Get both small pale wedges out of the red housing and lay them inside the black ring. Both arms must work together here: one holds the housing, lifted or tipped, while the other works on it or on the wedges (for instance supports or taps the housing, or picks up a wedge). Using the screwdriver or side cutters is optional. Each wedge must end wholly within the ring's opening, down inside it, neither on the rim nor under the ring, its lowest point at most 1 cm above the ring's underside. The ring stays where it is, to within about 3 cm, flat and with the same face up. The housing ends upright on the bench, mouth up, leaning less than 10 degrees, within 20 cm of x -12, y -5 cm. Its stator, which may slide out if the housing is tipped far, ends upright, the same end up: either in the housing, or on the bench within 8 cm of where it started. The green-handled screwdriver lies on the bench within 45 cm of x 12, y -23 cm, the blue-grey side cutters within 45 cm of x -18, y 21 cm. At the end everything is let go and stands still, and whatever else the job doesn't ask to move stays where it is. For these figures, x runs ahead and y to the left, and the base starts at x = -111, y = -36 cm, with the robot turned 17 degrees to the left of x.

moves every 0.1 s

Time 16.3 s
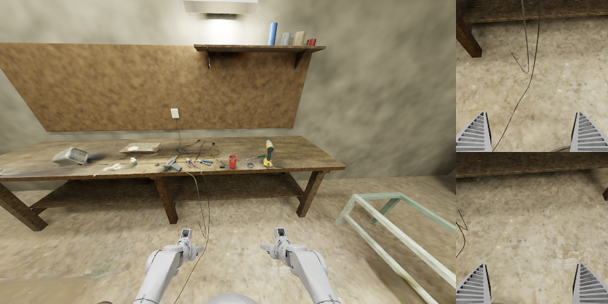C529 R566716348500586550600502497119e553611230 L450718348500587549600501498119e437611231 E500530

R498494500502499500495 L504494502502500500500 E499502
R496487500504498501495 L509488504505499500500
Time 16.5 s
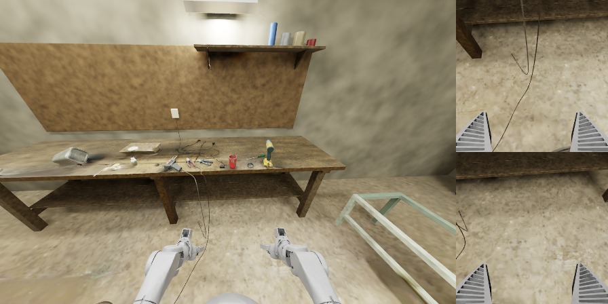C529 R565714349500585552600502497116e553611229 L451716349500586550600501498119e438611230 E500530

R491474499508496502482 L518475508510498501500
R488464497511494502485 L524466510513498501500
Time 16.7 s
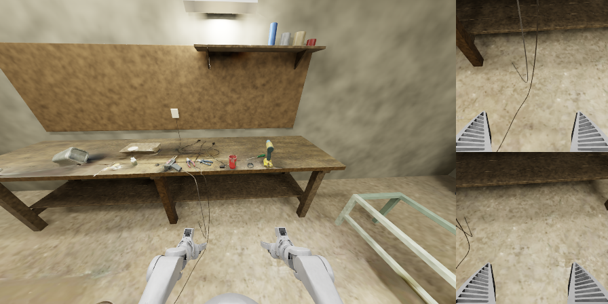C529 R564708350497582557600503500102e554610223 L455710351499582557600502499119e441610226 E500530

R484454495513492503474 L532456512516498501500
R483448494515492503482 L535451513519497501500
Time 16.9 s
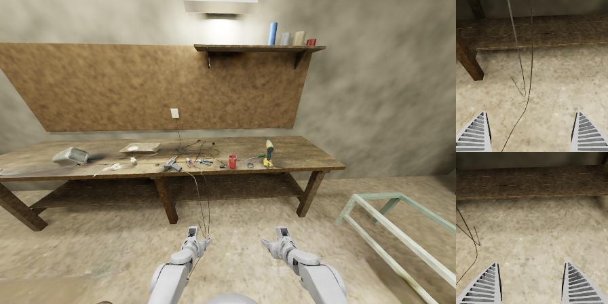C529 R561698350493576565600504506083e556608215 L462701354498575566600502501119e445609220 E500530

R482445494516491503471 L538448513520497501500
R480445493516491503482 L536448513520496501500
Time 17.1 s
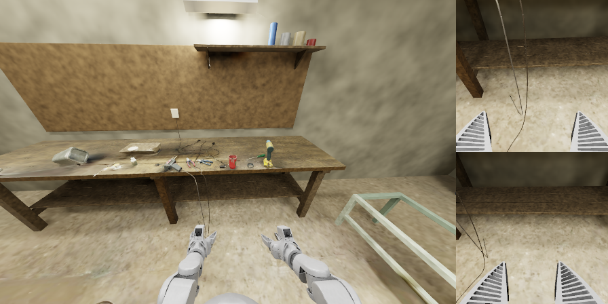C529 R557686350487567573599505513063e559605207 L470690357496564576600503503119e449608214 E500530

R482445494517491503471 L536447514520496501500
R483444494517491503482 L536448514520497501500e506498495
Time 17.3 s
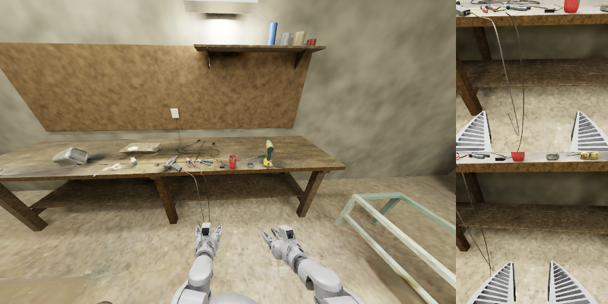C529 R553675349481557580598505520043e561602200 L478679360494553585600502506119e452607212 E500530

R483444494516491503471 L536448514520497501500e502501504
R482444495516491503483 L534448515520497502500
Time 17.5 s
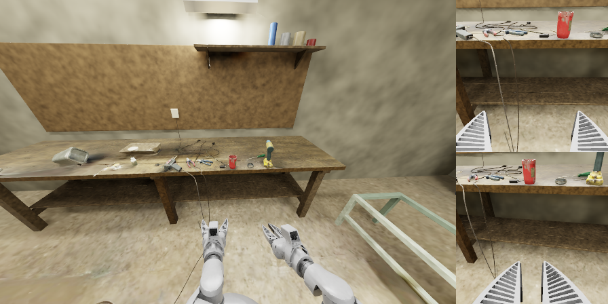C529 R550663349475548584596504526023e563599194 L486668363492541591600502508119e453607213 E500530

R484450496515492503479 L531452515518497502500
R486456496513493503490 L528457514516497501500
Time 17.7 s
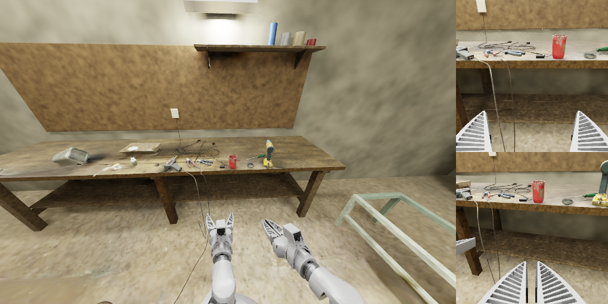C529 R547654349470538587595503532008e565597191 L492659365489529595599502511119e455608215 E500530

R490469497509495502488 L520469510512498500500e500506519
R493479498506497501500 L514479508508499500500e495506518
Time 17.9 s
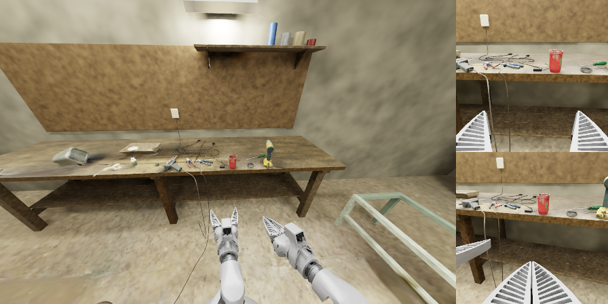C529 R545648349467533588594502534000e566596190 L496654367488522597599501512119e456609219 E500530

R497490498503499500500 L504490505504500501500
R499496499 L501496502
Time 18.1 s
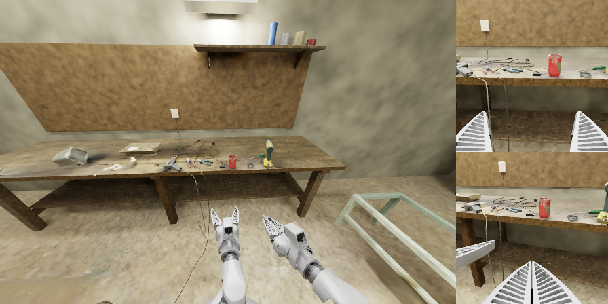C529 R544647348466531589594502535000e566596190 L497652367488520597599501512119e455609221 E500530

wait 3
B505498501
B509495502
B513493503
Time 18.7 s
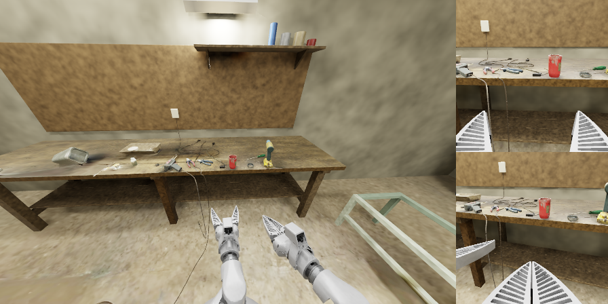C529 R544646349466531589594502535000e566596190 L497652368488520597599501512119e455609221 E500530

B517491503
B519490504
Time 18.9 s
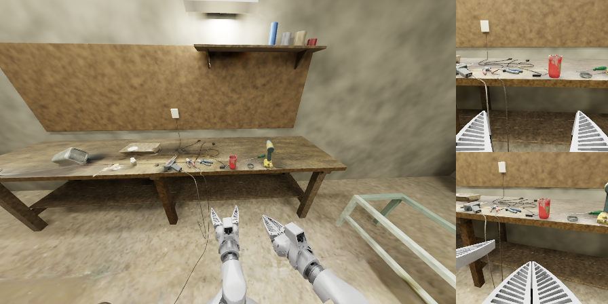C529 R544646349466531589594502535000e566596190 L497652368488520597599501512119e455609221 E500530

B519489504
B520489504
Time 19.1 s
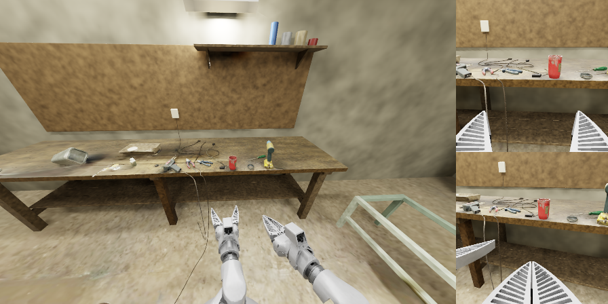C529 R545646349466531589594502535000e566596190 L497652368488520597599501512119e455609221 E500530

B519489504
B519489504
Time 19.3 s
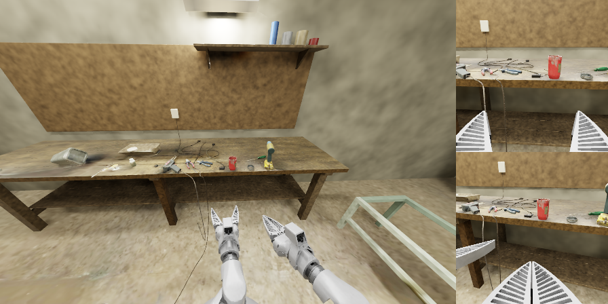C529 R544646349466531589594502535000e566596190 L497652368488520597599501512119e455609221 E500530

B519489504
B519489504
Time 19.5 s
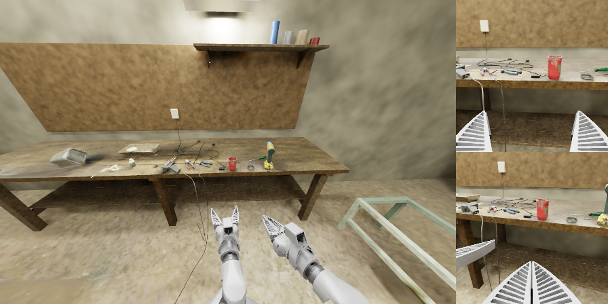C529 R544646349466531589594502535000e566596190 L497652368488520597599501512119e455609221 E500530

B520489504
B520488504
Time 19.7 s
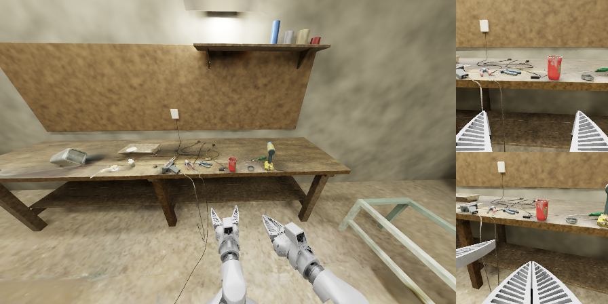C529 R544646349466531589594502535000e566596190 L497652368488520597599501512119e455609221 E500530

B520488504
B520488505
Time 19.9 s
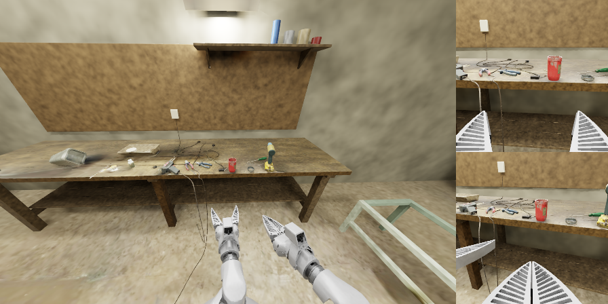C529 R544646349466531589594502535000e566596190 L497652368488520597599501512119e455609221 E500530

B519489504
B519489504
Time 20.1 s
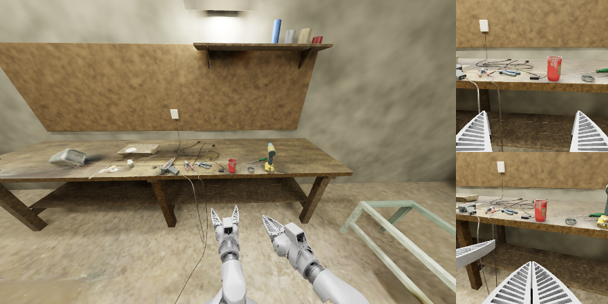C529 R544646349466531589594502535000e566596190 L497652368488520597599501512119e455609221 E500530

B519489504
B519489504
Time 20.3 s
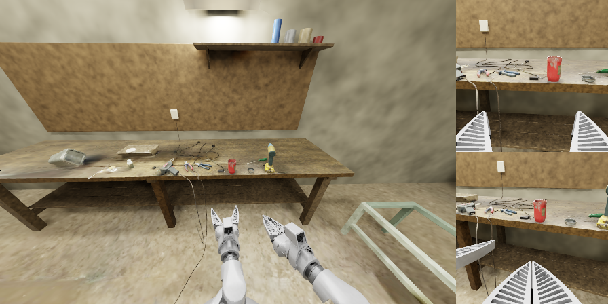C529 R544646349466531589594502535000e566596190 L497652368488520597599501512119e455609221 E500530

B519489505
B519489505
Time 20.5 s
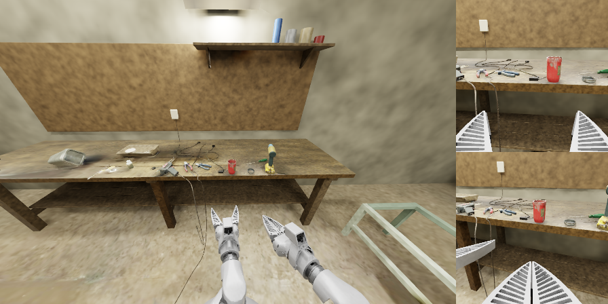C529 R544646349466531589594502535000e566596190 L497652368488520597599501512119e455609221 E500530

B519489504
B520488504
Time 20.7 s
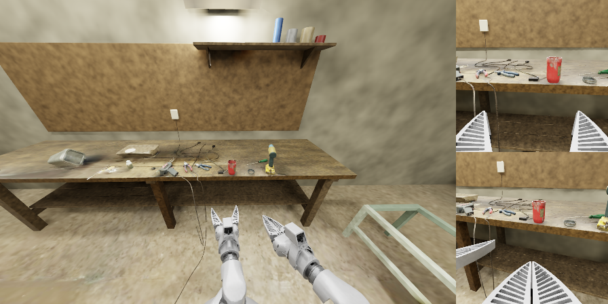C529 R544646349466531589594502535000e566596190 L497652368488520597599501512119e455609221 E500530

B520488504
B520488504
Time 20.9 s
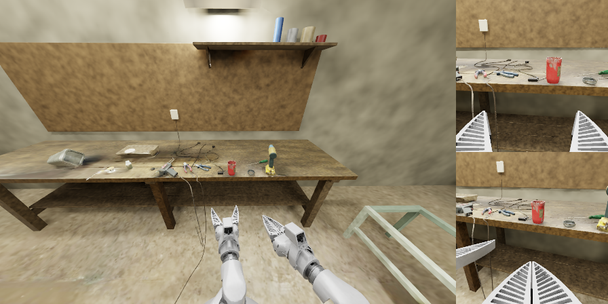C529 R544646349466531589594502535000e566596190 L497652368488520597599501512119e455609221 E500530

B520488504
B519489504
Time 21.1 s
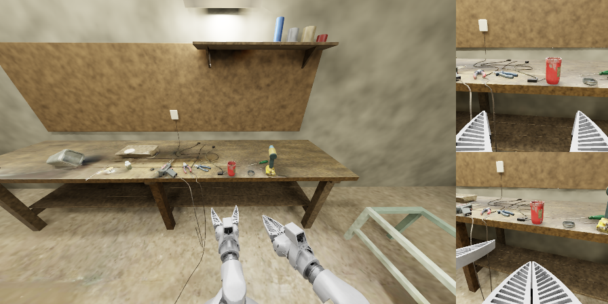C529 R544646349466531589594502535000e566596190 L497652368488520597599501512119e455609221 E500530

B519489504
B519489504
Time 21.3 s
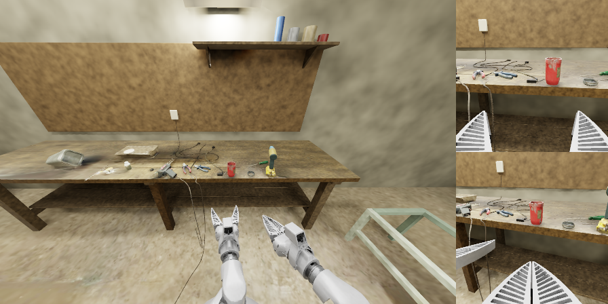C529 R544646349466531589594502535000e566596190 L497652368488520597599501512119e455609221 E500530

B519489504
B519489504
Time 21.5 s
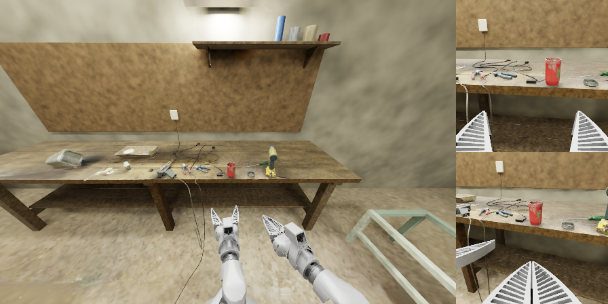C529 R544646349466531589594502535000e566596190 L497652368488520597599501512119e455609221 E500530

B519489504
B519489505
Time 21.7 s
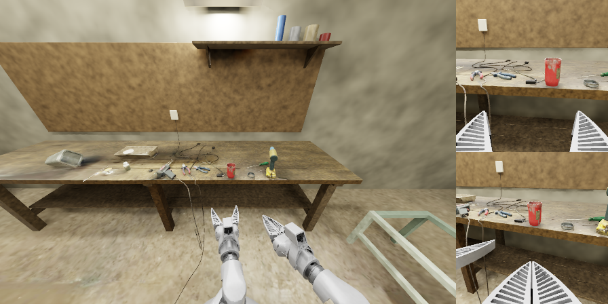C529 R544646349466531589594502535000e566596190 L497652368488520597599501512119e455609221 E500530

B519489504
B520488504
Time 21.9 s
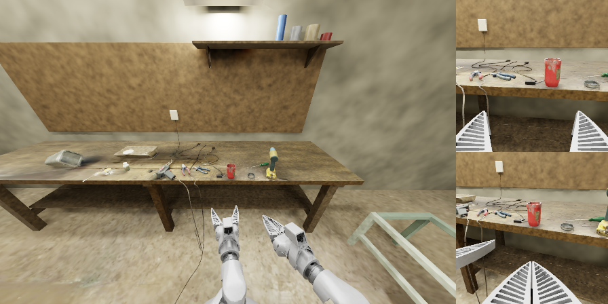C529 R544646349466531589594502535000e566596190 L497652368488520597599501512119e455609221 E500530

B520488504
B520488504
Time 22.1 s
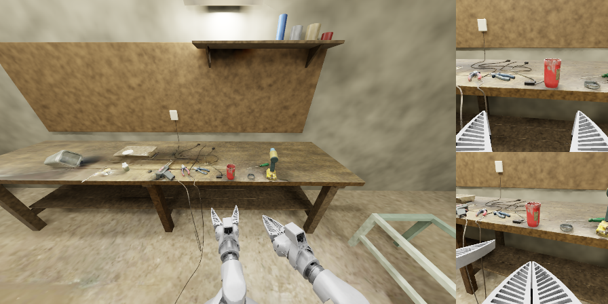C529 R544646349466531589594502535000e566596190 L497652368488520597599501512119e455609221 E500530

B520488504
B519489504
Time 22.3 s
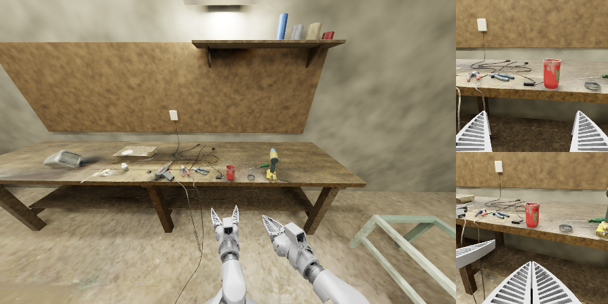C529 R544646349466531589594502535000e566596190 L497652368488520597599501512119e455609221 E500530

B519489504
B519489504
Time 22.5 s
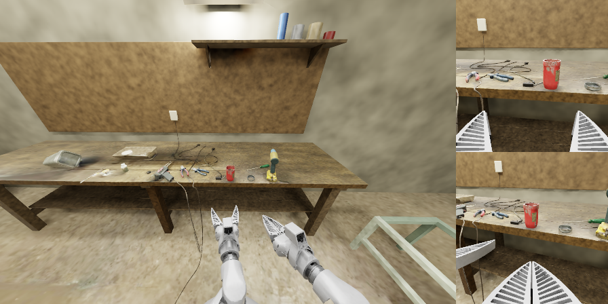C529 R544646349466531589594502535000e566596190 L497652368488520597599501512119e455609221 E500530

B519489504
B519489505
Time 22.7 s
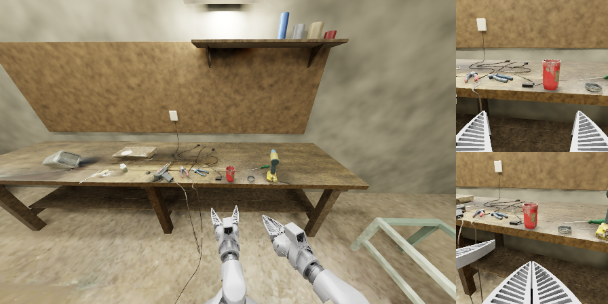C529 R544646349466531589594502535000e566596190 L497652368488520597599501512119e455609221 E500530

B519489505
B519489504
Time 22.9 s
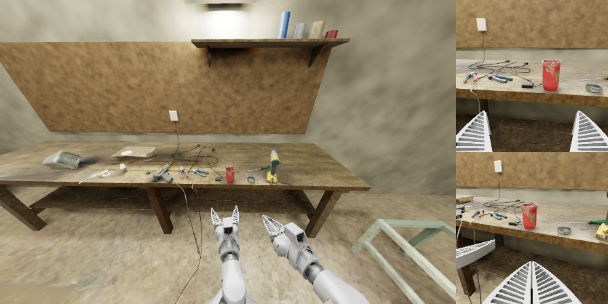C529 R544646349466531589594502535000e566596190 L497652368488520597599501512119e455609221 E500530

B519488504
B519488504
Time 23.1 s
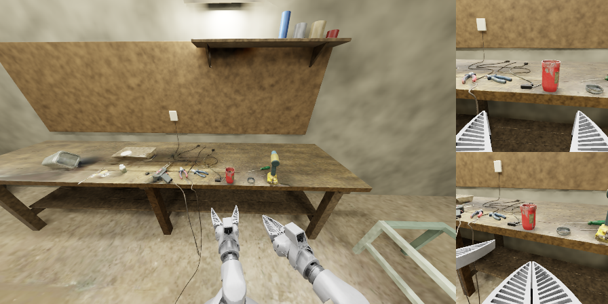C529 R544646349466531589594502535000e566596190 L497652368488520597599501512119e455609221 E500530

B519488504
B519489504
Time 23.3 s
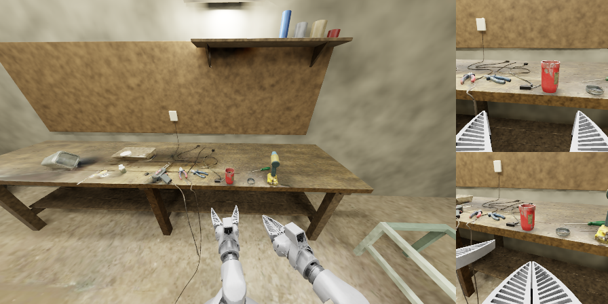C529 R544646349466531589594502535000e566596190 L497652368488520597599501512119e455609221 E500530

B520489504
B520489504
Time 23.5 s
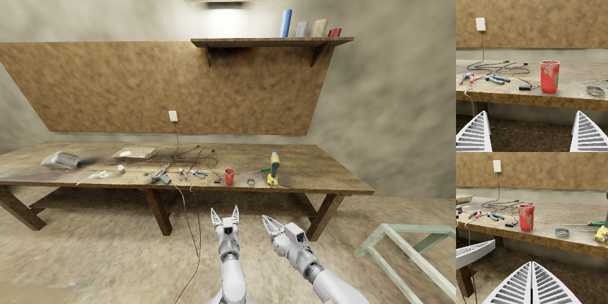C529 R544646349466531589594502535000e566596190 L497652368488520597599501512119e455609221 E500530

B520489504
B519488504
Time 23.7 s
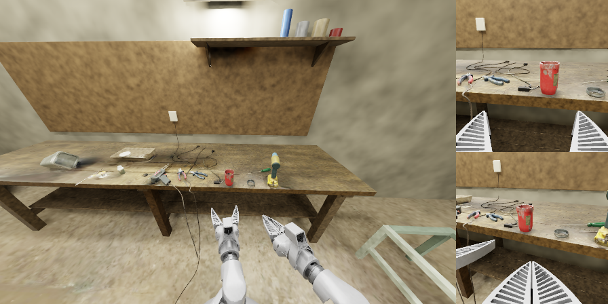C529 R544646349466531589594502535000e566596190 L497652368488520597599501512119e455609221 E500530

B519488504
B519488504
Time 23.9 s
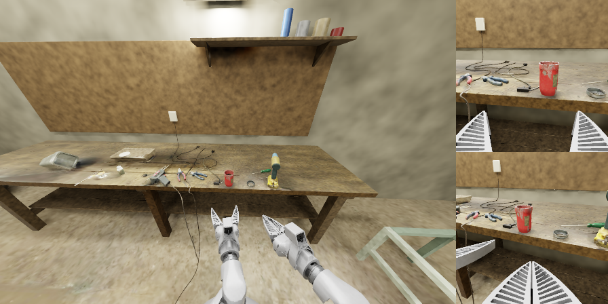C529 R544646349466531589594502535000e566596190 L497652368488520597599501512119e455609221 E500530

B519489504
B519489505
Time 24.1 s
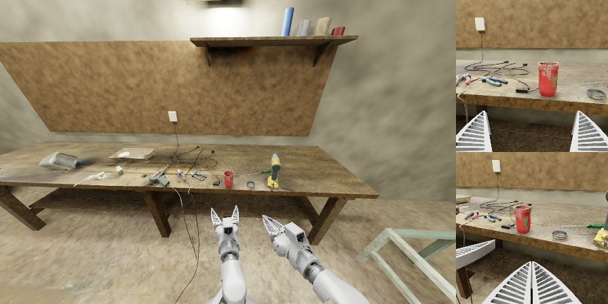C529 R544646349466531589594502535000e566596190 L497652368488520597599501512119e455609221 E500530

B519489505
B519489504
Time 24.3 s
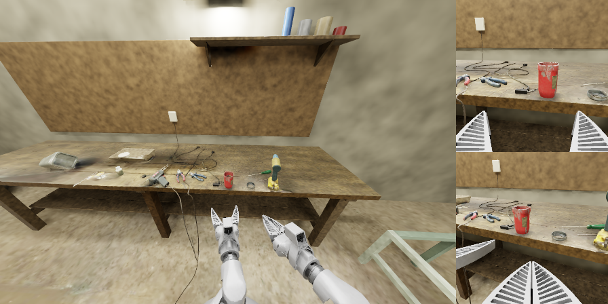C529 R544646349466531589594502535000e566596190 L497652368488520597599501512119e455609221 E500530

B519489504
B519489504
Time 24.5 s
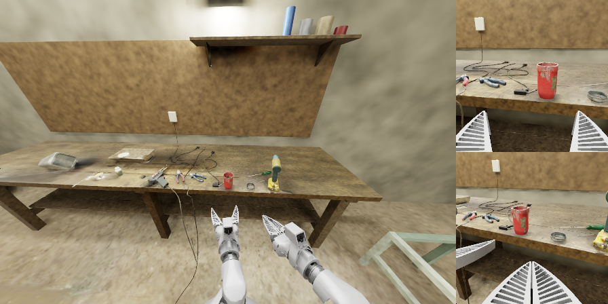C529 R544646349466531589594502535000e566596190 L497652368488520597599501512119e455609221 E500530

B519488504
B519488504
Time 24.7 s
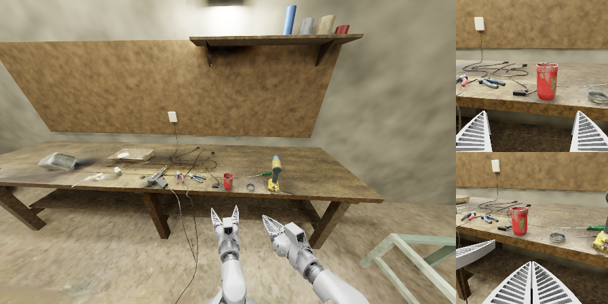C529 R544646349466531589594502535000e566596190 L497652368488520597599501512119e455609221 E500530

B519488504
B520489504
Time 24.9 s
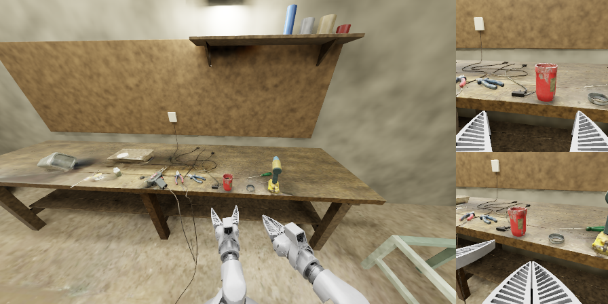C529 R544646349466531589594502535000e566596190 L497652368488520597599501512119e455609221 E500530

B520489504
B520489504
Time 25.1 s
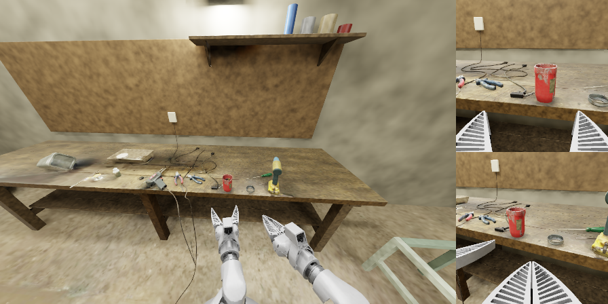C529 R544646349466531589594502535000e566596190 L497652368488520597599501512119e455609221 E500530

B519489504
B519488504
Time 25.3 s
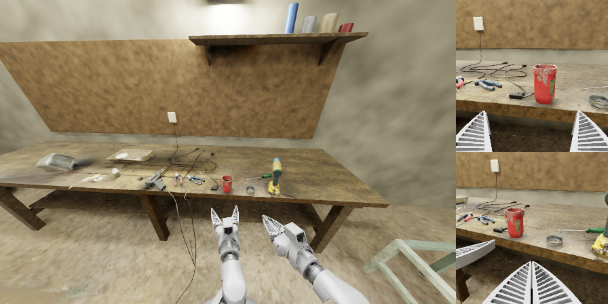C529 R544646349466531589594502535000e566596190 L497652368488520597599501512119e455609221 E500530

B519488504
B519488505
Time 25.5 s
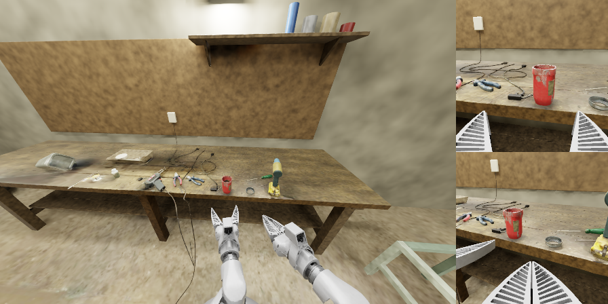C529 R544646349466531589594502535000e566596190 L497652368488520597599501512119e455609221 E500530

B519489504
B519489504
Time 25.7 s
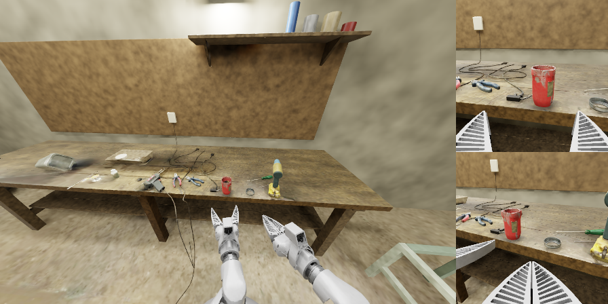C529 R544646349466531589594502535000e566596190 L497652368488520597599501512119e455609221 E500530

B519489504
B519489504
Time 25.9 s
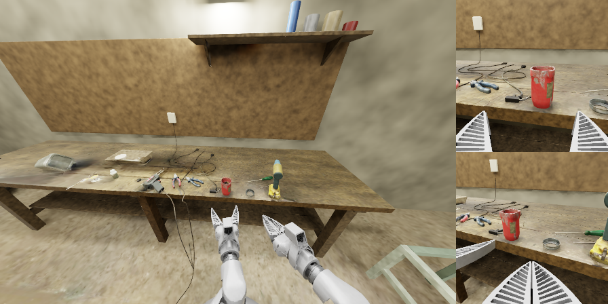C529 R544646349466531589594502535000e566596190 L497652368488520597599501512119e455609221 E500530

B519488504
B519488504
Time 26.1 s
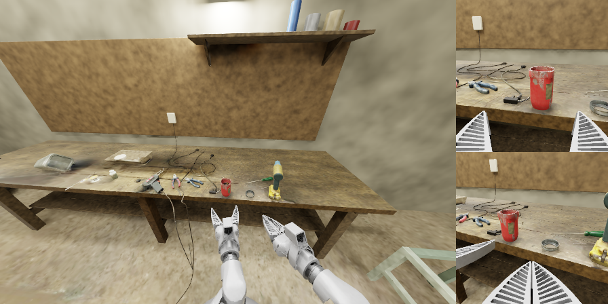C529 R544646349466531589594502535000e566596190 L497652368488520597599501512119e455609221 E500530

B519488504
B519489504
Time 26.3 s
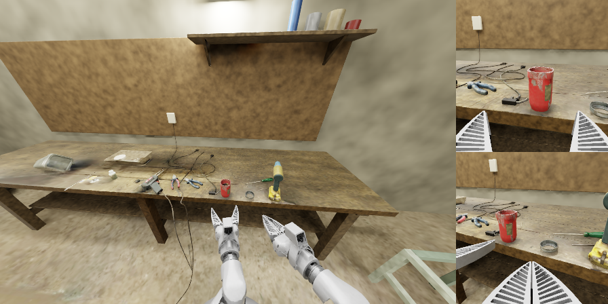C529 R544646349466531589594502535000e566596190 L497652368488520597599501512119e455609221 E500530

B519489504
B519489504
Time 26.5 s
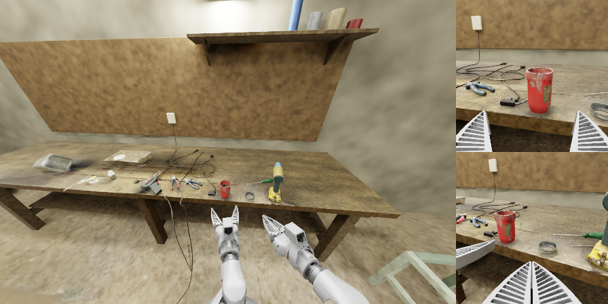C529 R544646349466531589594502535000e566596190 L497652368488520597599501512119e455609221 E500530

B519489504
B519489504
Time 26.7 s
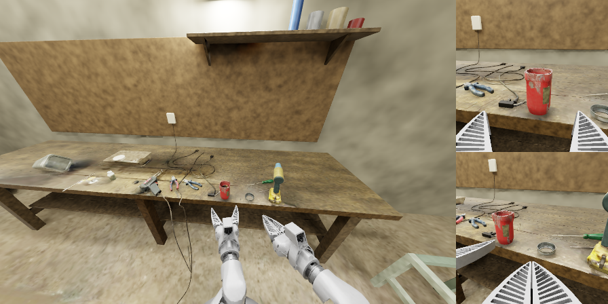C529 R544646349466531589594502535000e566596190 L497652368488520597599501512119e455609221 E500530

B519488505
B519488505
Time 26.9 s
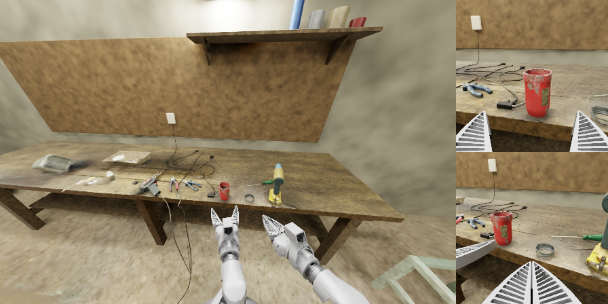C529 R544646349466531589594502535000e566596190 L497652368488520597599501512119e455609221 E500530

B519488504
B519488504
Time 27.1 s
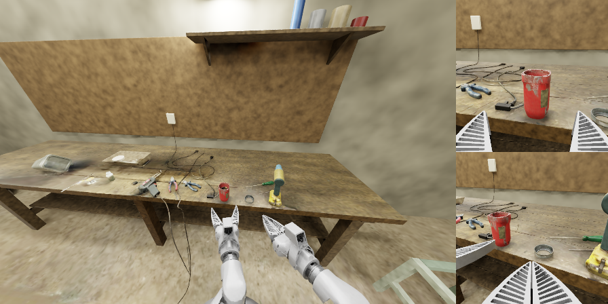C529 R544646349466531589594502535000e566596190 L497652368488520597599501512119e455609221 E500530

B520489504
B519489504
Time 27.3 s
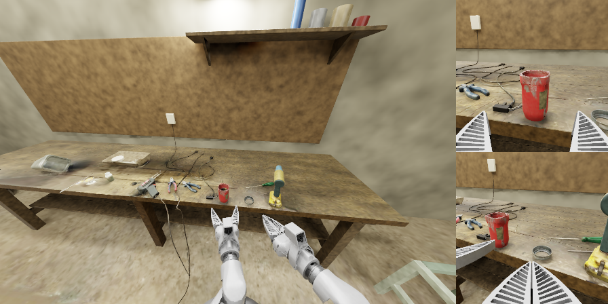C529 R544646349466531589594502535000e566596190 L497652368488520597599501512119e455609221 E500530

B519489504
B519489504
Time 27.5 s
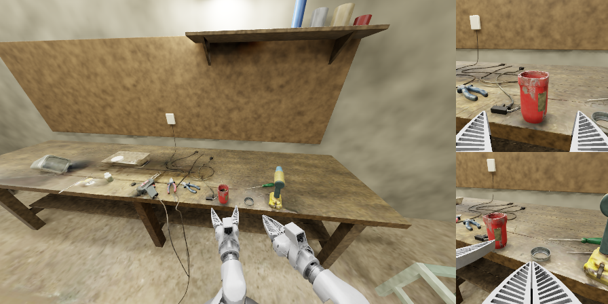C529 R544646349466531589594502535000e566596190 L497652368488520597599501512119e455609221 E500530

B515491503
B510493502
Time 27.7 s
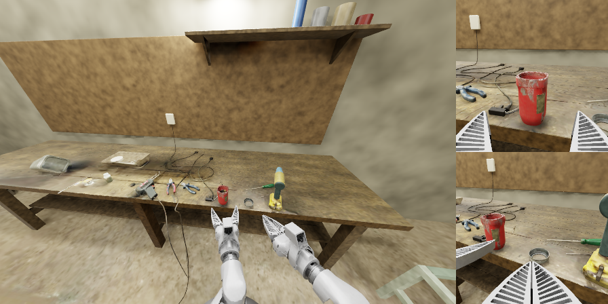C529 R544646349466531589594502535000e566596190 L497652368488520597599501512119e455609221 E500530

B506495501
hold
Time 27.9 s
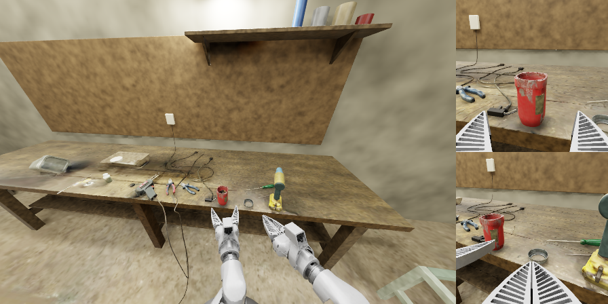C529 R544646348466531589594502535000e566596189 L497652367488520597599501512119e455609221 E500530

hold
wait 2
L500502506501498500500
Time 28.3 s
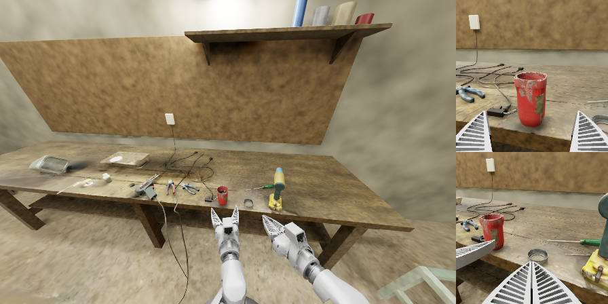C529 R544646348466531589594502535000e566596189 L496652368488520597599501512119e455610221 E500530

L499503511502497500500
L499504523505495500500
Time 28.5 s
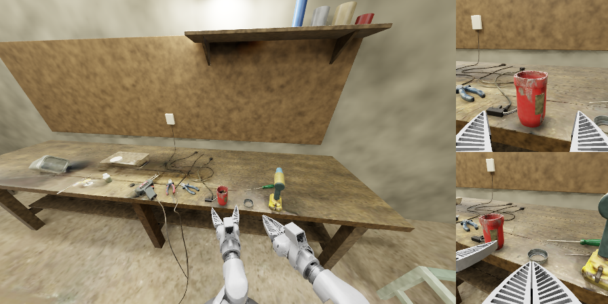C529 R544646348466531589594502535000e566596189 L496654370485518597599501515119e456610226 E500530

L497506531507493501500e509507554
L498506538507492501500e513503566
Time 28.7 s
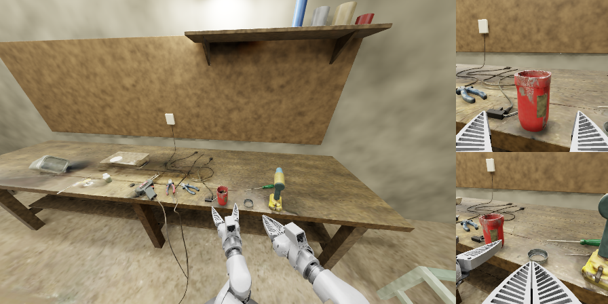C529 R544646348466531589594502535000e566596189 L496656375480514597598501520119e459611236 E500530

L497504542506492501500
L495502543504492500490
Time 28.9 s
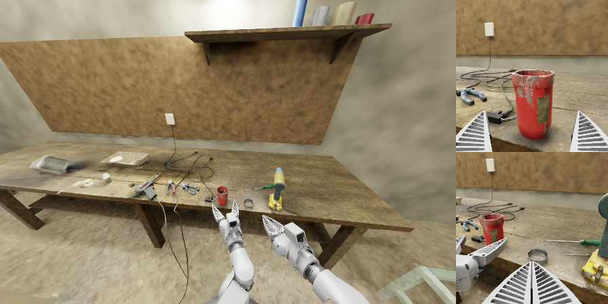C529 R544646348466531589594502535000e566596189 L495658383474511596597501526116e463611249 E500530

L494500543502492500490
L493499537501495499492
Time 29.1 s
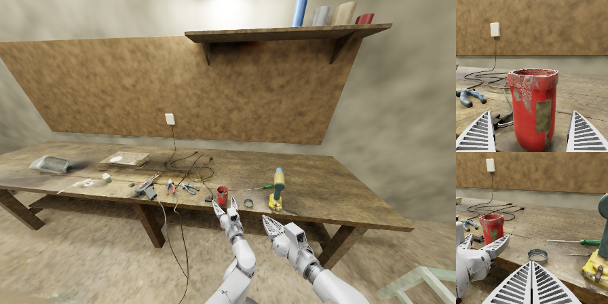C529 R544646348466531589594502535000e566596189 L493660390470510595595501530108e466608262 E500530

L494497533502497499500
L495498522e507483540
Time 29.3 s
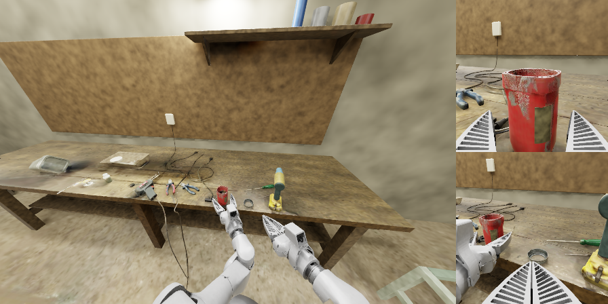C529 R544646348466531589594502535000e566596189 L491660395467510594595501533106e468604271 E500530

L497494516e504489524
L506495507e500496507
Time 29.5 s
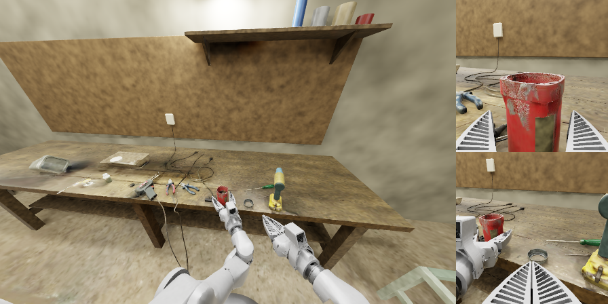C529 R544646348466531589594502535000e566596189 L491659398467509594594500533106e470602275 E500530

L503498503
L503499501
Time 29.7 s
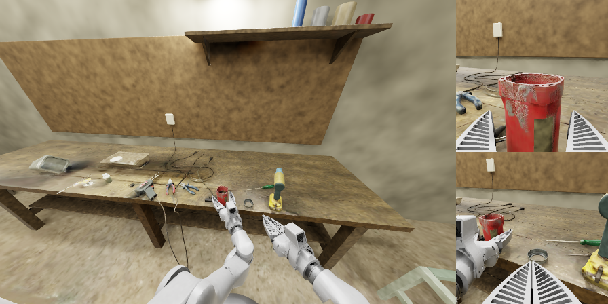C529 R544646348466531589594502535000e566596189 L491659398467509594594500533106e470602276 E500530

L502499501e497502498
Le497502497
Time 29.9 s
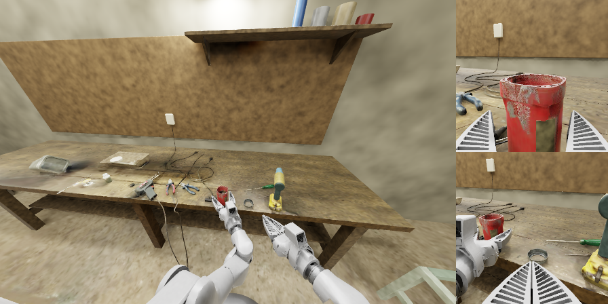C529 R544646348466531589594502535000e566596189 L491659398467509594594500533106e470602276 E500530

L505499500500501500460
L502500500500500500460
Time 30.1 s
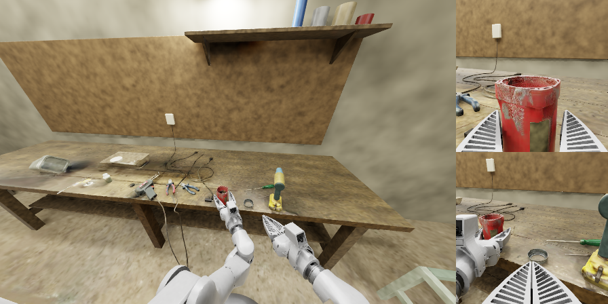C529 R544646348466531589594502535000e566596189 L492658398468509594595500532083e470602276 E500530

L498502499499500500460
L498502499499500500460e495502498
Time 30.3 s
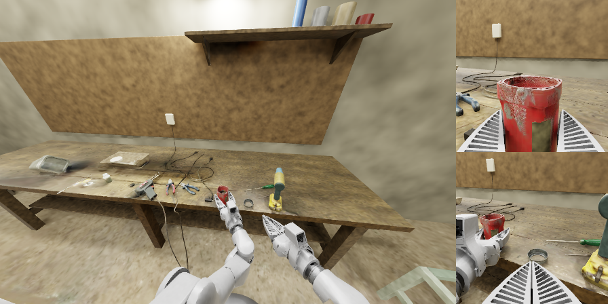C529 R544646348466531589594502535000e566596189 L492658398468509594595499532078e470602275 E500530

L498502499499500500460e495500502
L494502500500500502460
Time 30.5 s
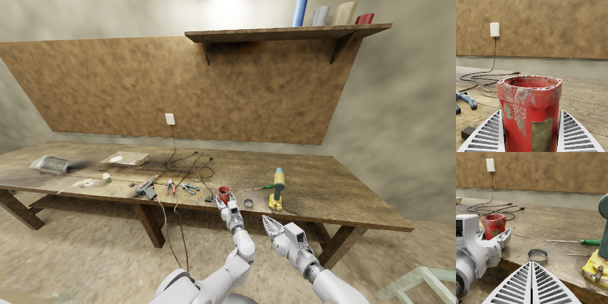C529 R544646348466531589594502535000e566596189 L494658398469509595595499531078e469602276 E500530

L491501501
L493501501e501501497
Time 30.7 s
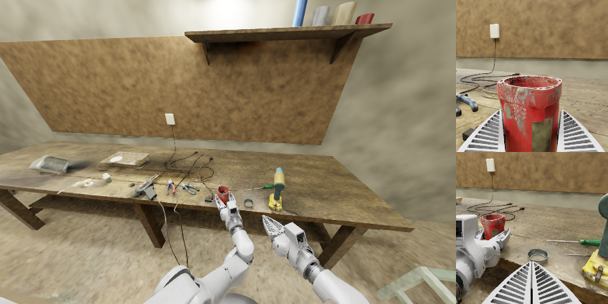C529 R544646348466531589594502535000e566596189 L492658398468509595595500532078e469601277 E500530

L495501500e501502495
L504502498
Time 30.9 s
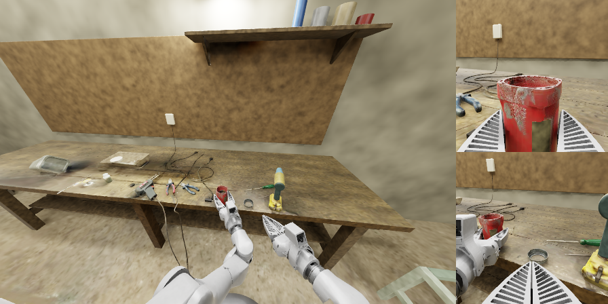C529 R544646348466531589594502535000e566596189 L492658398468509594595500532078e469602276 E500530

L502501499
L497501500
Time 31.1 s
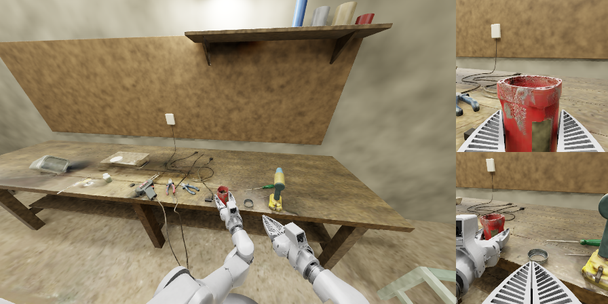C529 R544646348466531589594502535000e566596189 L492658398468509594595500532078e469602276 E500530

L497501500
hold
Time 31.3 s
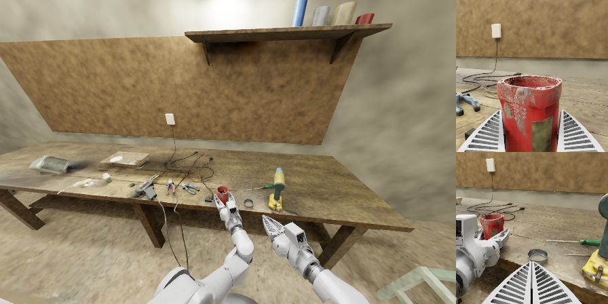C529 R544646348466531589594502535000e566596189 L492659398468509594595500532078e469602276 E500530

hold
hold
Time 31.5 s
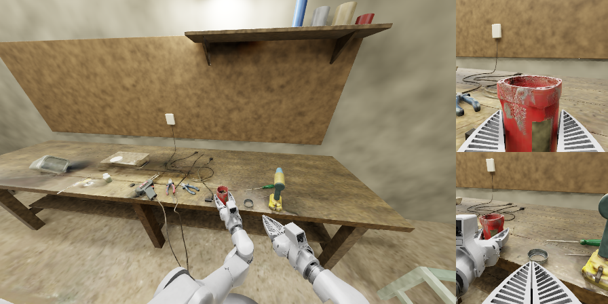C529 R544646348466531589594502535000e566596189 L492658398468509594595500532078e469602276 E500530

hold
hold
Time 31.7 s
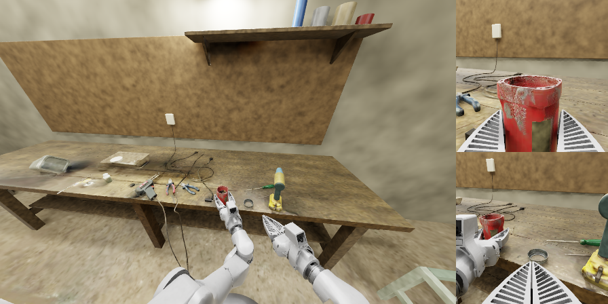C529 R544646348466531589594502535000e566596189 L492659398468509594595500532078e469602275 E500530

L501499500498502501490
R500500501 L503497501496504501490
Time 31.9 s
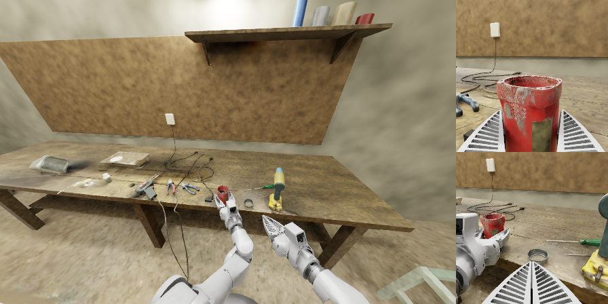C529 R544646348466531589594502535000e566596189 L492658399470511595595501531078e467605270 E500530

R499501502 L507493500492510503490
R499501503 L510488500489514504490
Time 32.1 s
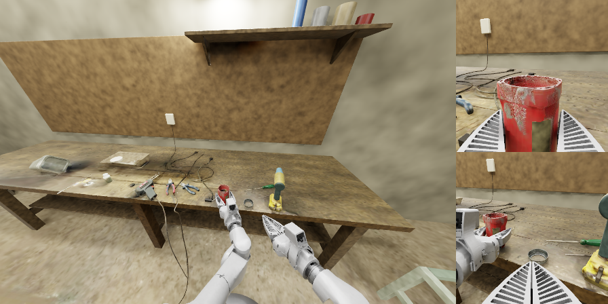C529 R544646348466531589594502535000e566596190 L494657400476516596597505523078e463609260 E500530

R499501505 L511485500486518506490e464514453
R499502506 L514485499485521507490e460508470
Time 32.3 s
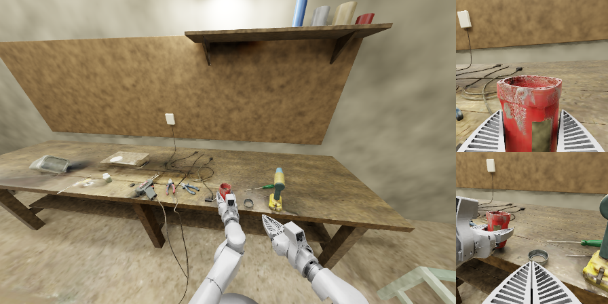C529 R544646349466531589594502535000e566596190 L497656400488525596599511510078e457611252 E500530

R499502506 L513486501485522509490
R500502506 L512488502487522510490
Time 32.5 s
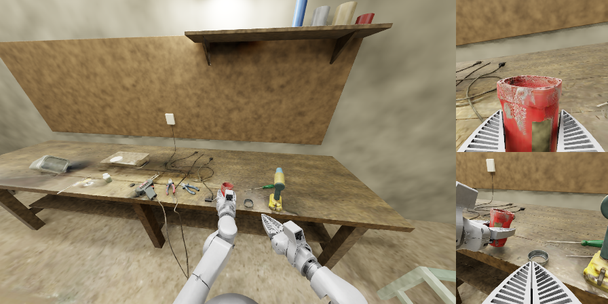C529 R544647350466531589594502535000e566597191 L500655399501536593598518492078e449612250 E500530

R500502506 L514488504488522511490
R499503506 L513487507490522511490
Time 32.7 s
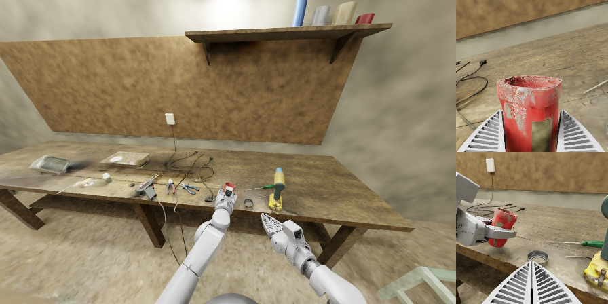C529 R543647351466531589594502535000e566597192 L503655399512545588594524475078e443611255 E500530

R499503506 L513487508491522512490
R500502506 L511487509493522513490
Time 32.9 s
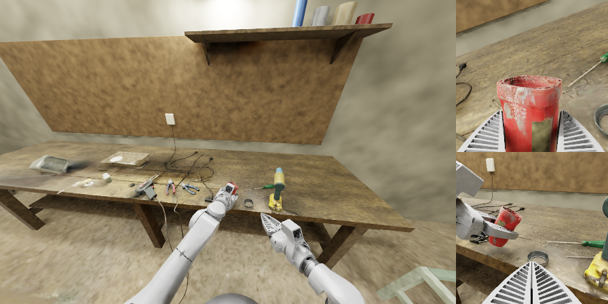C529 R543647352466531589594502535000e566598193 L506655399522553582586529459078e436608263 E500530

R500502506 L511487510494523513490
R499502506 L509488511495523513490
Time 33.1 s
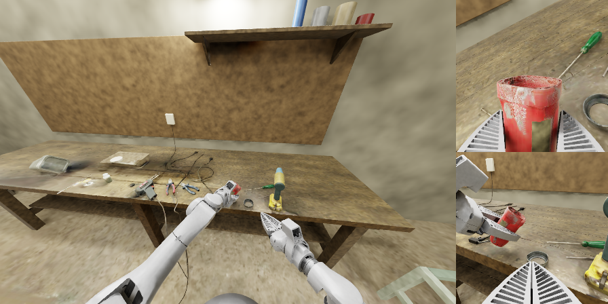C529 R543647353466531589594502535000e566599194 L510655398530560574575533443078e430603273 E500530

R499503508 L508488512497523514490
R499503510500499500500 L506489512498523514490
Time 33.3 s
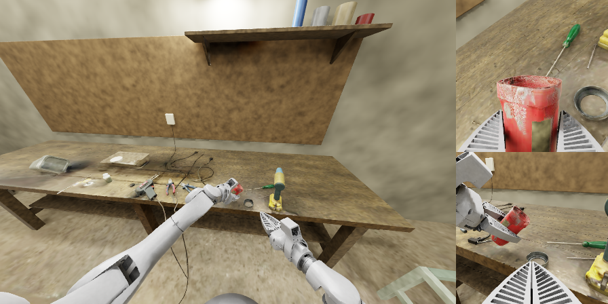C529 R543648354466531589594502535000e566599195 L512656398536566566561537430078e424596282 E500530

R498503512501499501500 L505489513500523514490
R497503514502499501500 L506487515501524513490
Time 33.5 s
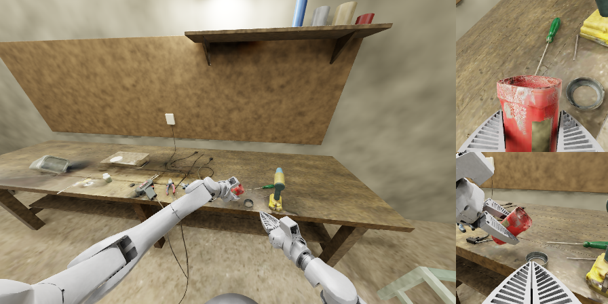C529 R543649357465531589593502536000e566601197 L514656398540571558545540420077e421588291 E500530

R496501516503499501500 L507487515502524513490
R495501517503498502500 L507487516504524513490
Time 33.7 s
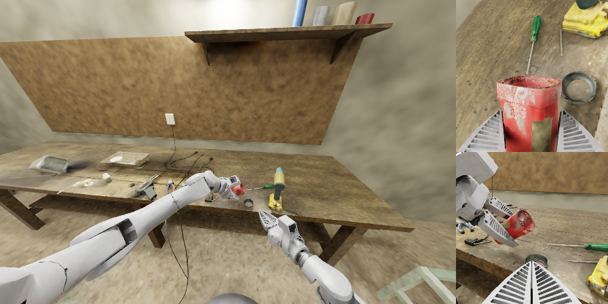C529 R542650359464529589593502537000e566602200 L516657399543575551527543414077e420580298 E500530

R495501517502498502500 L509488514505524513490
R495501518502498501500 L510489513505524513490
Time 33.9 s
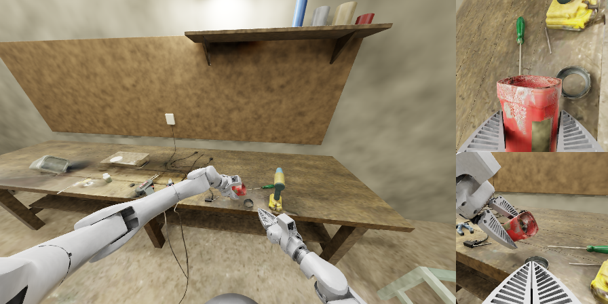C529 R541651362463528589593502538000e566604203 L517657399544578545508546412077e420574303 E500530

R495500518503498501500 L512489513507524513490
R495500517503498502500 L514490512508524513490
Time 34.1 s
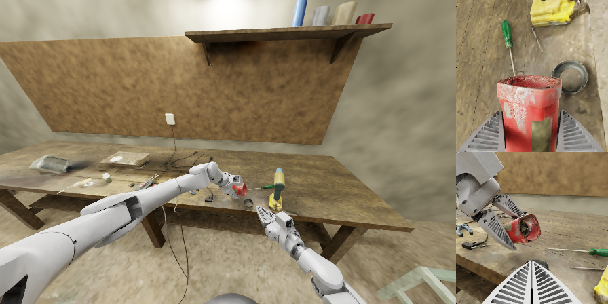C529 R541651366462526589592502539000e566606207 L519657401543580541489550414077e423568308 E500530

R495500517503499502500 L516492510508524513490
R495500517503499501500 L517493509509524513490
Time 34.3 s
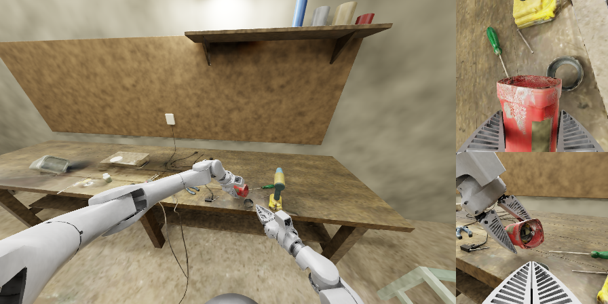C529 R540652369461524589592502540000e566607210 L521658401542583538470552420077e426564312 E500530

R496501517503498501500 L517493509511524512490
R496501518503498501500 L517494507511524511490
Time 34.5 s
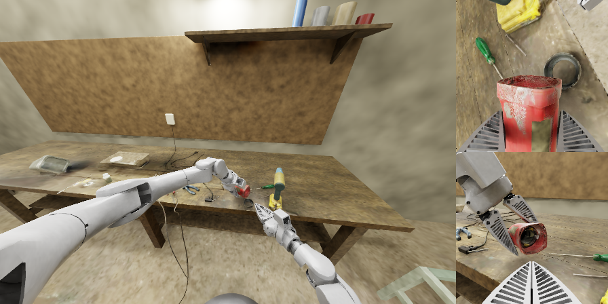C529 R539653372460523589591502541000e566608213 L523658402541584537453554430077e429561314 E500530

R495501518503498502500 L515495506512524511490
R495500518503498502500 L515495506513524510490
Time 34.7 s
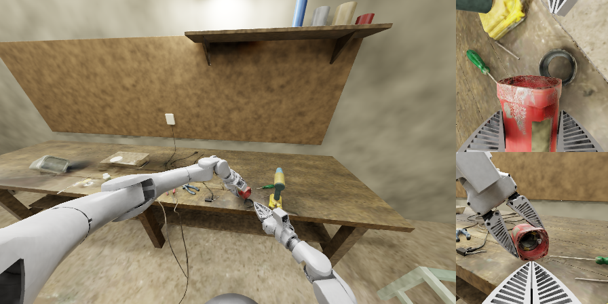C529 R539653375459521589591502542000e566609217 L525659403540584537439555443077e432558316 E500530

R496499516 L513496505512521508490
R496498514502499501500 L511496504510519506490
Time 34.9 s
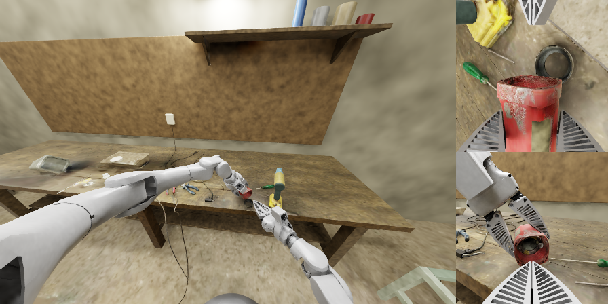C529 R538654377458520589590502543000e566610220 L527659404541583538429555456077e434556317 E500530

R496499510 L509496503507514504490
R497499507 L507496502505509502490
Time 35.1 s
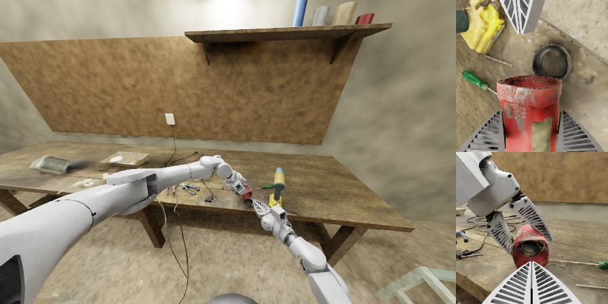C529 R538654379458519589590502543000e566610222 L528659404542583538424554464077e435555318 E500530

R498498504 L505496501503505501490
R498498502 L503497501502503500490
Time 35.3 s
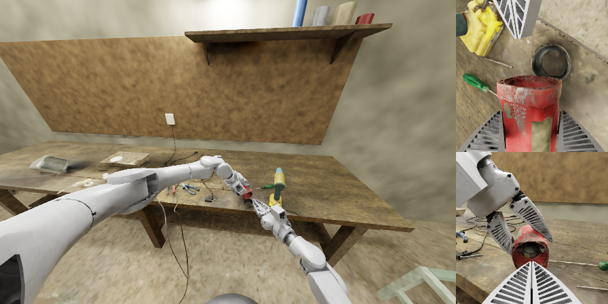C529 R538654379458519589590502543000e566611222 L528659404542582538423555467077e435555318 E500530

R498498501 L503496501
R498498501 L503497500
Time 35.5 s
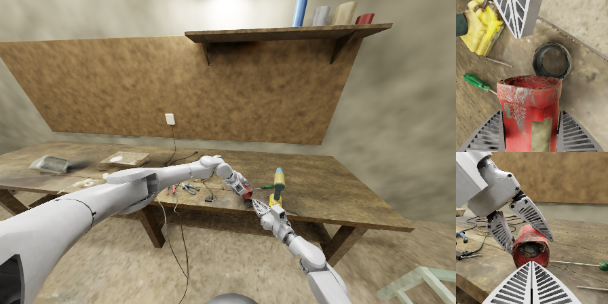C529 R538654380458519589590502543000e566611222 L528659404542582538423555467077e435555318 E500530

R499498501 L502497500
L502498500
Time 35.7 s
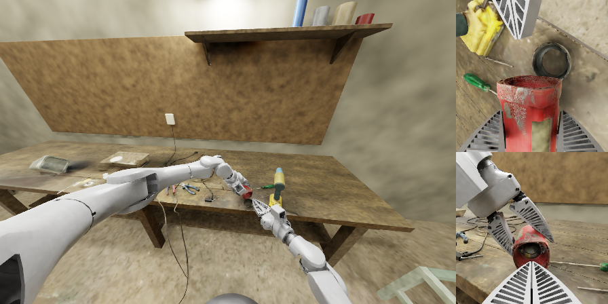C529 R538654380457519589590502543000e566611222 L528659404543582538423555468077e435555318 E500530

L502498500
L502498500
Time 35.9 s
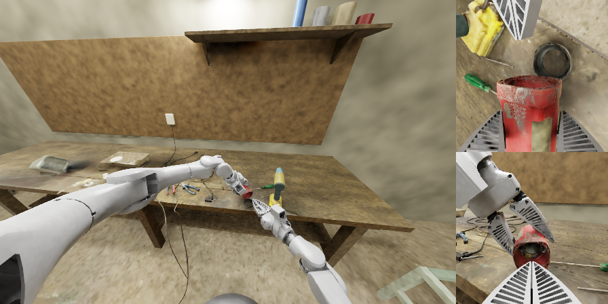C529 R538654380457519589590502543000e566611222 L528659404543582538423555468077e435555318 E500530

hold
hold
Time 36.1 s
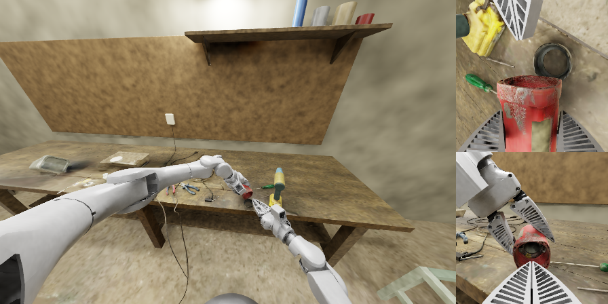C529 R537653380457518589590502543000e565611223 L529658404543582538423555468077e435555318 E500530

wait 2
R498501505 L500501500
R496502509 L500501500501499501490
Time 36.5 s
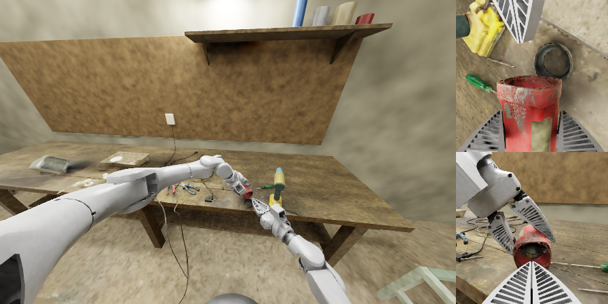C529 R537654381457518588590502543000e565611224 L529658404543582538423555469077e435555318 E500530

R492505517 L500503500502499502490
R489506524 L499506500503499502490
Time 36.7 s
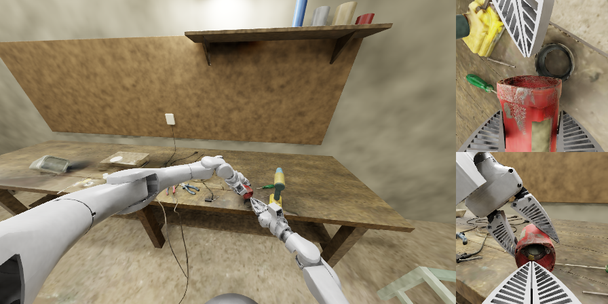C529 R535655384457519588590503544000e564611227 L529659404542582540422555470077e435555318 E500530

R491504526 L499506500505499503490
R493501524 L500504500506499503490
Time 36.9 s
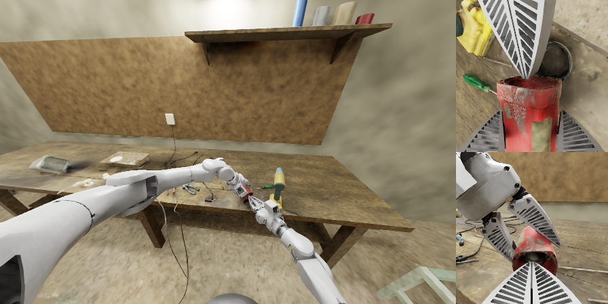C529 R533656389457519588590503543000e563612232 L529660404540581543421554472077e434556318 E500530

R497499514 L501500499508499504490
R500497505 L499499498510499505490
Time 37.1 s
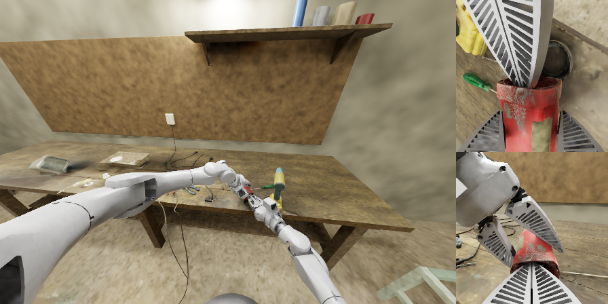C529 R532655391457518588590503543000e563612234 L529659405538579549419554475077e433558317 E500530

R502500499 L500497496511499504490
R503500496 L501498494510500504490
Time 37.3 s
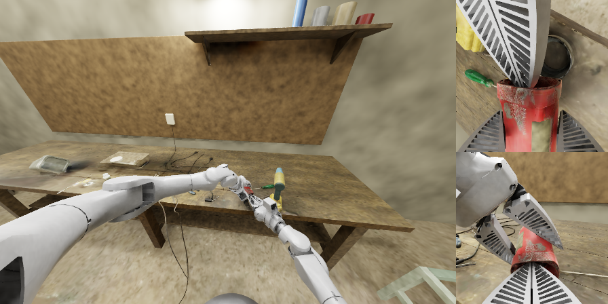C529 R532656391457519588590503543000e563612234 L529658405535575555418553480077e432560316 E500530

R504500495 L502499493511500505490
R505499495 L503499493512500505490
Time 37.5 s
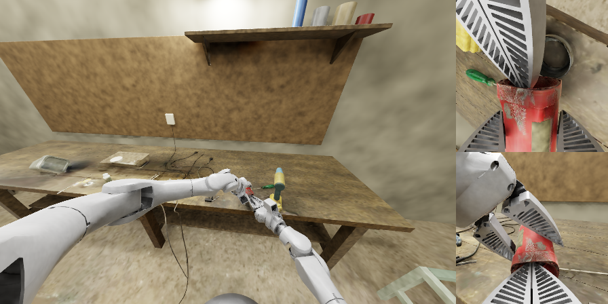C529 R533656390457519588590503543000e563612233 L530657404533571562416552485077e432562315 E500530

R504499495 L503498492513501504490
R504499494 L502498491513501504490
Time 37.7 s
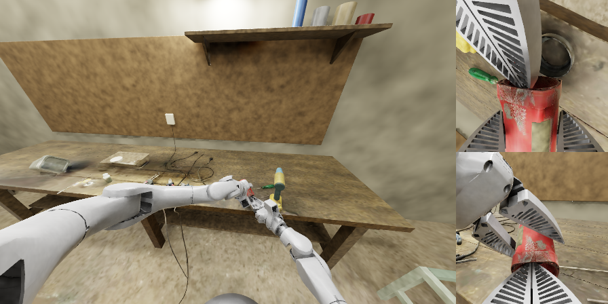C529 R533657389457519588590502543000e563612232 L531656404532566568414551491077e432564314 E500530

R504500495 L502499491514501503490
R505501495 L503499491515501502490
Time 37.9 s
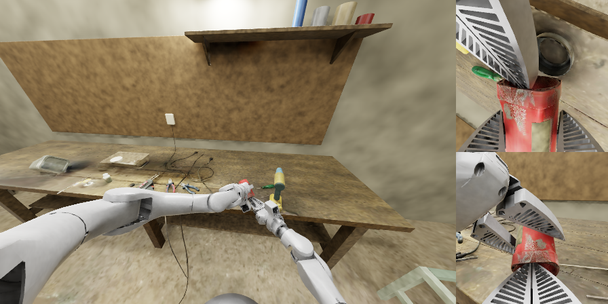C529 R534658388457519588590502543000e563612231 L531654403532558575413550498077e433567312 E500530

R505503495 L504499491516502502490
R506505496 L504499491517503502490
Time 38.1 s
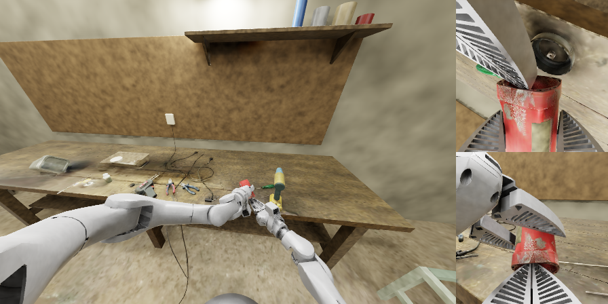C529 R534659387457519588590502543000e563612231 L532653402532549581413548506077e434571311 E500530

R505506496 L504499492517503502490
R505507496 L503499492517503501490
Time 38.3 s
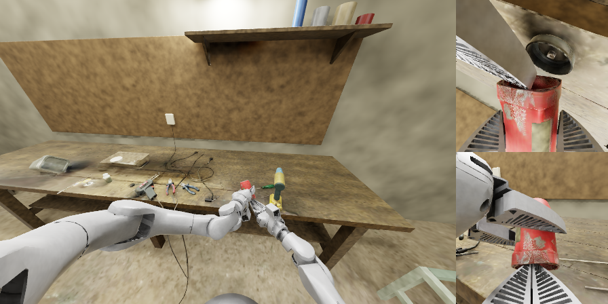C529 R535660386457519588590502543000e563612231 L533652401534539586412546515077e436576308 E500530

R504506497 L502499492516503502490
R503506497 L500499492516503503490
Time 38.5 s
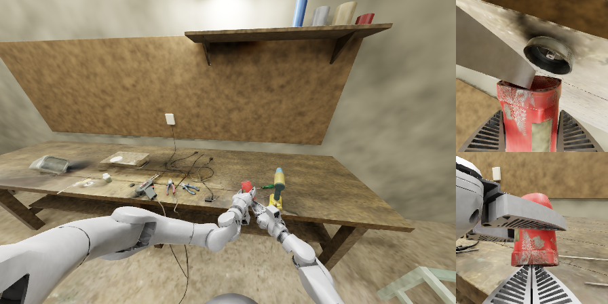C529 R535662385457519588590502543000e563612231 L533652399536529589412542522077e438580306 E500530

R502505498 L500497493516502505490
R501505498 L500497493516502505490
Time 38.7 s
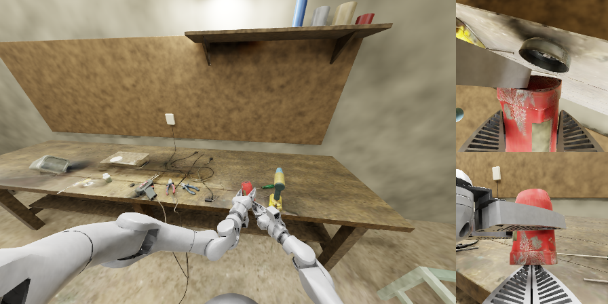C529 R535663384457519588590502543000e563612231 L533651398537520591411535529077e441583304 E500530

R499505499 L500496493515501505490
R498505499 L500496492515501506490
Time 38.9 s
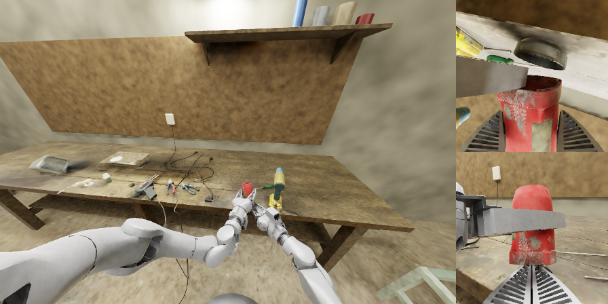C529 R535664384457518588590503543000e563612231 L533650397538511592410528533077e445586302 E500530

R499503500 L501496494511500504490
R500502500 L500498496508500502490
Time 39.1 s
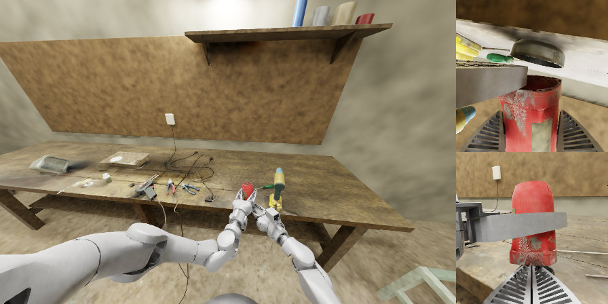C529 R535665384457519588590503543000e563612231 L534650397538506592409523536077e448588300 E500530

L500498497504500501490
L500499497
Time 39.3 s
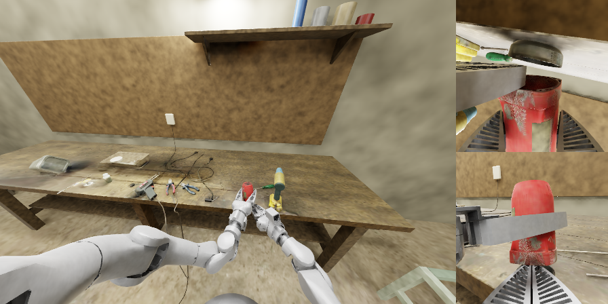C529 R535665384457519588590503543000e563612231 L534650396538504592409521536077e449589299 E500530

L500499498499500499490
L500499500
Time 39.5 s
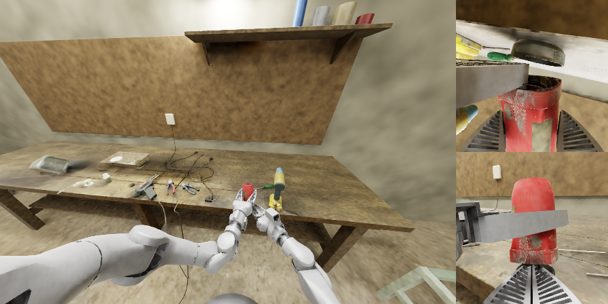C529 R535665384457519588590502543000e563612231 L534649396538504592409522536077e448589299 E500530

R502496500 L498501503493499496490
R503495499 L497502506487499493490
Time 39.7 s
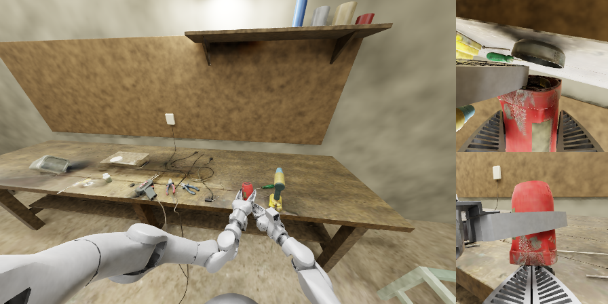C529 R535664384457518588590502543000e563612231 L533650397537509592410527534077e446587300 E500530

R504493498 L498501509481501490490
R504493498 L497502510478501489490
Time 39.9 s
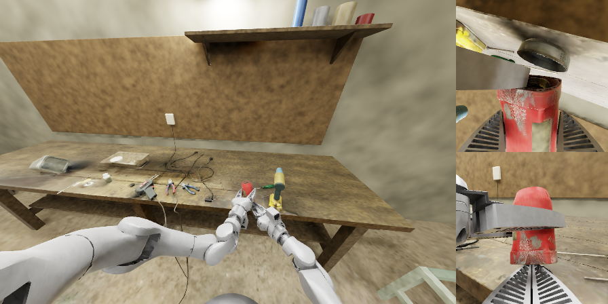C529 R535663384457518589590502543000e563612230 L533651398539520590412539529077e440583303 E500530

R502491499 L495501512477501489490
R501491500 L494502512476501488490
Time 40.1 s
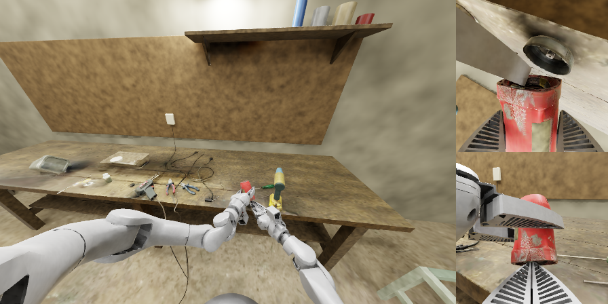C529 R535661384457518589590502543000e564612230 L532653401541532586416550521077e433578306 E500530

R500490502 L493502512476500488490
R500491503 L494502510476500489490
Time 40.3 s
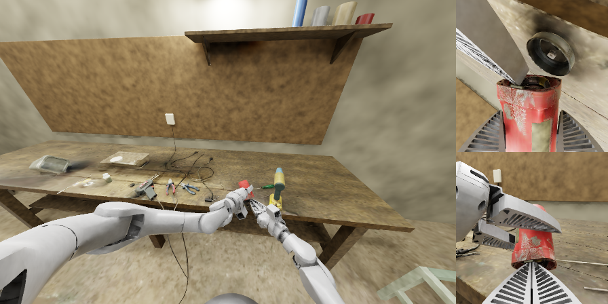C529 R535658385457518589590502543000e564612229 L531654403543544579420560510077e428573308 E500530

R500493504 L495502510476500491490
R501496503 L496501510477499492490
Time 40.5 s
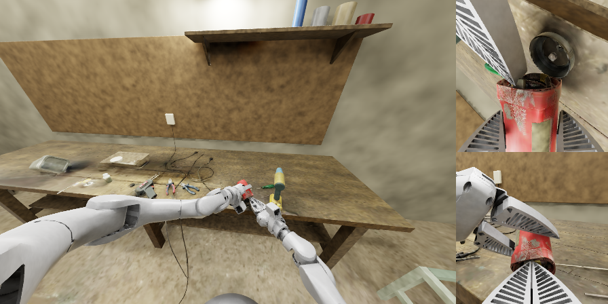C529 R534656386457518588590502544000e564612229 L530656404545555570424565498077e425568309 E500530

R503501498 L497499510481499494490
R505504494 L497500508484499496490
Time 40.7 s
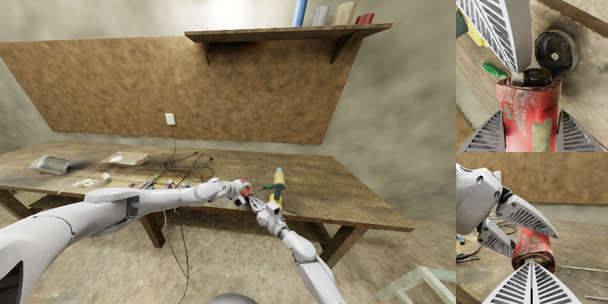C529 R534656386457518589590502543000e564612229 L529657406547562563427567489077e424564311 E500530

R508508488 L498500506488500498490
R510510484 L500498505491500498490
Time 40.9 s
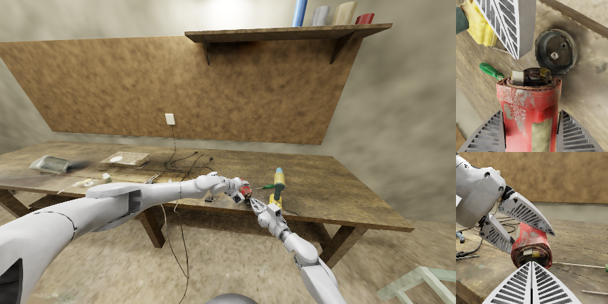C529 R536657384457518589590502543000e564612227 L528657407547566558427567483077e425562313 E500530

R508510485 L501498503493500499490
R505509489 L501497502495500499490
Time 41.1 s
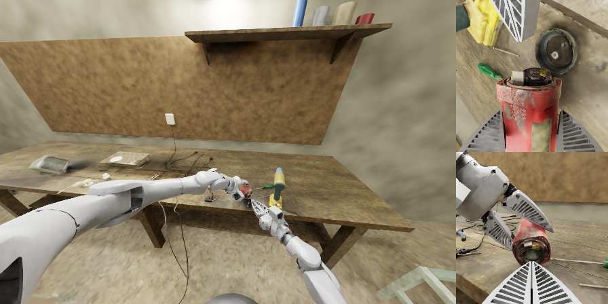C529 R537658381457518589590502543000e565611226 L528658407547569555428566480077e426560313 E500530

R503507493 L502496501
R503505496 L502496501
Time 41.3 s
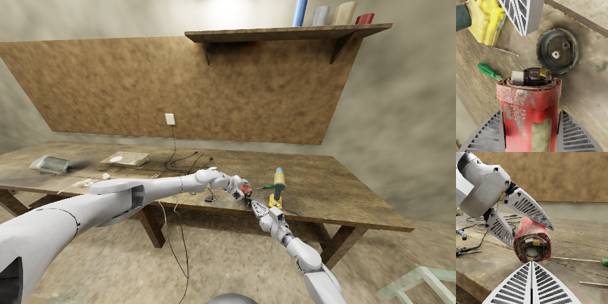C529 R537658381457518589590502543000e565611225 L528657407547569554428566479077e426560314 E500530

R502504497 L502497500
R502504497 L502497500
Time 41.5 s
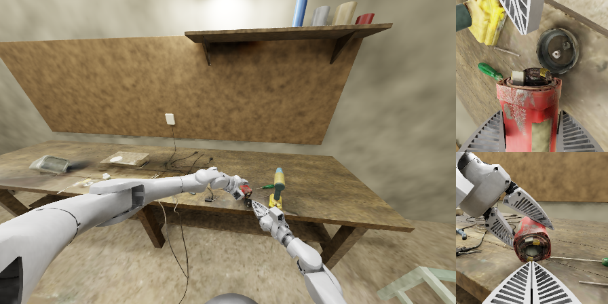C529 R537658381457518589590502543000e565611225 L528657407548569554428566479077e426560314 E500530

R502504497 L502498500
R502504498
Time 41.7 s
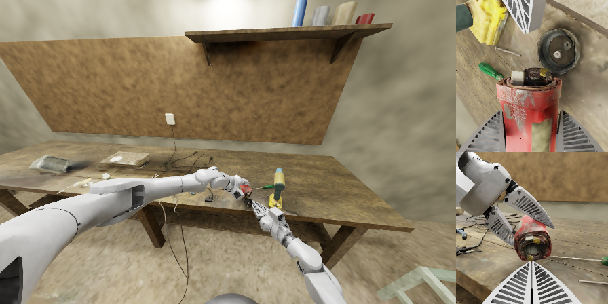C529 R537659380457518589590502543000e565611225 L528657407548569554428566479077e426560314 E500530

R501503498
R500502499
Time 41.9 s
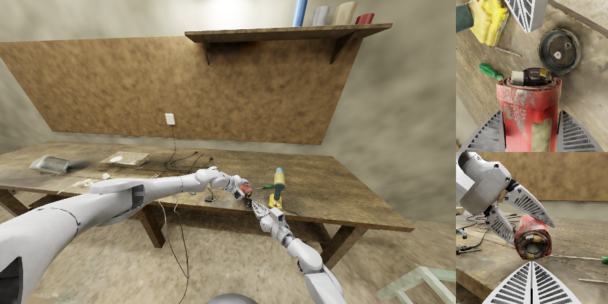C529 R537659380457518589590502543000e565611225 L528657407548569554428566479076e426560314 E500530

hold
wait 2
R501500497 L498498499499497498490
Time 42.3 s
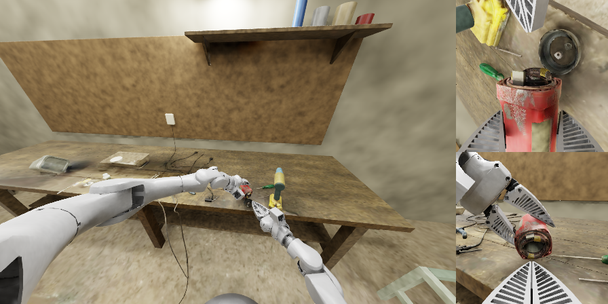C529 R537659380457518589590502543000e565611225 L529657407548569554429566478076e426560314 E500530

R502499494 L496497499497494496490
R503496489498501499500 L492497498494487493490
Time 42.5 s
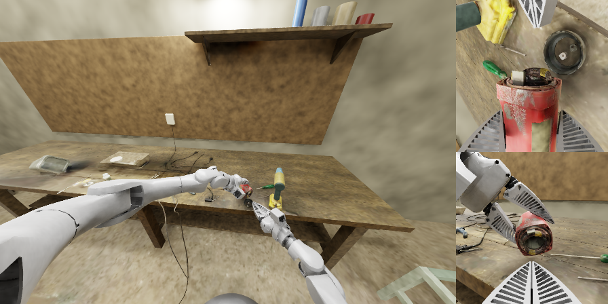C529 R538659378457519589590502543000e565611223 L528655407548569555432568473076e425561313 E500530

R504494484497502499500 L489497497491483490490
R506494479496503498500 L486498495489478486490
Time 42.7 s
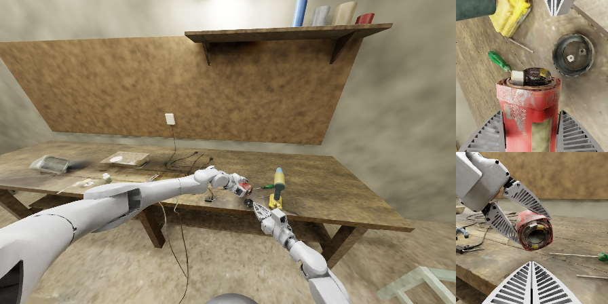C529 R539657375459521589591503541000e565610219 L526653407546569556443571460076e423563311 E500530

R507495475495502498500 L483499494488475483490
R507494474495502497500 L483502492489475481490
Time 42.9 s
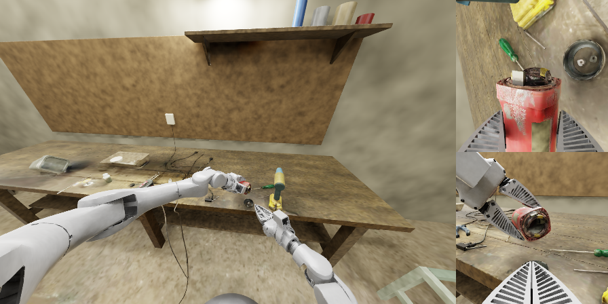C529 R540656371460524589592503540000e566608213 L524651407545567559461574445076e420567308 E500530

R508494474495503497500 L483504491490475481490
R507494473495503497500 L483506491492475480490
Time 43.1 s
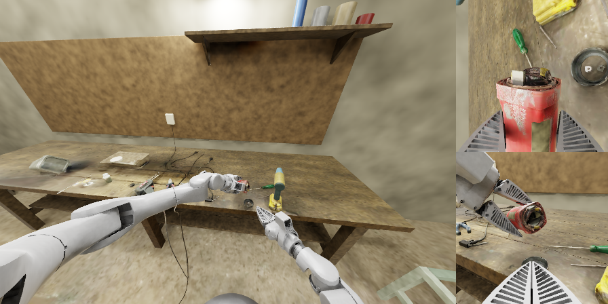C529 R541654366463528588592503538000e566606207 L521650407544565562482574435076e418572303 E500530

R507494473495502497500 L484506490493476478490
R507494476496502498500 L483509488494477477490
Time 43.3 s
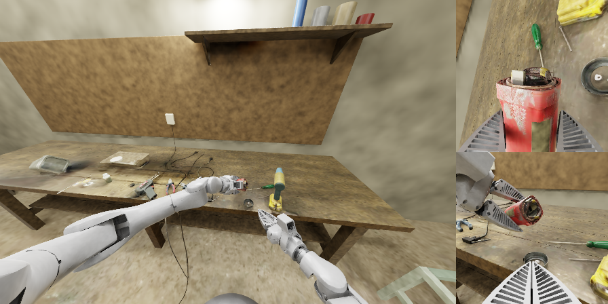C529 R542652361464531588593503537000e566603202 L518649407543560567506572431076e416578298 E500530

R507495479496502498500 L483511487495478477490
R505497485497502498500 L484513486496479476490
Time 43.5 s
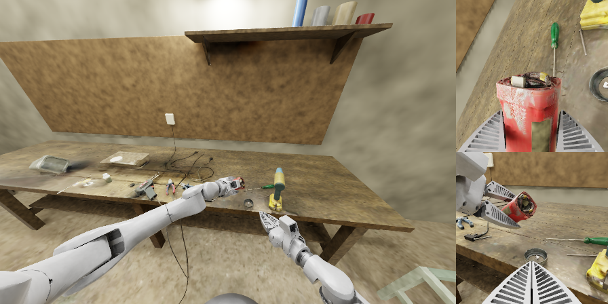C529 R543651357465534588593503536000e567602198 L514649406542555572529567432076e415585290 E500530

R504498490 L485514485497479475490
R502499496 L486514484497480474490
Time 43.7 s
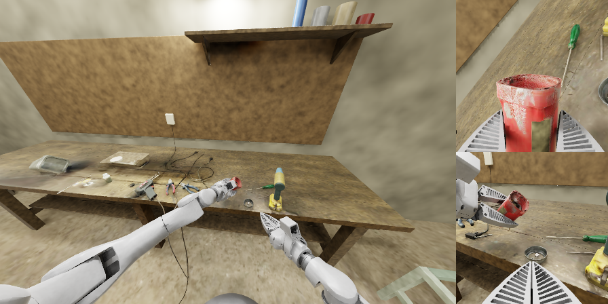C529 R544651355466535587593503535000e566601197 L509650406539549578551559437076e415591281 E500530

R502500499 L490513483498482473490
L488512485500483472490
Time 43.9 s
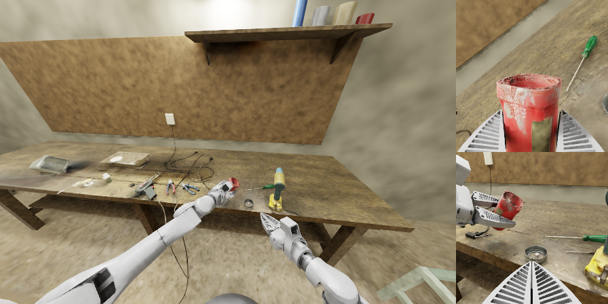C529 R544651355466535587593503535000e567600197 L506650404537542583569547445076e416597272 E500530

L487513485501483471490
L486512486503484471490
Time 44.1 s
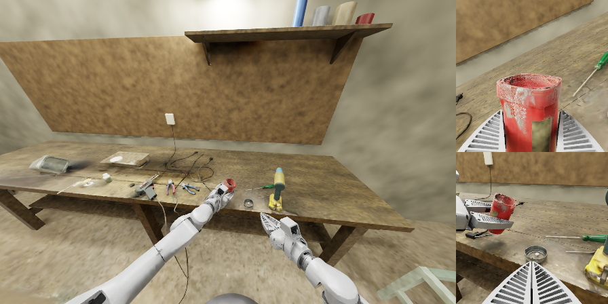C529 R544651355466535587593502535000e566600196 L502652403535533588583532455076e419602263 E500530

L486511487505486471490
L487510489505488474490
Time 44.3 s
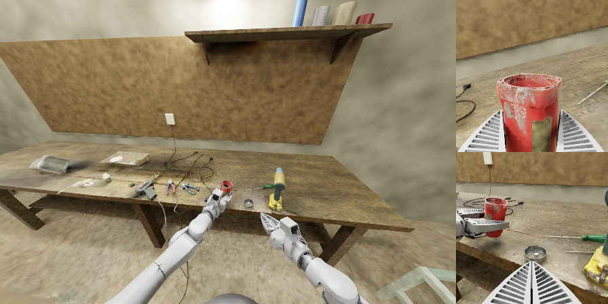C529 R544651355466535587594502535000e566600196 L498654401532524592592516464076e423605257 E500530

L489510491505490478490
L494508494504494485490
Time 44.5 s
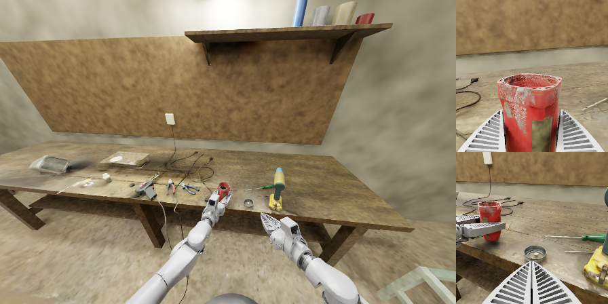C529 R544651355466535588594502535000e566600196 L496656400528517594595504470076e426607255 E500530

L496508495503496491490
L500505497502499496490
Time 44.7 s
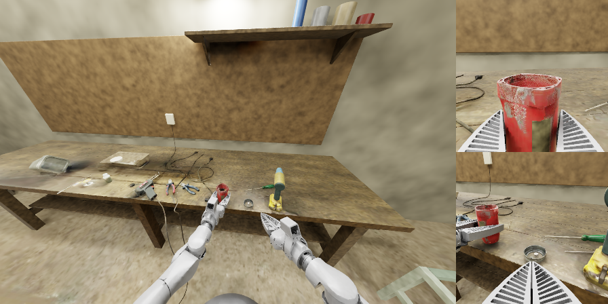C529 R544651355466535588594502535000e566600196 L495658399527515595596500473076e429608254 E500530

L503504499
L503500500
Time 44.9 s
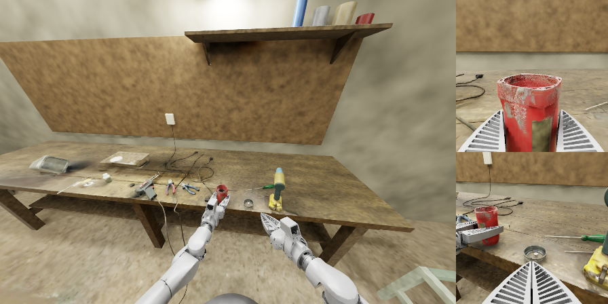C529 R544651355466535588594502535000e566600196 L494659400527514595596500473076e429608255 E500530

L504499499
L504499499
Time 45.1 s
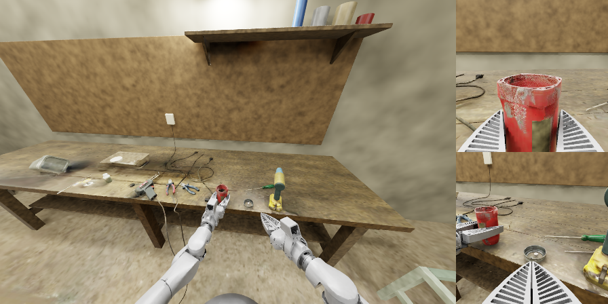C529 R544651355466535588594502535000e566600196 L494659400527514595596500473076e430608255 E500530

L504499499
L504499498
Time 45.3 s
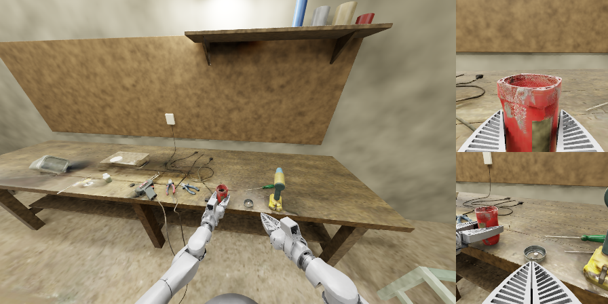C529 R544651355466535588594502535000e566600196 L494659400527514595596500473076e430608255 E500530

L504498498
L504499498
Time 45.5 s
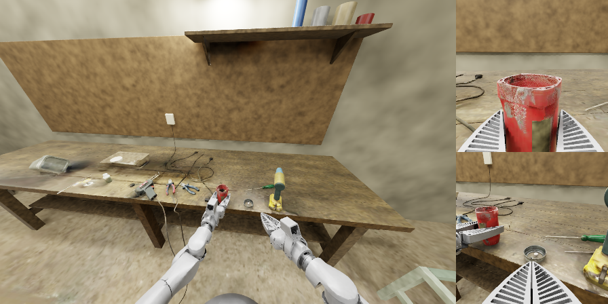C529 R544651355466535588594502535000e566600196 L495659399527514595596499473076e430608255 E500530

L503499499
hold
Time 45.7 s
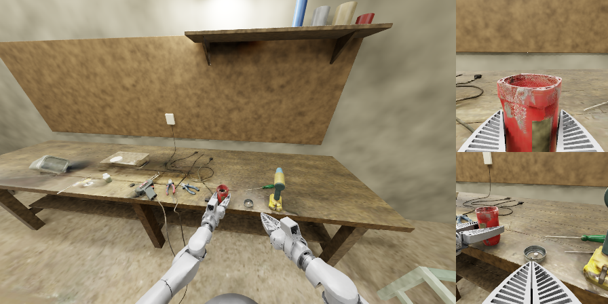C529 R544651355466535588594502535000e566600196 L495659399527514595596499473076e430608255 E500530

hold
L500499500500500500520
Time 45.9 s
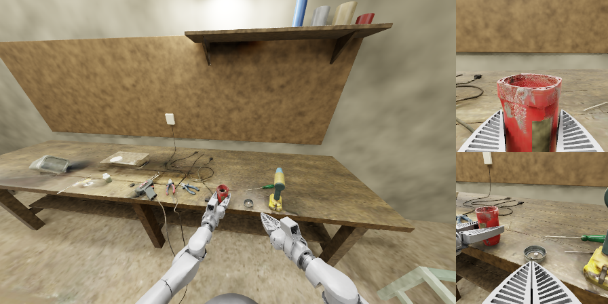C529 R544651355466535588594502535000e566600196 L495659399527514595596499473076e430608255 E500530

L500499500500500500520
L500499500500500500519
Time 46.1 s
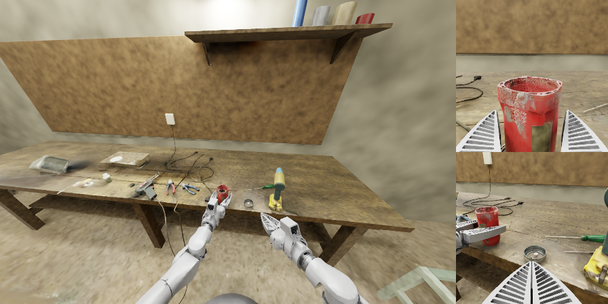C529 R544651355466535588594502535000e566600196 L495658399527513595596499472093e430608255 E500530

L499502499
L500502499
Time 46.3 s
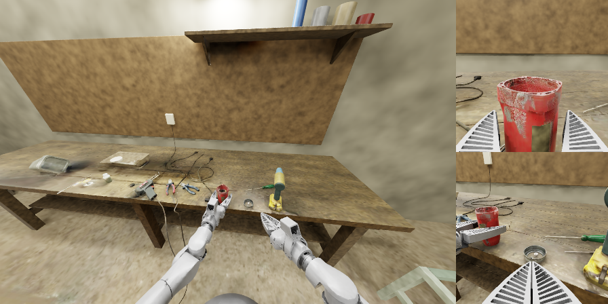C529 R544651355466535588594502535000e566600196 L495658399527513595596499472094e430608255 E500530

L500502500
hold
L498501493500500500511
L496500487500500500511
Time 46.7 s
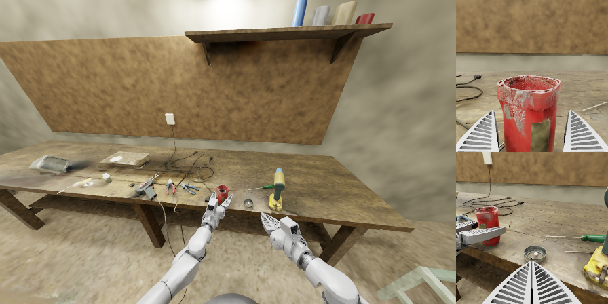C529 R544651355466535588594502535000e566600196 L495658398528514595596499472101e429608253 E500530

L492498475500500500520
L489496467499499501516
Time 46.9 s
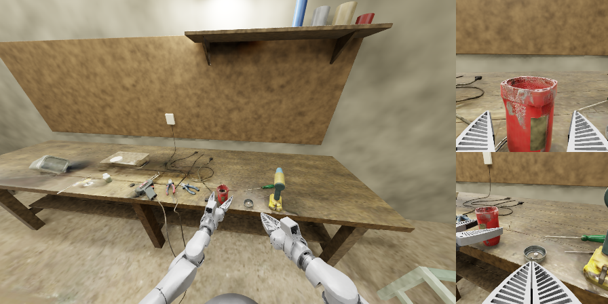C529 R544651355466535588594502535000e566600196 L494657393528513595596499472113e426608249 E500530

L487495458497499502510
L487493454497500502500
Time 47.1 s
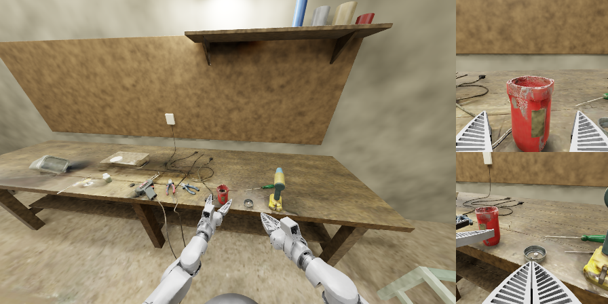C529 R544651355466535588594502535000e566600196 L491655385527515595596500473118e422607241 E500530

L489495460497500501500
L491498469497500501500
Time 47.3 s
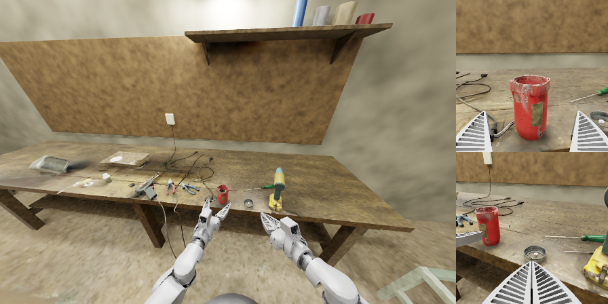C529 R544651355466535588594502535000e566600196 L490653378527516595596500472118e419605235 E500530

L494500483
L497502493
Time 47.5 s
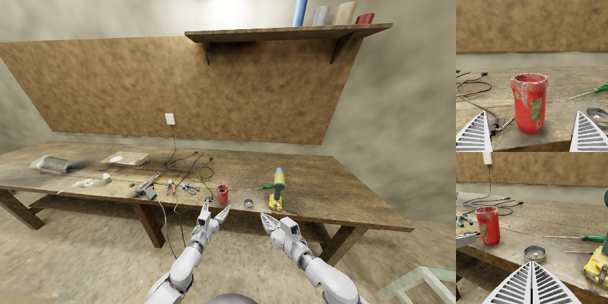C529 R544651355466535588594502535000e566600196 L489653375528518594596501472118e417604232 E500530

L497502499
L498501500
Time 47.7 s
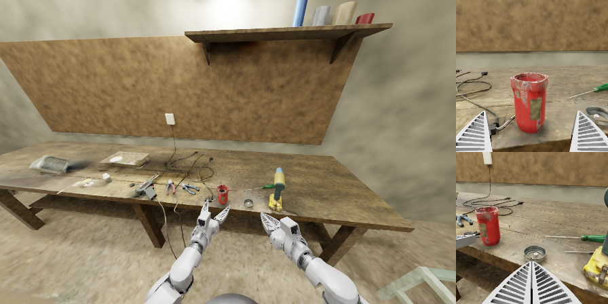C529 R544651355466535588594502535000e566600196 L489653375528518594596500472118e417604232 E500530

L498501500
L498501500
L498500500
hold
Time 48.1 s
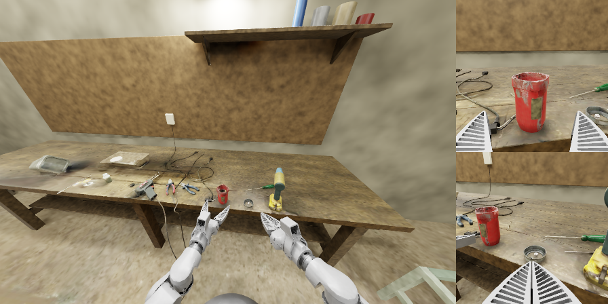C529 R544651355466535588594502535000e566600196 L489654375527518595596500472118e417604232 E500530

hold
hold
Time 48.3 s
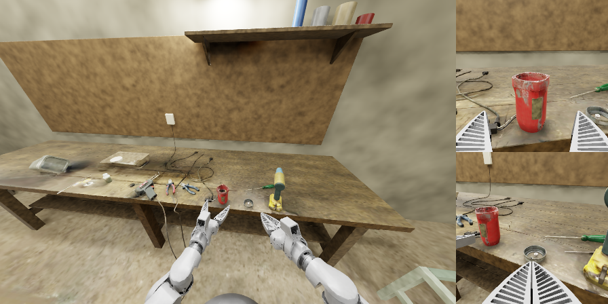C529 R544651355466535588594502535000e566600196 L488654375527518595596500472118e417604232 E500530

hold
hold
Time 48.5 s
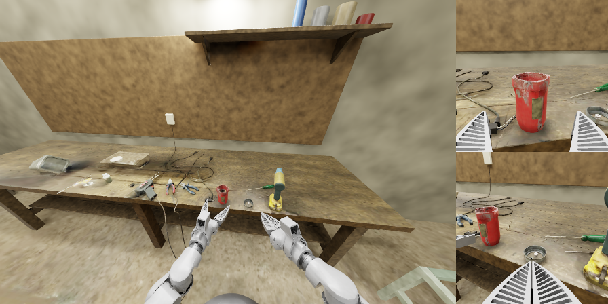C529 R544651355466535588594502535000e566600196 L488653375527518595596500472118e417604232 E500530

hold
hold
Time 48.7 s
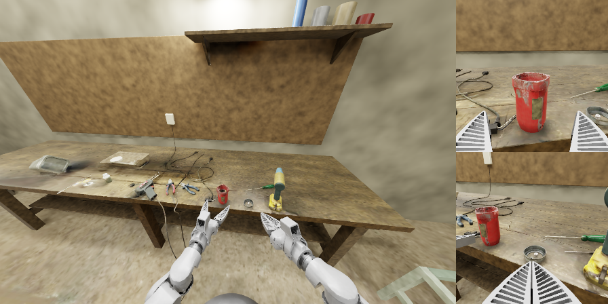C529 R544651355466535588594502535000e566600196 L488653375527518595596500472118e417604232 E500530

hold
hold
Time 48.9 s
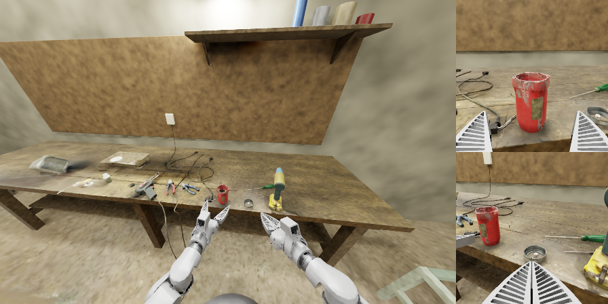C529 R544651355466535588594502535000e566600196 L488653375527518595596500472118e417604232 E500530

hold
hold
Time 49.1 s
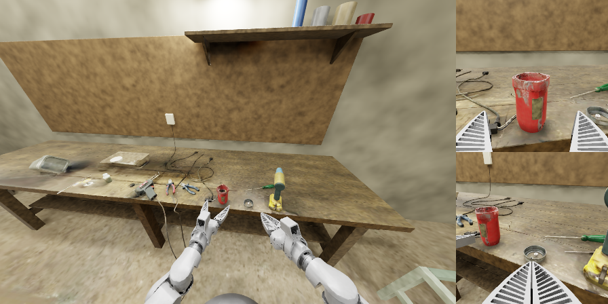C529 R544651355466535588594502535000e566600196 L488653375527518595596500472118e417604232 E500530

done
